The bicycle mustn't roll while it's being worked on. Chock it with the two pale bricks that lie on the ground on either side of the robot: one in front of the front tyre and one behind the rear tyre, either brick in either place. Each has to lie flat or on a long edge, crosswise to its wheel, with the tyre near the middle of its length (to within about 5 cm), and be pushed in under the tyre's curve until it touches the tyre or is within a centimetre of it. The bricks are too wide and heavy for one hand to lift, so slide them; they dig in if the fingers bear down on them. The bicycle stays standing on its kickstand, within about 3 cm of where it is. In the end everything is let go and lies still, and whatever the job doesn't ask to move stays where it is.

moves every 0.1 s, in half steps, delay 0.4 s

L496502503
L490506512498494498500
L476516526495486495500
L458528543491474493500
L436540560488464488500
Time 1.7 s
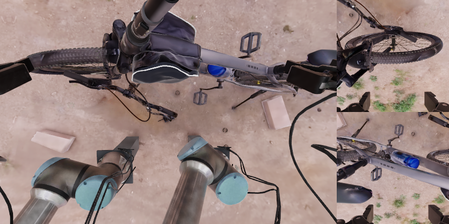C594 R571585269500589547400501497088 L425583268498587549400500496087

L409556577483452484500
L378576589481442481500
L343598597478432477500
L304624597478422473500
L337602574483438478500
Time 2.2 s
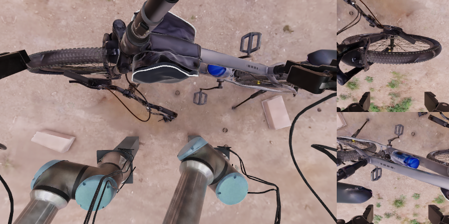C594 R571585269500589547400501497088 L417589275495590544402504482087

L307624562482432476500
L272650545482424472500
L312624531486438478500
L269658513486426472500
L326620502491446479500
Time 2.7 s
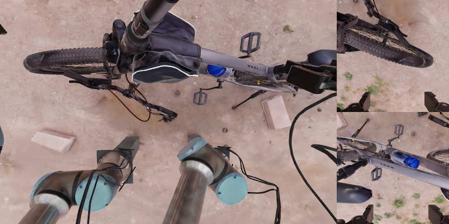C594 R571585269500589547400501497088 L395603287493594533413511451087

L278658479488432474500
L331624477491448479500
L279670445490432473500
L329634451493448479500
L280684410492432473500
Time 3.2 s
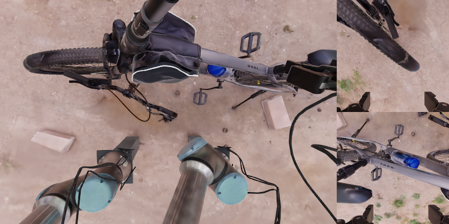C594 R571585269500589547400501497088 L362626290497597522439516422087

L331644425495448479500
L289696377495430470500
L339652397497446478500
L304706344495430470500
L353660373497446478500
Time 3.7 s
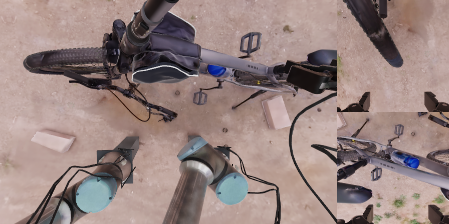C594 R571585269500589547400501497088 L335647282502598518466517408087

L330712316498430472500
L374664353499446478500
L359714293500430472500
L398664338501446478500
L393712280502432471500
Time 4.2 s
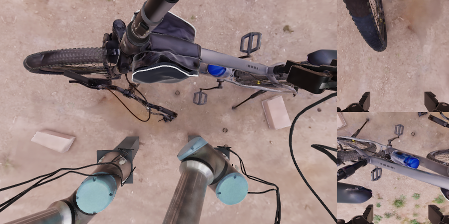C594 R571585269500589547400501497088 L307677261511598517503517402087

L423664328503448479500
L427708274504436473500
L451660325503450481500
L460698279504438475500
L476652330503452481500
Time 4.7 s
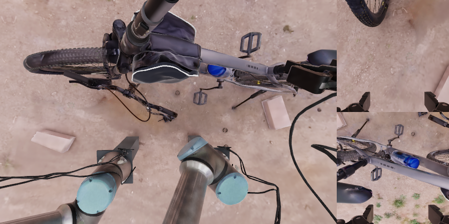C594 R571585269500589547400501497088 L291703235517596521533515407087

L490686289505442477500
L498642340504456483500
L515672308507446479500
L535688290509440476500
L532654329507452481500
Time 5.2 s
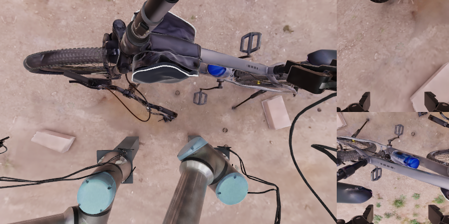C594 R571585269500589547400501497088 L284732203521593529562511422087

L550662322507450481500
L559656333507450481500
L567648344507452483500
L564630365508458485500
L553598399506468489500
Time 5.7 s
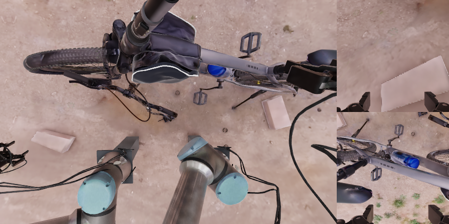C594 R571585269500589547400501497088 L288754178522590537580506440087

L536564434505478493500
L521538462501488496500
L511520480502494498500
L505510491
L501506496
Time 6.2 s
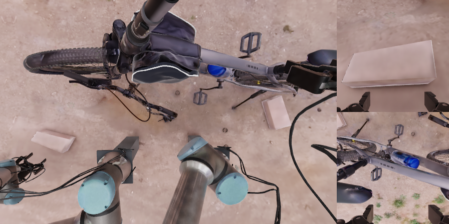C594 R571585269500589547400501497088 L297774158520587545591501458087

L500504498
hold
hold
hold
hold
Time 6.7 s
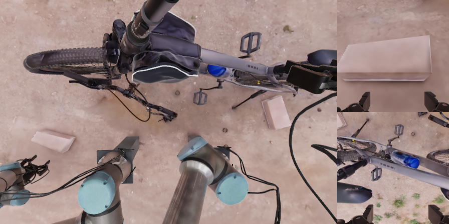C594 R571585269500589547400501497088 L298776155520586546592500460087

hold
R510496502502500498500
R544482507503500491500
R595462512505502481500
R658436514509504468500
R724410506509506454500
R691422503508506460500
R734404484505508451500
R776386456499510439500
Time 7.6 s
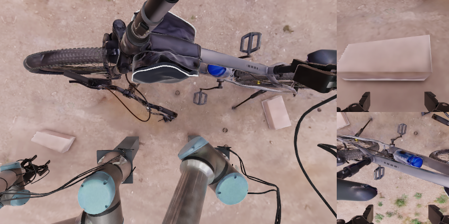C594 R577582270504588548400506498088 L298776155520586546592500461087

R730404457498508450500
R773384422493510438500
R704414432493508455500
R748390391485512444500
R688416408487510457500
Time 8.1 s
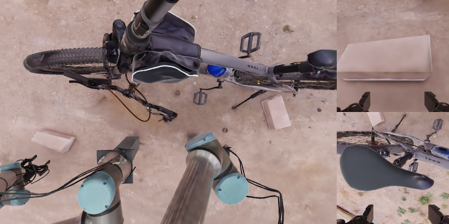C594 R613568269528582550405531502088 L298776155520586546592500461087

R731392359478514447500
R677416386482512460500
R713392334470516450500
R662416366476514461500
R690394313467518455500
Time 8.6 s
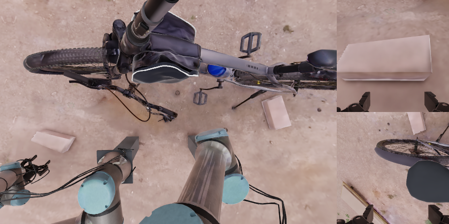C594 R646554256551574544416555504088 L298776155520586546592500460087

R641420353472514466500
R660400303463518459500
R616424347471514470500
R628410304462518465500
R624402279458522466500
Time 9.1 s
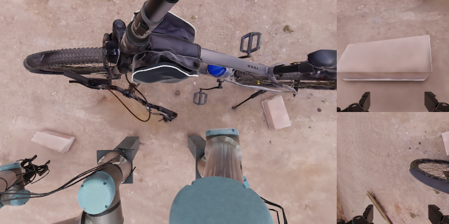C594 R675540233570565529431573501088 L298776155520586546592500460087

R597422317465518473500
R586420311464520475500
R569430330466518479500
R551442361471514484500
R535460401480510489500
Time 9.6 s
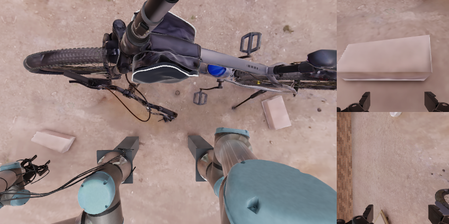C594 R696525202583555509446584491088 L298776155520586546592500460087

R521474438487506494500
R511486468493504497500
R505492483
R503496491
R501496496
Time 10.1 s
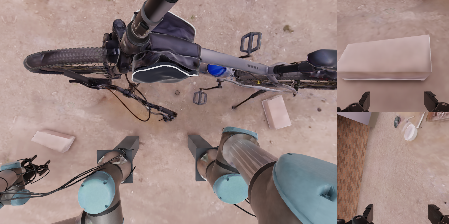C594 R703518184587549497452586484088 L298776155520586546592500460087

hold
hold
hold
hold
hold
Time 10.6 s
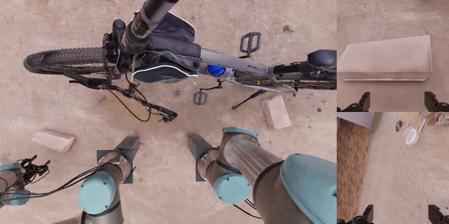C594 R704517182588548496452586483088 L298776155520586546592500460087

R508510501500498500500
R532532499496494503500
R572570497489490506500
R616622494481484509500
R661678498474476512500
R635654499477480512500
R658704504472474514500
R676758513466468517500
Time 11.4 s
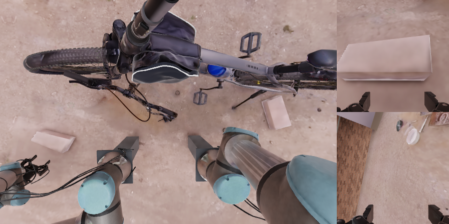C594 R711524182587549497451585478088 L298776155520586546592500460087

R644718512472474514500
R658782524466466515500
R613716521476474512500
R623788536468466515500
R587726529476474512500
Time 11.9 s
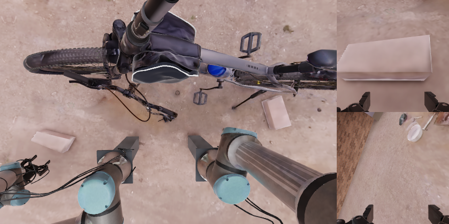C594 R734551182584555500450577461088 L298776155520586546592500460087

R594806546466464515500
R567742538474472512500
R563826557466462515500
R541756546474470512500
R528838566466458513500
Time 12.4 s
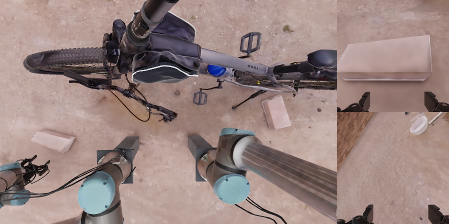C594 R752588186579561504452566443088 L298776155520586546592500460087

R514764552473468510500
R504698542481476509500
R482764557473466510500
R481708545479474509500
R452804568470460513500
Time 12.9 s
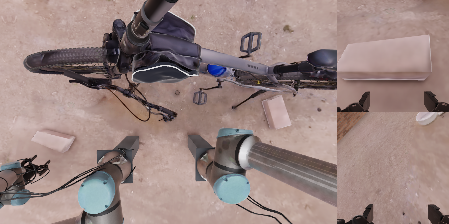C594 R760632193574567508460553425088 L298776155520586546592500460087

R456744555475468510500
R416816574468456513500
R428744558475464510500
R384800572470454513500
R403728555477464510500
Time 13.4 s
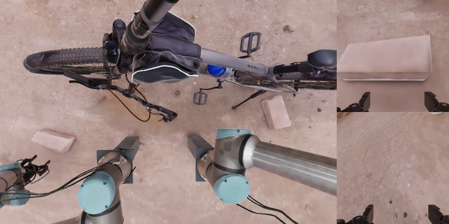C594 R758669201569571510471540413088 L298776155520586546592500460087

R359774568471456510500
R387706552479466509500
R343744560473458510500
R375682545479466507500
R334710552475458510500
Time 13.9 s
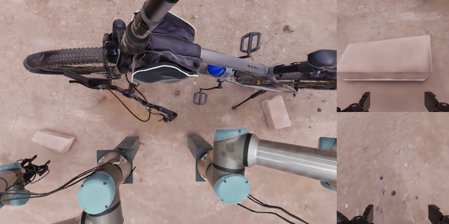C594 R744708210563577513488526404088 L298776155520586546592500460087

R368656538481468507500
R334676542479462509500
R310682541477458510500
R343644534481466507500
R333640532481464507500
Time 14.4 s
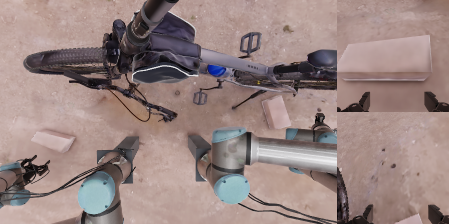C594 R724740218556581515507514401088 L298776155520586546592500460087

R340622527483468507500
R352606523485470506500
R379582517489476506500
R417554511492484503500
R449532508496490503500
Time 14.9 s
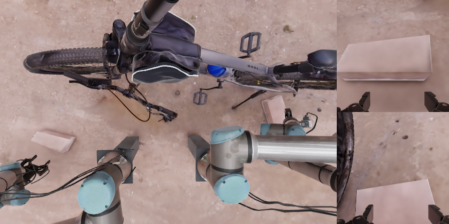C594 R700763223550585517525504403088 L298776155520586546592500460087

R470516505498494502500
R484508504
R490504503
R492502503
R494502501
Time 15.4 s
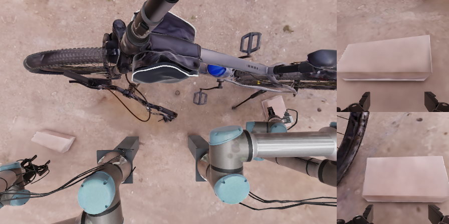C594 R686773225547586517535500406088 L298776155520586546592500460087

R496502501
hold
hold
hold
hold
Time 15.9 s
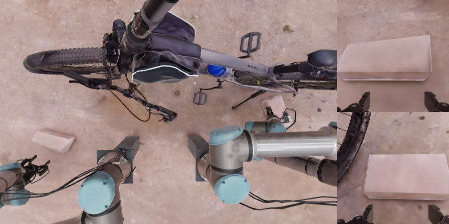C594 R685773226546587518535500406088 L298776155520586546592500460087

R502508498 L500506502
R504518497 L501516504498500500500
R506526497 L501524506
R510532497500502502500 L500530510
R510536497 L500532510496500501500
R510538497 L500534512
R510538497501502504500 L500536512
R509538495 L500536512496500503500
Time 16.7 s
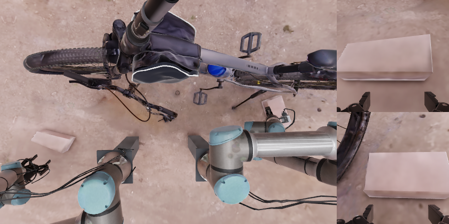C594 R685776225546587518535500406088 L298778156520587546592500461087

R509538495 L500536512
R510540497 L500536512
R512540496500500502500 L500536512
R512540496501500504500 L500536512496500501500
R512538496 L500536512
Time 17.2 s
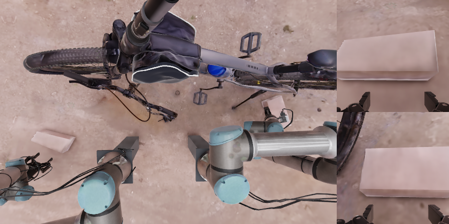C594 R686782225545588518535501406088 L298783157519587545592500461087

R512538496 L500536512
R510538497503502504500 L500536512496500503500
R510538497 L502536512
R512540496 L502536512
R512540496 L502534512
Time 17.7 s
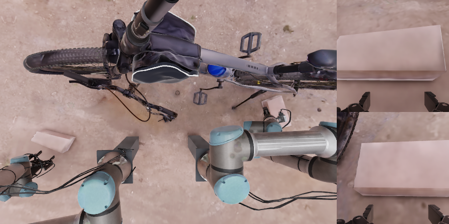C594 R687788224543589518535502406088 L298789159519588543592499461087

R512540496500502502500 L502534514496500501500
R512538496 L500534514
R514538498501502504500 L502534516
R514538498 L502534516
R518536499 L503532518496500503500
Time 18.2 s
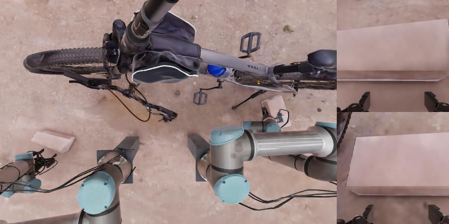C594 R688794224542589518534503406088 L298794161518589542592500461087

R520534499501500504500 L505530521
R522520501 L506518523
R523508503 L508508525
R523498505 L510498525
R523490507 L512490523
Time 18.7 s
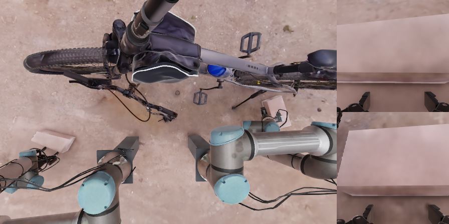C594 R690799224541590518533504406088 L299798163518590541592500461087

R526484508 L510488525
R526480508500502498500 L506486525
R526482508 L506488527
R528484510 L507490531
R528486510500504498500 L509490533
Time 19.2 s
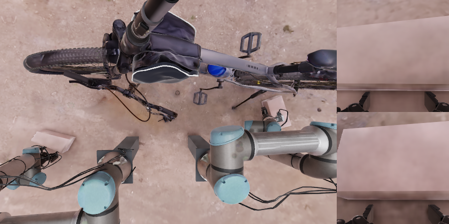C594 R693800224539590519533505406088 L300799167517590540592500461087

R530486512 L509490533
R532486511 L509492533
R536482513502502498500 L509492533
R500500500500500500500 L500500500
L500500500
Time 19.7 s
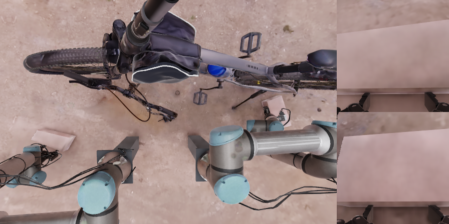C594 R695799225539590518532505405088 L301798170517590540592500461088

R493494495 L499500494
R493492495 L499500494
R497492494
R501492496
R504492497
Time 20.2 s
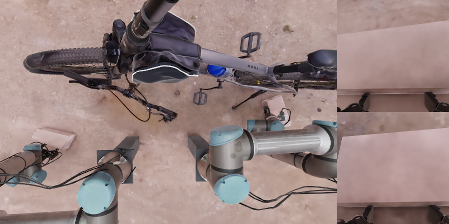C594 R694799225538591517532505405088 L301797172517590540592500461088

R506494499
R506494499
R504496499
hold
hold
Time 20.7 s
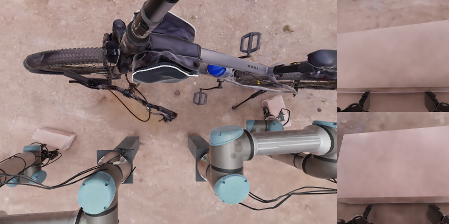C594 R693799225538591517532505405088 L301797171517590540592500461088

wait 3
R491504495495498507500 L495500495
R483508493492498513500 L492500489
R480518489487496520500 L489504483
R480524489486496524500 L487508482
R490528489484496525500 L492512489500498500500
R503530493484496527500 L496514499
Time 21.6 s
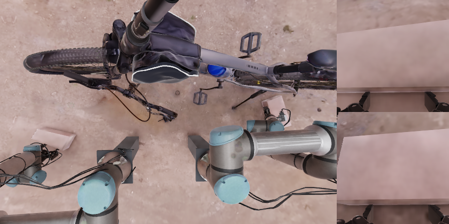C594 R694798224538591517532504405088 L301797171517590540592500461088

R512520496487496520500 L500508510
R514510502490498514500 L505502517
R517500504495498507500 L506496523
R517494505 L508492525
R515492506 L508490527
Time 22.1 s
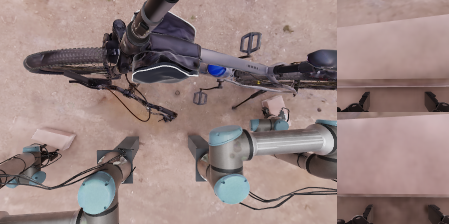C594 R692802223525596510533501406088 L300799169517590540592500461088

R515490506 L504488528
R515490508 L505488530
R515488508 L507490533
R517486507 L507490533
R522484509 L507490533
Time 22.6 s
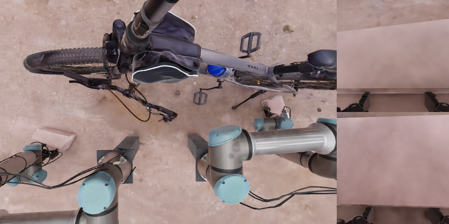C594 R694802223522597508534500406088 L301798173517590540592500462088

R524482511500502498500 L507490533
R526484510 L507490533
R526484512 L508488539
R526484512 L508488539
R528484510 L508490537
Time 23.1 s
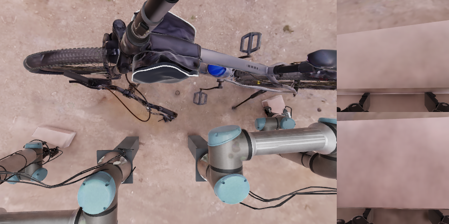C594 R695801224522597508534500406088 L302798176517590540592500462088

R528484510 L507490535
R528484510 L507490535
R528484510 L507490533
R528484510502502498500 L509490533
R528484510 L507490533
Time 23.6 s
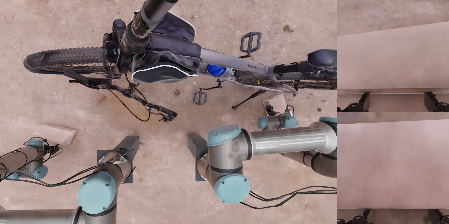C594 R697800225521597507533500406087 L303797181517590540592500462088

R528482512 L507490533
R528482512 L507490533
R528482512499502496500 L507490533
R528484512 L508488537
R528484510 L511488543
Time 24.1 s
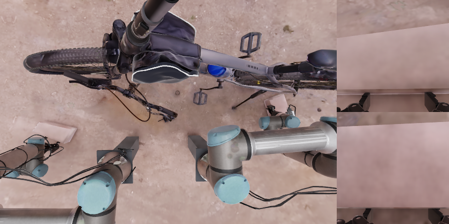C594 R699799226521597508532500405087 L304796185517590540592500462088

R528484510500502498500 L509486545
R528484510 L509486545
R528482510502504498500 L509486545
R528482510 L508488539
R528482510 L508488537
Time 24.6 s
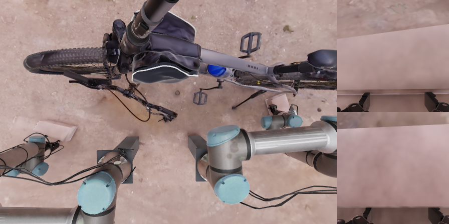C594 R702797227521597507531500405088 L305795188517590540592500462088

R528484510 L507490535
R530484510499504496500 L505490536
R530482510 L505490534
R530482510 L508488539
R530482510 L506488542
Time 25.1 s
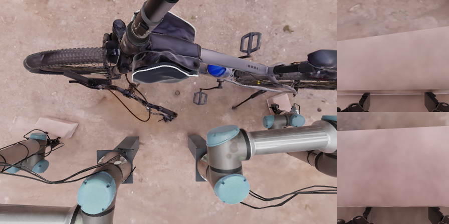C594 R704796228521597507530501405088 L307794193517590540592500462088

R528482510500504498500 L509486543
R528482510 L510486549
R528482510 L510484551
R528484510 L505490536
R530484510 L505490532
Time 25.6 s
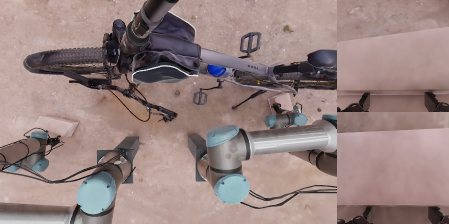C594 R706795229522597506529500404088 L307793196517590540592500462088

R528484510501504496500 L504492528
R526486508 L504492528
R524486509 L505492532
R526486508 L505492534
R526486508 L504492528
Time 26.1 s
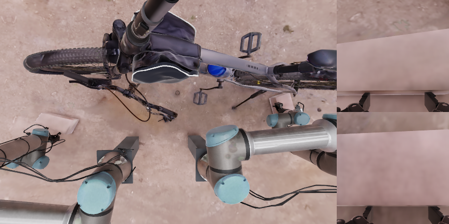C594 R708794230521598506527500404088 L308792200517590540592500462088

R528486508 L504494524
R525488506 L504492526
R523488507499502496500 L504494526
R521490507 L504494526
R521490507 L504492528
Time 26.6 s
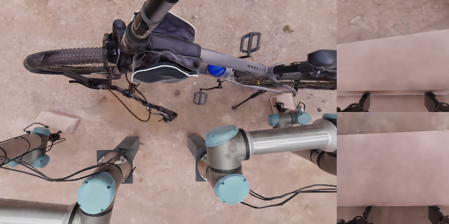C594 R710793231522597506526500403088 L309792203517590540592500462088

R523490507 L504492528
R521490505 L503494520
R519484505 L500488512
R517476504 L497482505
R515478504 L496482503
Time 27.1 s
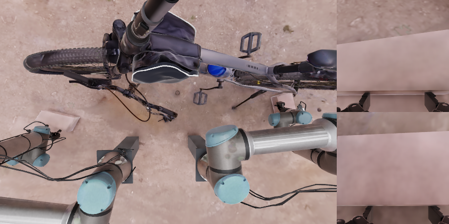C594 R710793231522597506526500403088 L309791205517590540592500462088

R512480502 L499484504
R510488502 L499488504
R509494503 L499494504
R500500500 L500500500
hold
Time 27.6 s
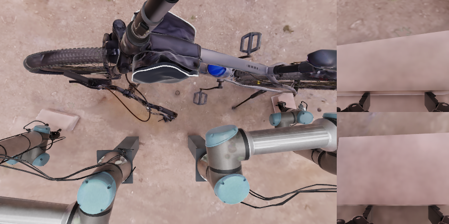C594 R712791232522597506525500403088 L310790206517590540592500462088

R498500500 L500500498
R496502499 L499498496
hold
hold
hold
hold
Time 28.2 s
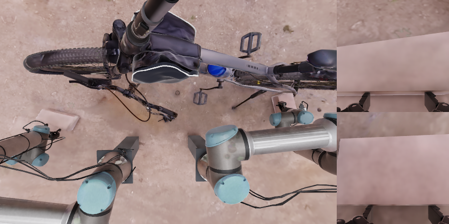C594 R711791232523597506525500403087 L310790206517590540592500462088

hold
hold
R496504501500500502500 L497502494
R488508500 L494504489502500500500
R484516498 L492510487504500497500
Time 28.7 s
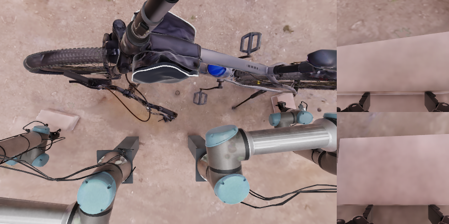C594 R711791232523597506525500403087 L310790206517590540592500461088

R480524499 L490516487
R478532499 L492524487506498497500
R478536499 L494528489506498497500
R480538501500498502500 L495530491506498497500
R484538502 L495530493506500497500
R484540504 L497530496506500497500
R486540504 L498532498506500497500
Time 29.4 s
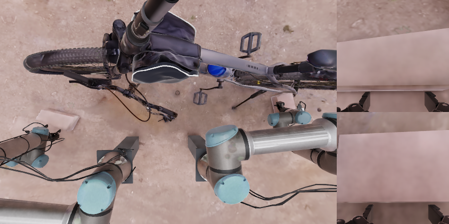C594 R709794231522597506525500403088 L308792203518589542592500462088

R489540506 L498532500506500497500
R489540506 L498532500506500497500
R495540507 L501530504506498497500
R499540508498498502500 L501528508506498497500
R503528508 L504518516
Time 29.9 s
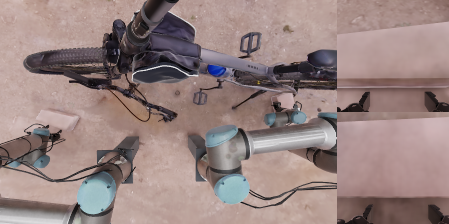C594 R707799232522597506526500403088 L308795203519587545593500462088

R507516507 L507508519
R509506507 L510502523
R511500506 L508496527
R511496506500502500500 L510496529
R513492506 L511496531
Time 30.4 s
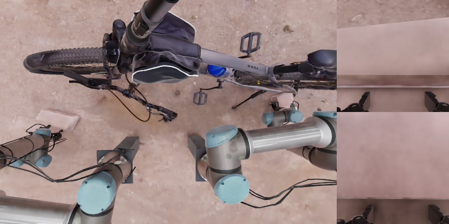C594 R708804233521597506527500404088 L308799204520586547593499463088

R515488506 L507494531
R517486507500504500500 L507492533
R517486507 L507492535
R517486507 L509492535
R517488507500504500500 L510492541
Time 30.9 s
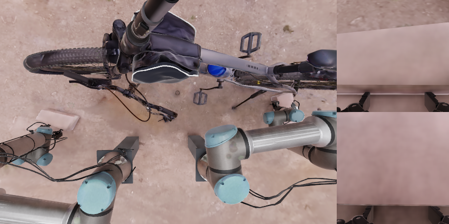C594 R709803233521598506526500403088 L309798207520586547593499463088

R520486509 L510490541
R524484511502504498500 L508492539
R500500500500500500500 L500500500
L500500500
R498500498 L497502494
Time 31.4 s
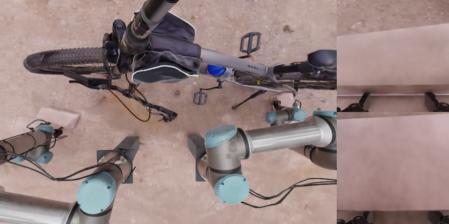C594 R710802234520598505525500403088 L310797212520586547593499463088

R496500499 L497502494
L497502496
hold
hold
hold
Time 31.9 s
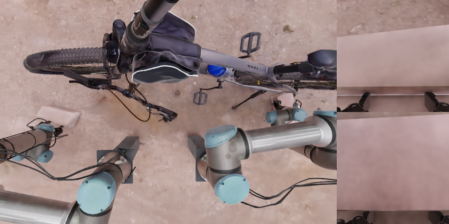C594 R710802234520598505524500403088 L311797212520586548593499463088

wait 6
R500502498501498494500 L497506494502498500500
R499506496502496490500 L494514489
R504504497502496490500 L497508496
R502504498503496491500 L501502506
R506498501 L504496516
R510492502502500498500 L506492523
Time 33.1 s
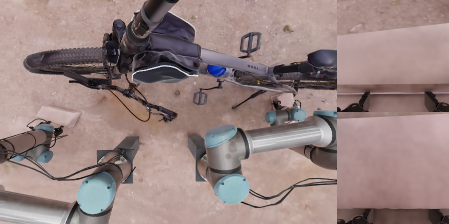C594 R710802234522597505525500403088 L310798212520586548593499463088

R513488504 L508492529
R517484505 L507490531
R519480507500504500500 L507490535
R524476509 L508488537
R526476510 L508488537
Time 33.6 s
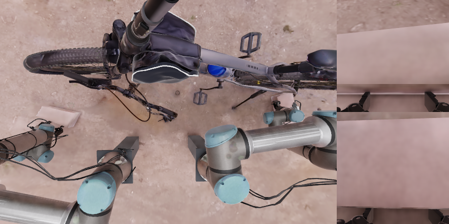C594 R710802234524597507526500403088 L311798213519585548593499464088

R526478510500504498500 L509486545
R528478510 L509486545
R528480510501504496500 L508486541
R530480510501506496500 L506486540
R530482510501506496500 L506486540
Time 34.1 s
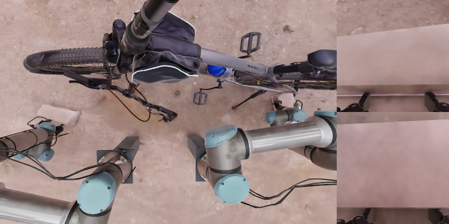C594 R712800234523597506525500403087 L312797217519585548593499464088

R530482510502506498500 L506484542
R528482510 L510482549
R528482510 L508480551
R528480510500504498500 L511478559
R528482510 L509480557
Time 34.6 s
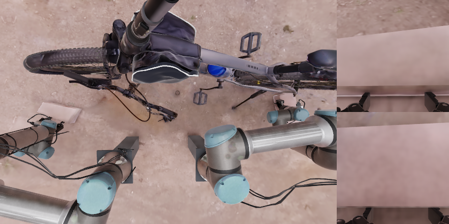C594 R714798235524597506522500402087 L313797220519586548593499464088

R528482510499504496500 L507482547
R528482508499504496500 L507484543
R528482508499504496500 L506486540
R526482508499506496500 L504486540
R526482508500506498500 L504484542
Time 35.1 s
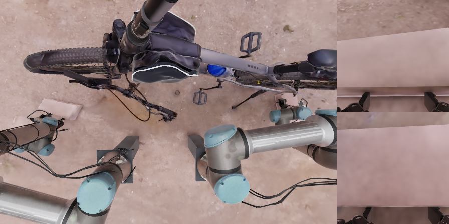C594 R716797236524597505520500402087 L314795226519585548593499464088

R526482508 L506482550502502500500
R526482508 L506482550502504502500
R526482508502504498500 L504482550502506502500
R526482508 L505480558502506502500
R526482508501504496500 L505478558502508500500
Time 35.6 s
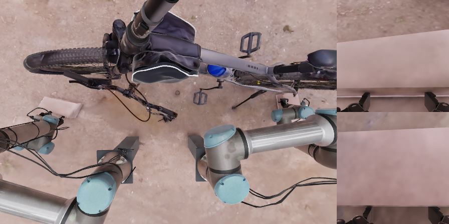C594 R719796237524597504518500402088 L315794230520585548593499464088

R529480508501506496500 L504480550502508500500
R534478509501506496500 L505478556502508500500
R536476511501506496500 L502480554502508502500
R534478509501506496500 L501482544502508502500
R528480508499506496500 L500486536502508502500
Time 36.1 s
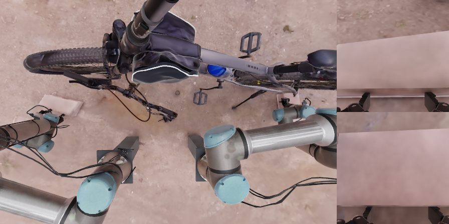C594 R719795238524597504516500401088 L316793234521586548593499462088

R528482508 L498488529502506500500
R528480508 L500490524
R525482506 L499490522502506500500
R523486505 L499492520
R521486505502502498500 L499492520
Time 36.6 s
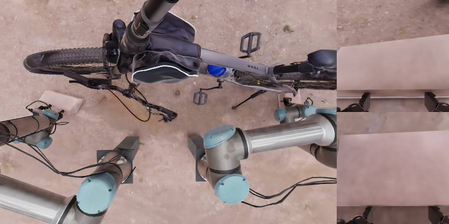C594 R722794239524597503514500401088 L316791240522585547591499459088

R523486505 L499492520
R523486507502504498500 L501492520500504502500
R527484506 L500490524500506502500
R529482506501506496500 L500488526500508500500
R525476506 L497482519500506500500
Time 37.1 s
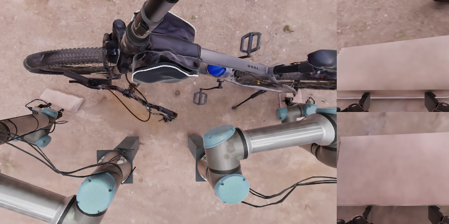C594 R723793239524597503512500401088 L316790242523585547590499457088

R521468505 L496476515500506500500
R521470505 L496476513
R519474503 L495482509
R512484502 L497488507
R510492500 L499494506
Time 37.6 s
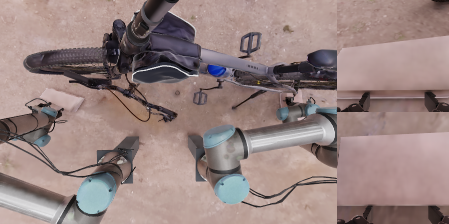C594 R724792239524597503511500401088 L317789243525585546589499455088

R500500500500500500500 L500500500
hold
R498500500 L500500498
R496500501 L497500496
R496502501
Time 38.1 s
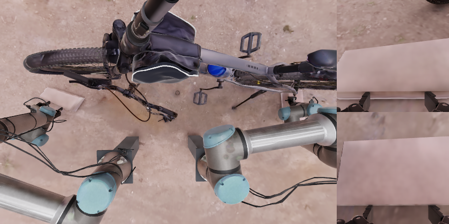C594 R726790240525597503510500400088 L316788244525585546589499454088

R496502501
R496502503
R496502503
R496504503
R496504503
R494504501
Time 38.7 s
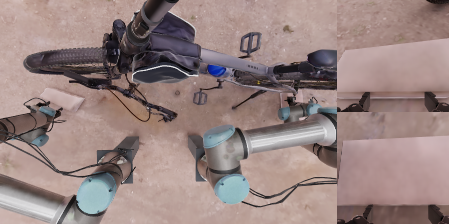C594 R725790240525597503510500400087 L316788244525585546589499454088

R494506501
R494506501
R496506501
R496506501
R496504501
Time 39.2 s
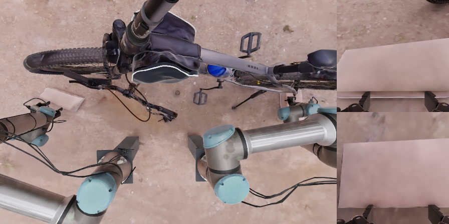C594 R725790240525597503510500400088 L316788244525585546589499454088

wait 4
R494502499 L495504495502500498500
R488508500 L490508489506498497500
R484518500 L486518488507498495500
R482526503 L484524488509498495500
R484532504 L485530492511500494500
R486536504500498502500 L485532494511500494500
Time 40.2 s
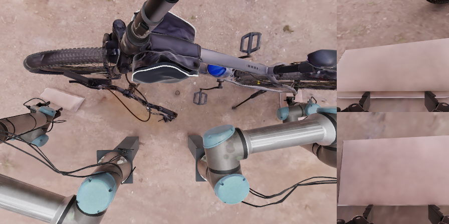C594 R724791240525597503510500400088 L315788243525585547589499454088

R491536505 L486534498512500496500
R495538507 L486536500512500496500
R497538509 L486536502512498496500
R499538508 L486538504511498494500
R503538508498498500500 L491536509511498494500
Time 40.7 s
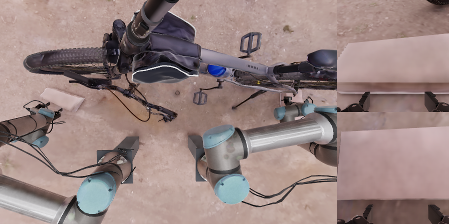C594 R721795240525597503510500401088 L313792242527581551589499455088

R507536509 L494534513513500494500
R511524506 L499520522509502495500
R513512504 L507506529508502497500
R512506502 L508500525
R512500502 L511494531502504500500
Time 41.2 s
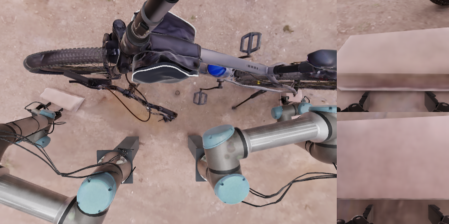C594 R721801241524597503511500401088 L311797243529578556589499455088

R512496502 L511492535500506500500
R510494502 L512490537500508500500
R510492502500502502500 L512488541500510500500
R512490502 L510486541500510500500
R515488504500504500500 L511484543500512500500
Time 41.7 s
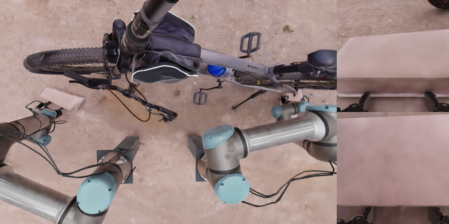C594 R723802242525597502511500401088 L312798247530576558589500454088

R517484504 L512482551500514500500
R517482504500504500500 L512482553502514500500
R521480505 L511484545502514500500
R523478505502504498500 L508486539502512500500
R525476506 L508486537502512500500
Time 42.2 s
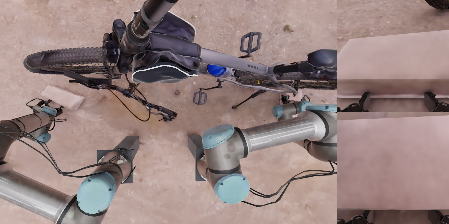C594 R724802242523597502510500401088 L314797251533576556587499451088

R525476504501504496500 L511484543502514500500
R527476504501504496500 L511484545502514500500
R529474504501506496500 L511484547500516502500
R531472505501506496500 L514482552500518500500
R531474503501506496500 L512482553502518502500
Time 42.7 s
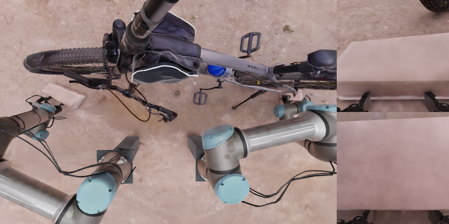C594 R724802242523597502509500400088 L315796254535576555585499447088

R531474503 L511482547502516500500
R531474503 L512482553502518500500
R529474504500504498500 L512482553502516500500
R529474504 L515480558502518500500
R529474504499504496500 L514480552502516502500
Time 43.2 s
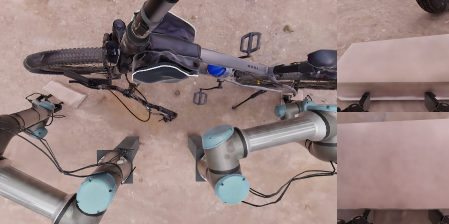C594 R726800243523597501506500400088 L316795258538576553582499443088

R529476504 L512480551500516502500
R529476504499504496500 L515478556500520502500
R531476503501504496500 L514480554502518500500
R531474503501504496500 L511484543502514500500
R531474503501504496500 L509486535502512500500
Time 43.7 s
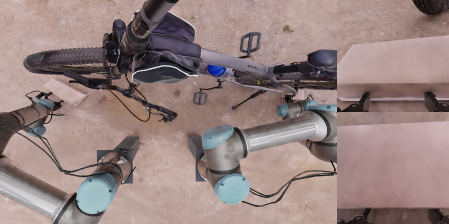C594 R727799243522597501504500400087 L317794261541576551579499439088

R529474502501504496500 L511488531500512500500
R529474502499506496500 L510488529500512500500
R529476502499506496500 L510490529500512500500
R529476502 L513488530500512500500
R529476502 L516488536500514500500
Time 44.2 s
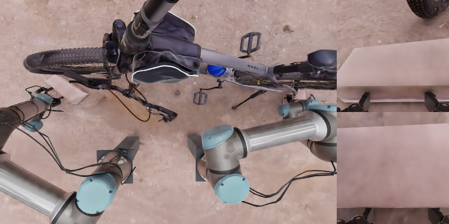C594 R729798244523597500502500400087 L319792268545575548574499432088

R529476502502504498500 L516488536500514500500
R529474502 L513488532502512500500
R531474501502504498500 L512490528502512500500
R531474501 L514490528502512500500
R531474501499504496500 L514490528500512500500
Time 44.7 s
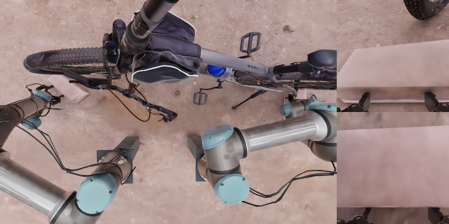C594 R731797244523597500500500400087 L321791271547576545570499429088

R531474501499506496500 L514490526500512500500
R528474500499506496500 L514492526500512500500
R528476500499506496500 L517490530500512500500
R528476500501504496500 L522488535500514500500
R528476500 L524488539502516500500
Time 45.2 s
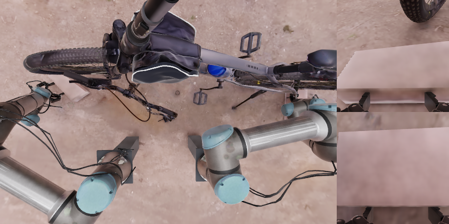C594 R732795244522597499498500400088 L322791274549575543567499425088

R528476500501504496500 L519488531500514500500
R530474499 L516488526500512500500
R530474499499504496500 L516490526500512500500
R530474499499506496500 L516490526500510500500
R528474500499506496500 L516492524502510500500
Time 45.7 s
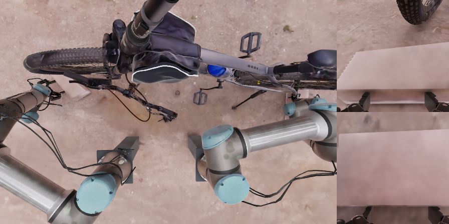C594 R734794244522597499497500400088 L324790277552575540562499422088

R526476500 L513492520502508500500
R524480500 L510494515502506500500
R520482499 L508494511
R516484498 L505496507
R510484498 L501496504
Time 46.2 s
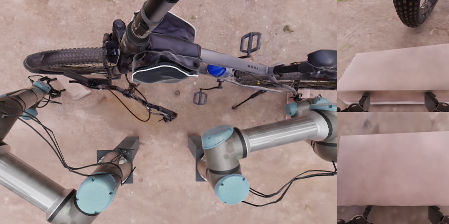C594 R736793245523597498494500400088 L326789280554575537558499418088

R508484497 L500496502
R504484497 L498496500
R502486498 L498496498
R502488498 L496496499
R504488499 L496498499
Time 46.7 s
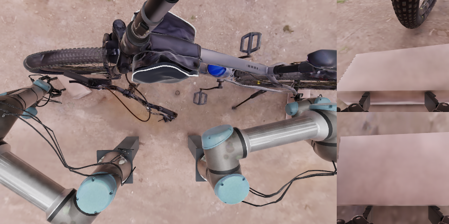C594 R736792245523597498494500400088 L327788281555575537557499418088

R502490500 L496498499
R500492500 L496498499
R498496498 L496498499
R498496498 L496500499
R498496500
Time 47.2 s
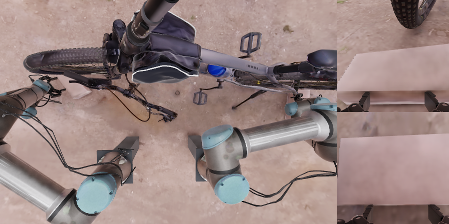C594 R736791244524597498493500400087 L327788281555575537556499417088

R498496500 L498500498
R498496500 L500502498
R498496500
R498496500 L500504498
R498496500 L500504498
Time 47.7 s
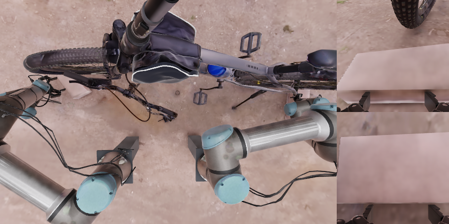C594 R735792244524597498493500400087 L326788280555575537556500417088

R500498500 L502504498
L502504498
L502504498
R504498499 L502504500
R504500499 L502504500
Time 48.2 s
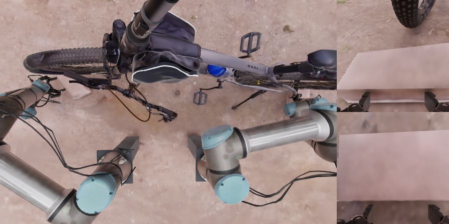C594 R734792244524597498493500400087 L326788280555575537556500417088

R500500500 L500500500
L500500500
hold
hold
hold
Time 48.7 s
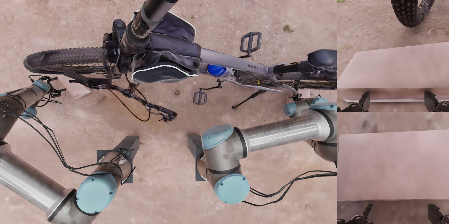C594 R734792244524597498493500400087 L326789280555575537556500417088

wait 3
R497492492502490498500 L496500499502496498484
R494482487504478497500 L491500497501490496484
R491472481503468495500 L489500496503486493484
R496464474505462493500 L485502494503484493490
R497464468505460493500 L483504496505482491482
R499466466507458493500 L483504496505482491483
R504468461507458493494 L482506499505482491468
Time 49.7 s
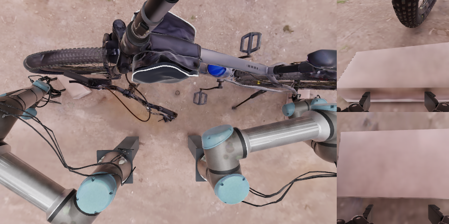C594 R732791243525597501501501400087 L326789280555574539559499419072

R508472458507456491494 L482506501505480491468
R509474456507456491494 L482506503505480491483
R513478455507456491490 L483506505505480491472
R515480455507456491495 L484508504505480491485
R519482455507458493500 L485508506505482491487
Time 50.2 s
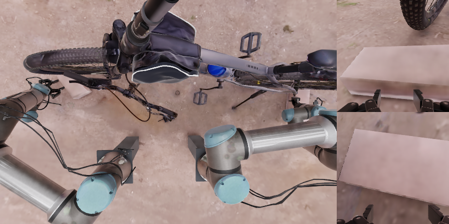C594 R732787238527596509520503402087 L323789279554571545565499424054

R522486456507458493500 L485508506505482491475
R524488456507458493500 L485508508505482491488
R524490456505456493500 L485508508505482491488
R526490456505456491500 L485510510503480491478
R528490457507456491500 L485510510503480491490
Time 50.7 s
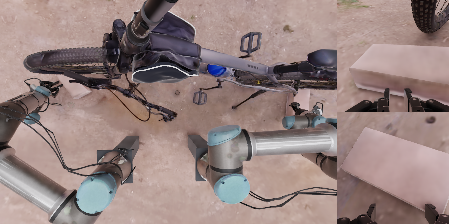C594 R734785231527594519544506410079 L321790280552567553573497432026

R530492457507456491500 L485510510503480491490
R523494468505468493500 L489508508503486493490
R523496468505468493494 L489506510503486493495
R523498468505466495494 L491508509505486493495
R525500464505462493494 L489508510505484493495
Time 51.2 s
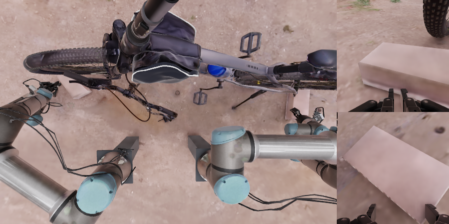C594 R737784225526593527562506422080 L319791282549565558579495439005

R520500471505470495490 L491506507503486495496
R522500470505468495494 L491506509503486495500
R524502470505468495500 L491508509503486493500
R525502468505464495500 L492508511503484493500
R527502465505462493500 L493506509503486493500
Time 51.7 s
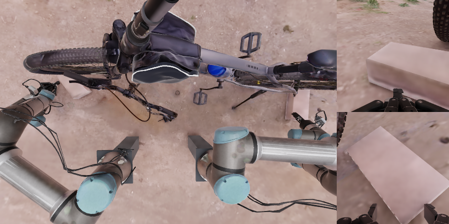C594 R740783220523591534575506435074 L317793283547562563583493445000

R529502465505462493500 L495504505503490495500
R527502467505464493500 L496504503502494498500
R526502470505466495500
R524500474505470495500
R523500476503472495500
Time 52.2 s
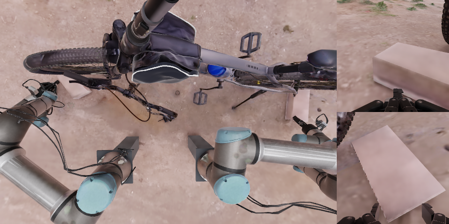C594 R744783216519589541586505449071 L316793284544559567587492451000

R521500479503474495500
R519502481503476495500
R517502481504478497500
R516502483504482497500
R512500486504484497500
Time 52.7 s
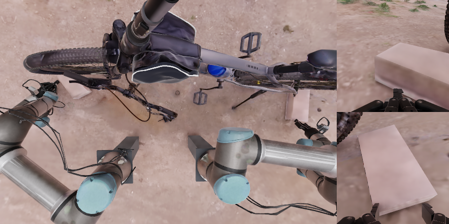C594 R747783212514588545593503464071 L316794285543559568587491452000

R510500488502486498495
R510500488502488498495
R511500490502488498495
R511502490502490498490
R509502491502490498500
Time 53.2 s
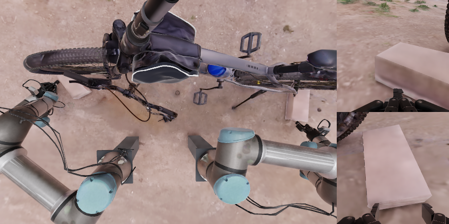C594 R750783210511587548597502474071 L316794285543559568587491452000

R509502493502490500500
R507500493502492500500
R507500493502492500504
R507500493502492500505
R507500493502492498505
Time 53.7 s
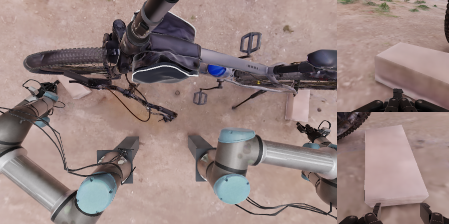C594 R751783209509587549598501480064 L316794285543559568587491452000

R507502493502494498505
R507502493502494498500
R507502493502494500500
R507500493502494500500
R507500493500492500500
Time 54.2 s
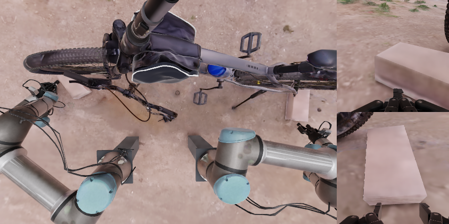C594 R752783208507586550599501485067 L316794284543559568587491452000

R505500493500494500500
R505500495
R503502495
hold
hold
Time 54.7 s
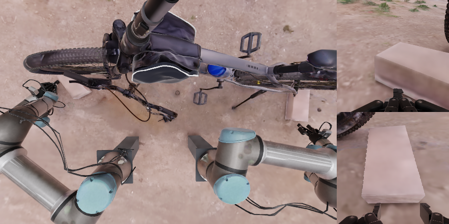C594 R753783207506586551599500488066 L316794284543559568587491452000

hold
hold
hold
hold
hold
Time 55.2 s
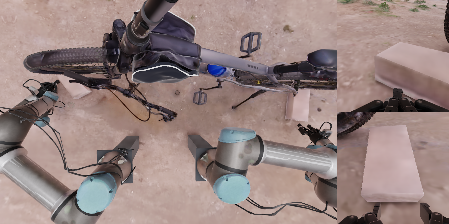C594 R753783207505586551599500489066 L316794285543559568587491452000

hold
R498508500
R498516500
R498524500498500500500 L502502500
R498530500
R498534502 L502504502
R496536503496500499500 L502506502
R497536505 L504506501
R497538505 L504508501
R497538505496500501500 L504508501
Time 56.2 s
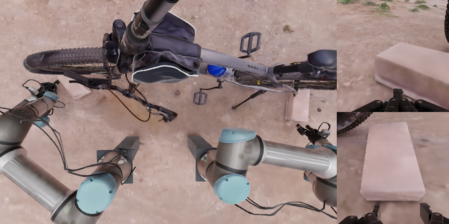C594 R753787206505586550599501489066 L316794285543559568587492452000

R499538504 L504508501
R499538504496500501500 L504508501
R497536507 L504508501
R497536507496500501500 L504508499
R497536507 L504508499
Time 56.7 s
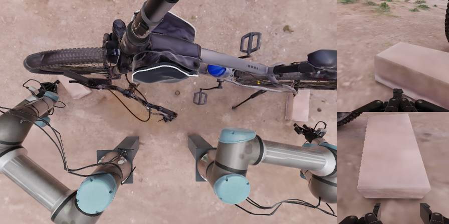C594 R753793206505587549599500489066 L316794285543559568587492452000

R497536509496500501500 L504508499
R497536509 L504506501
R498534512496500501500 L504506501
R498532516 L502506502
R501520522 L507504505
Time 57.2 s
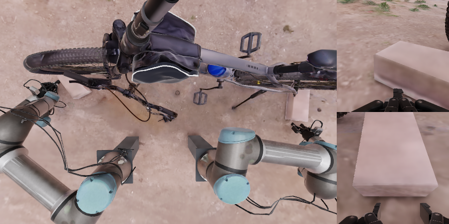C594 R752798207505588547599500489066 L316795285543559568587492452000

R502510526 L511500508
R502498528 L514498514
R502492528498500498500 L517494516
R500488528 L517494520
R500486528 L517492522
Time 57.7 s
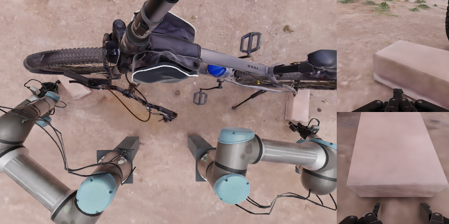C594 R752802209505589546599501489066 L317796286543559568587492452000

R502482528 L516492524
R503482534500502500500 L516492524
R502482538 L518494524
R503480544 L520494523
R503478548 L520494523
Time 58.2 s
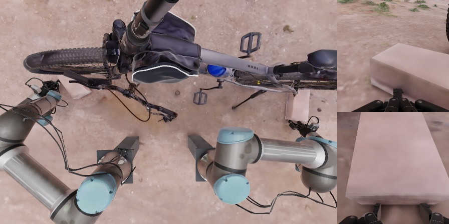C594 R751802212505589545599501488066 L319795288543559568587491452000

R505480544 L520494523
R504478542 L519494521
R505476548 L519494521
R504474554502502498500 L521494521
R505472558 L521494521
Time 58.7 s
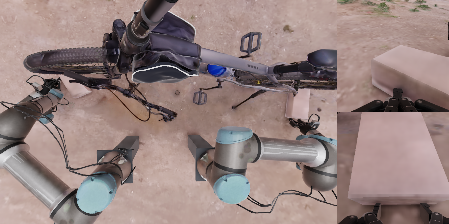C594 R751802215505589544599501487066 L322794291543559568588492452000

R506474554 L521492521
R505472562 L521494521
R505472562 L521494521
R506474550 L524492523
R505478544 L526492522
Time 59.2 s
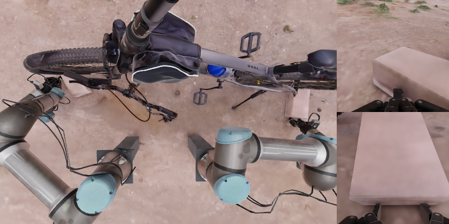C594 R750801217505590544599501486066 L324793294543559568588492452000

R504478542502502498500 L523492521
R504476550 L523492521
R502474552 L523494521
R503476548 L523494521
R502474552 L523494521
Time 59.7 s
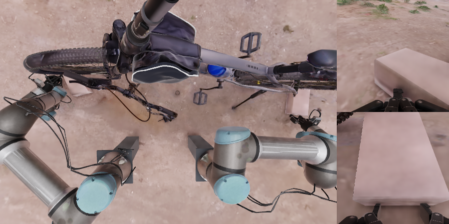C594 R750799224506590544599501485066 L327793297543559568588492452000

R504472554 L525494518
R505474546 L525494518
R503478544 L525494518
R502478542502502498500 L525494516
R502474550 L525494516
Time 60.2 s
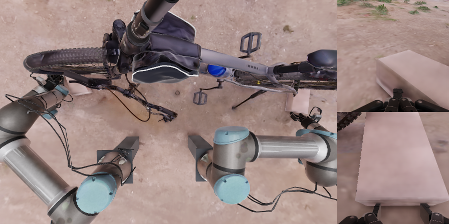C594 R750798228506589544599501485066 L330792300543559568588492452000

R502474554 L525494516
R504472552 L525494516
R503470558 L525494516
R501468561 L525494516
R504472550 L527494516
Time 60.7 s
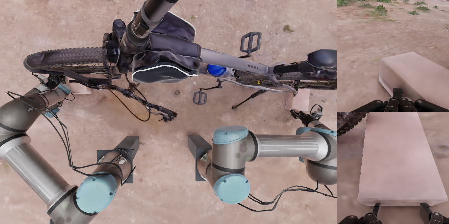C594 R750797231506589544599501484066 L333791302543559568588492452000

R503476544 L527494516
R502476542502502498500 L527494516
R502478540 L526494514
R502478540 L526494514
R502478542 L528496514
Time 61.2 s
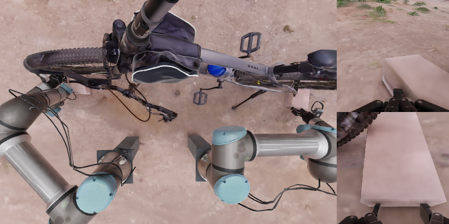C594 R749795237507589544599501483066 L336790304543559568587492452000

R501476546 L530496514
R503476546 L533496515
R503476546 L533496515
R504474552 L537496517
R504474552 L534498513
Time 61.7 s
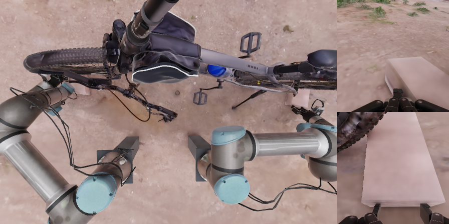C594 R748794240507589544598501482066 L338789306542559569588492452000

R504474550 L525500506
R505474546 L523500505
R504472542 L521500505
R508472539 L516500502
R507472535 L510502497
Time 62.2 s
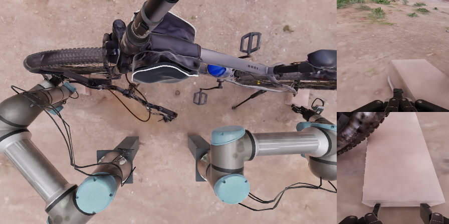C594 R748794241507590544598501482066 L340789307543559569588492452000

R509478519 L508502497
R508480513 L505502495
R510480511 L503502495
R509482509 L501502496
R509484507 L499502494
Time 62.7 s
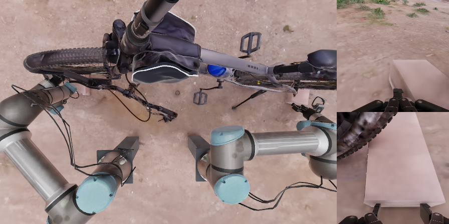C594 R748793243507589544598501482066 L341788308542559569588492452000

R509486505 L499502494
R509488503 L497504494
R509488503 L497504496
R508490501 L497504496
R508490501 L497502496
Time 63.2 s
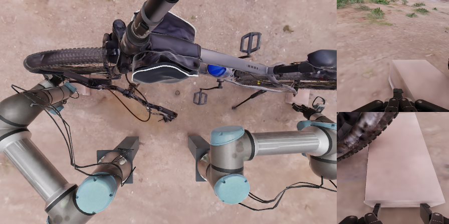C594 R748792244507589544598501482066 L341788308543559568587492452000

R508490499 L497502496
R510492498 L495502497
R510492497 L495502497
R508494499 L496502499
R506496499
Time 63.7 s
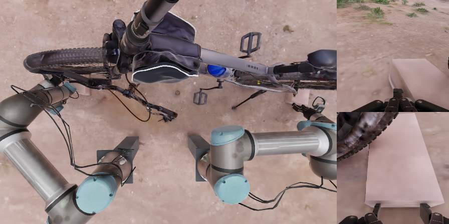C594 R748792244507589545598501482066 L341789307543559568587492452000

R504498501 L500504500
L502504502
R502502502 L502504502
R500500500 L500500500
hold
hold
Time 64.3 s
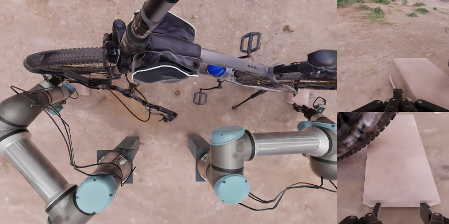C594 R749791243508589545598500482066 L340789307543559568587492452000

hold
hold
hold
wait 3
R504498499
R504498499
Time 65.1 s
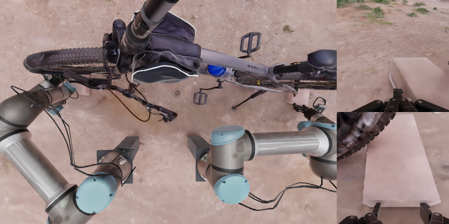C594 R749792243508589545598500483066 L340789307543559568587491452000

R504498499
R504498499
hold
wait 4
R498500498 L497500490
R497500494 L491502481
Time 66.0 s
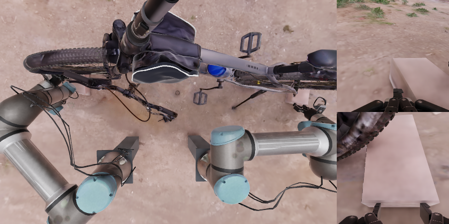C594 R750791243508589545598500483066 L340789307543559568587491452000

R497502492 L490502473500502500500
R497502490 L487502468
R498504490 L487504466
R501506492 L488504463500504500500
R501508492 L488506463
R501508492 L490506461
R499512494 L490506461500504500500
R497516494 L490506461
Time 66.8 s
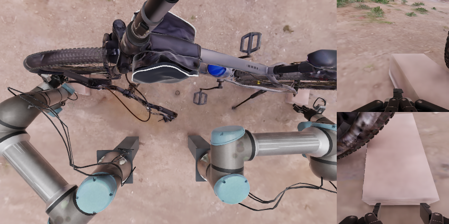C594 R750792242508589545598500483066 L338789302544559568587492451000

R497516494 L490506461
R497516494 L492506463498504500500
R497516496 L492508463
R497516496 L492508463
R497516496 L492508461
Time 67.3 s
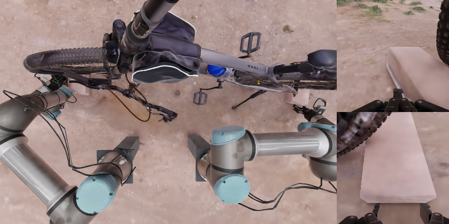C594 R750792241508589545598500483066 L337790296545559567586492450000

R499518496500498500500 L492508461500504500500
R500518498 L494508460
R500518498 L494508460
R500518498 L494508460500504500500
R498518498 L496508460
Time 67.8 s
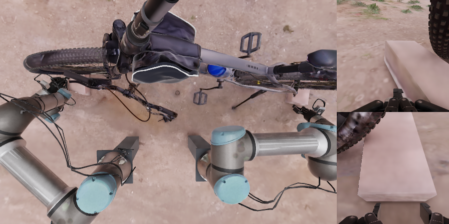C594 R750794240508589545598500483066 L336791291546560566585491449000

R498516500 L496508462
R498516500 L496508462500504502500
R498516502 L496508462
R498518502 L498508462
R498518502 L498510460498504500500
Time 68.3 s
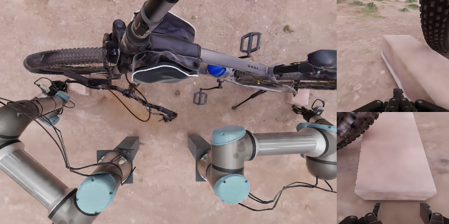C594 R751796240508589545599499483066 L335793285547560565584491447000

R499516504 L500510460
R499516506 L502510459
R499514508 L504508461
R498508514 L510504470
R499504518 L513500480
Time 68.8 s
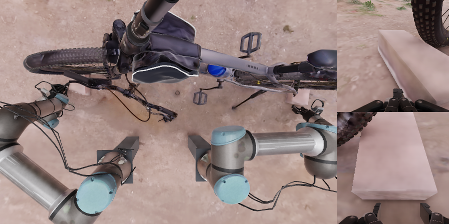C594 R752797240508589545599499483066 L334794280548560564584492446000

R497500521 L515496490
R495498521 L516492496
R491496522 L516490498
R491494522 L518490501
R491492522 L518490501
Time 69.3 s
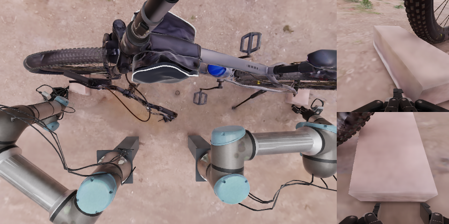C594 R752798241508589545599499483066 L336795275548560564583491445000

R493488523500502500500 L519492503
R494488527 L521492503
R493486531 L521492505
R493486531500502500500 L521492505
R493484533 L521492505
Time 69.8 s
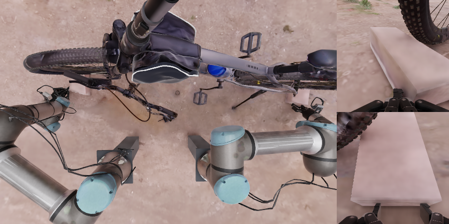C594 R751797243508589544598500483066 L338794275548560564583491445000

R492482538 L521492505
R492480540502502500500 L521492503
R494482537 L521492503
R495484533502502500500 L521492503
R494482537 L521492505
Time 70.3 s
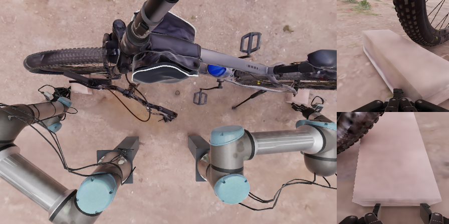C594 R750796245508590544598500481066 L341792275548560564583491445000

R494480539502504498500 L521494505
R497484531 L517494505
R498488527 L513496504
R498488527 L509498503
R499488522 L504498501
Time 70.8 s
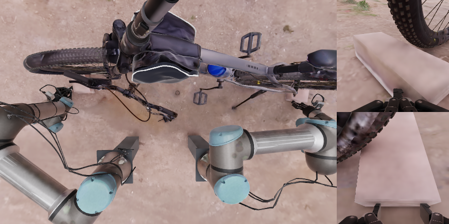C594 R749795248508590544598501480066 L343791275548560564583491445000

R502488516 L500498500
R504488514 L496498501
R504490512 L494498501
R505490509 L494500499
R505490507 L492500501
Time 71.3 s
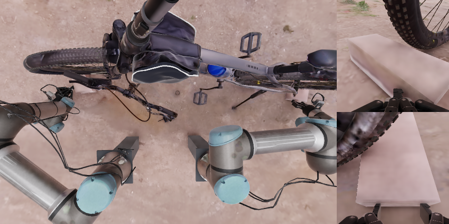C594 R749795249509590543598500479066 L345791275548560564583491445000

R505492507 L492500501
R507492505 L492500501
R507492505 L492500501
R507492503 L492500501
R509494503 L492502501
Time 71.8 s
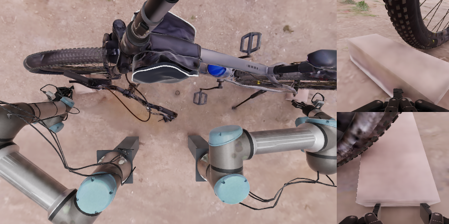C594 R749795249509590543598500479066 L344791275548560564583491445000

R508494501 L492502501
R508496499 L494502501
R506498499 L494502499
R506500499 L496502499
R504500497 L496504499
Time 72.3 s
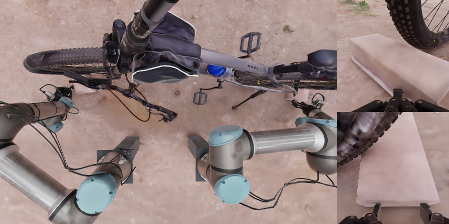C594 R749794249509589544598500479066 L343791276548560564583491445000

R504504497 L496504501
R500504500 L498504500
R498506500 L500504500
R496510501 L502506500
R496510503 L502506502
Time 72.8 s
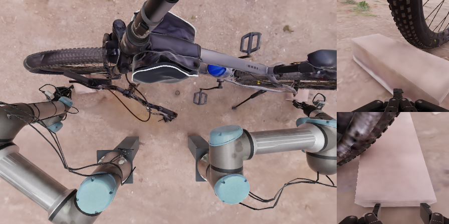C594 R750794249510589544598500479066 L342791276548560564583492445000

R500500500 L500500500
R500500500 L500500500
hold
hold
hold
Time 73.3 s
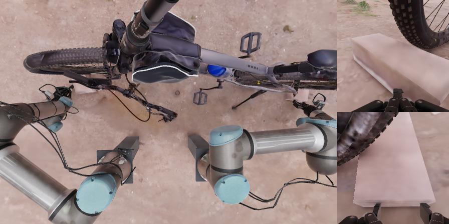C594 R751794249510589544598499479066 L342791276548560564583491445000

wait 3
L490500502504510512514
L482502503508520523508
L477506510509528535517
L476506518513534543516
L480508525513538547512
L482506529514540549516
L484506531516540550517
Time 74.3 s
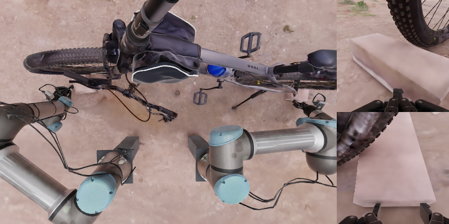C594 R750794249510589544598500479066 L341792276548562563581497441013

L485504533516540550516
L489504534516540550517
L491504534516540550517
L495504535514540550517
L497504535514540550516
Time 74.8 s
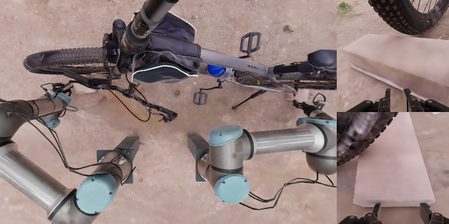C594 R751794249510589544598500479066 L339793280544569558565520427025

L503504534514540550517
L509504535514540550516
L517500530512534539508
L520494523508526525508
L519492519504520516500
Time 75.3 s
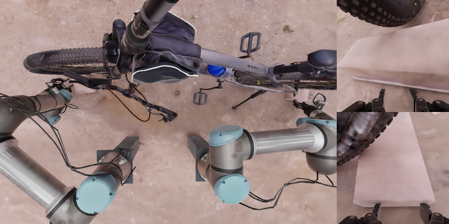C594 R751794249510589544598500479066 L338793285537575555541540418049

L514492514503516508500
L512492512501514504500
L510494511500514502500
L510496511500514500500
L508496513500514500500
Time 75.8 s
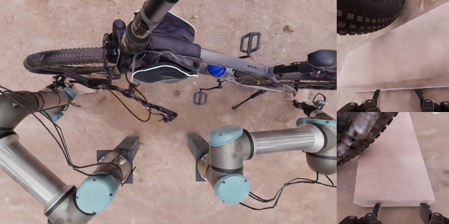C594 R751794249510589544598500479066 L340793288533578553521549416058

L508496513500514500500
L510496515500514500500
L510496513500514500500
L510496513500514500500
L510496513500514500500
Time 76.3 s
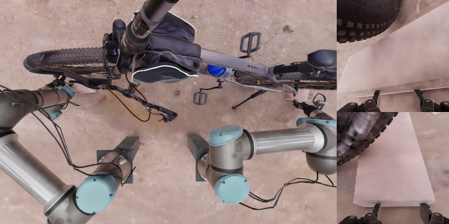C594 R751794249510589544598500479066 L341792290536578551515549414058

L512496512500514500500
L516496514500512500500
L518494513500510500500
L520496513500508498500
L522496513500506498500
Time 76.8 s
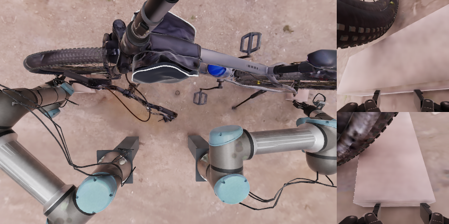C594 R751794249510589544598500479066 L342791291539578548509549413058

L520498509
L515500506
L513500504
L506500501
L502500500
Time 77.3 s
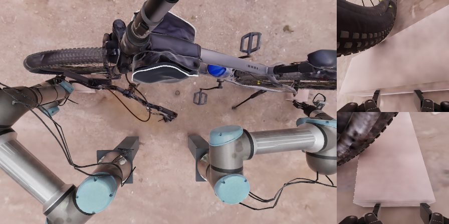C594 R751794249510589544598500479066 L344791293542578546505549413058

L500500498
L497500496
L497502496
L495502497
L496502499
L494502499
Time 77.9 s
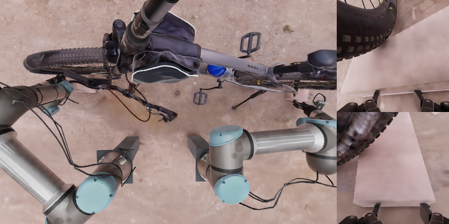C594 R751794249510589544598500479066 L345790293542578546505549413058

L494502499
L494504499
L494504499
L494504499
L495506497
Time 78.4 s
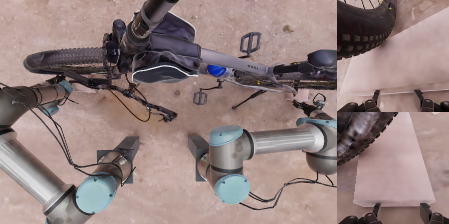C594 R751794249510589544598500479066 L345790293543578546505549413058

L495506497
L495506497
L496506499
L498506498
L500506500
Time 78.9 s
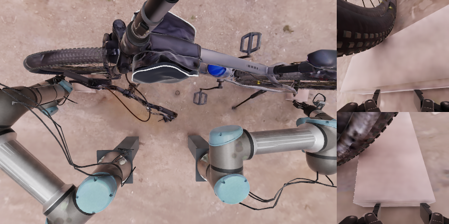C594 R751794249510589544598500479066 L344790293542578546505549413058

L500506500
L502506500
L500500500
L500500500
hold
hold
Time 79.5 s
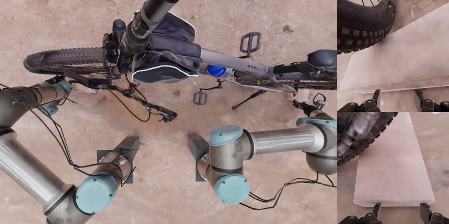C594 R751794249510589544598500479066 L343791293542578546505549413058

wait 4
R497494492500500500505 L491494493500500500508
R493488483500500500505 L482490487500500500508
R490482475500500500505 L475484480500500500508
R493474469500500498505 L470482474500500500507
R491472467 L467480473
R494476473 L472484476
R490462461500500500506 L460472466500500500507
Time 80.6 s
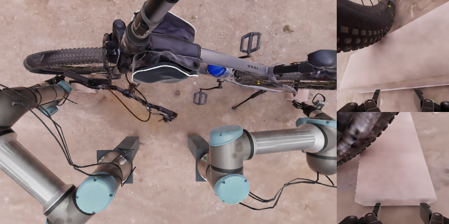C594 R750793247509589544598500479070 L342790292542578546505549413065

R486448450500500500506 L448458453500500500507
R482432438500500500511 L439444443500500500515
R481420432500500500511 L433432433500500500515
R481412430500500500514 L433424431500500500515
R481406430500500500510 L433418429500500500515
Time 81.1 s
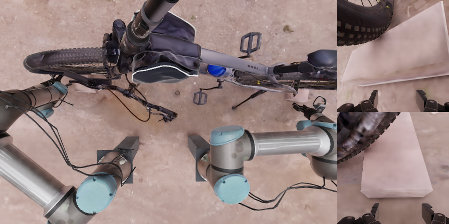C594 R748790243510589544598500479071 L337787288542578546505549413065

R486426446500500500508 L449434445500500500508
R490448463500500498505 L466454463500500500507
R495470479 L481474479
R498484490 L492486489
R501490496 L497494494
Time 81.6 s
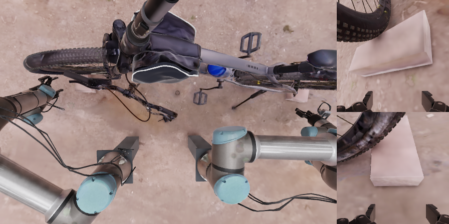C594 R745778233509589544598500479084 L327777278542578546505549413087

R502494498 L497496496
R502496498
hold
hold
hold
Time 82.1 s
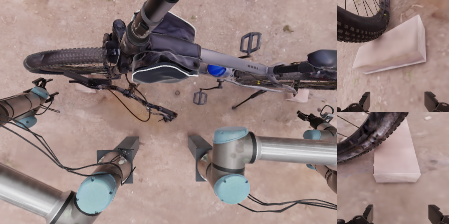C594 R744774230510589544598499479088 L325773275543578546505549413087

hold
hold
hold
hold
hold
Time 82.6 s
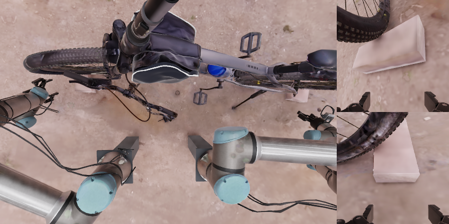C594 R744774230510589544598499479088 L325773275542578546505549413087

hold
hold
hold
hold
hold
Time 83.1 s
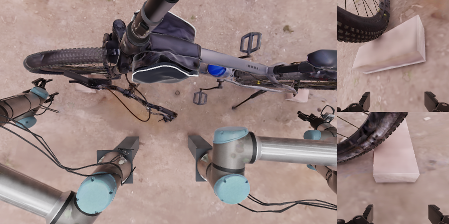C594 R745774230510589544598499479088 L325773275542578546505549413087

hold
hold
hold
hold
hold
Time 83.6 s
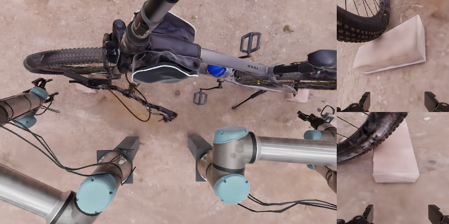C594 R745774230510589544598499479088 L325773275542578546505549413087

done
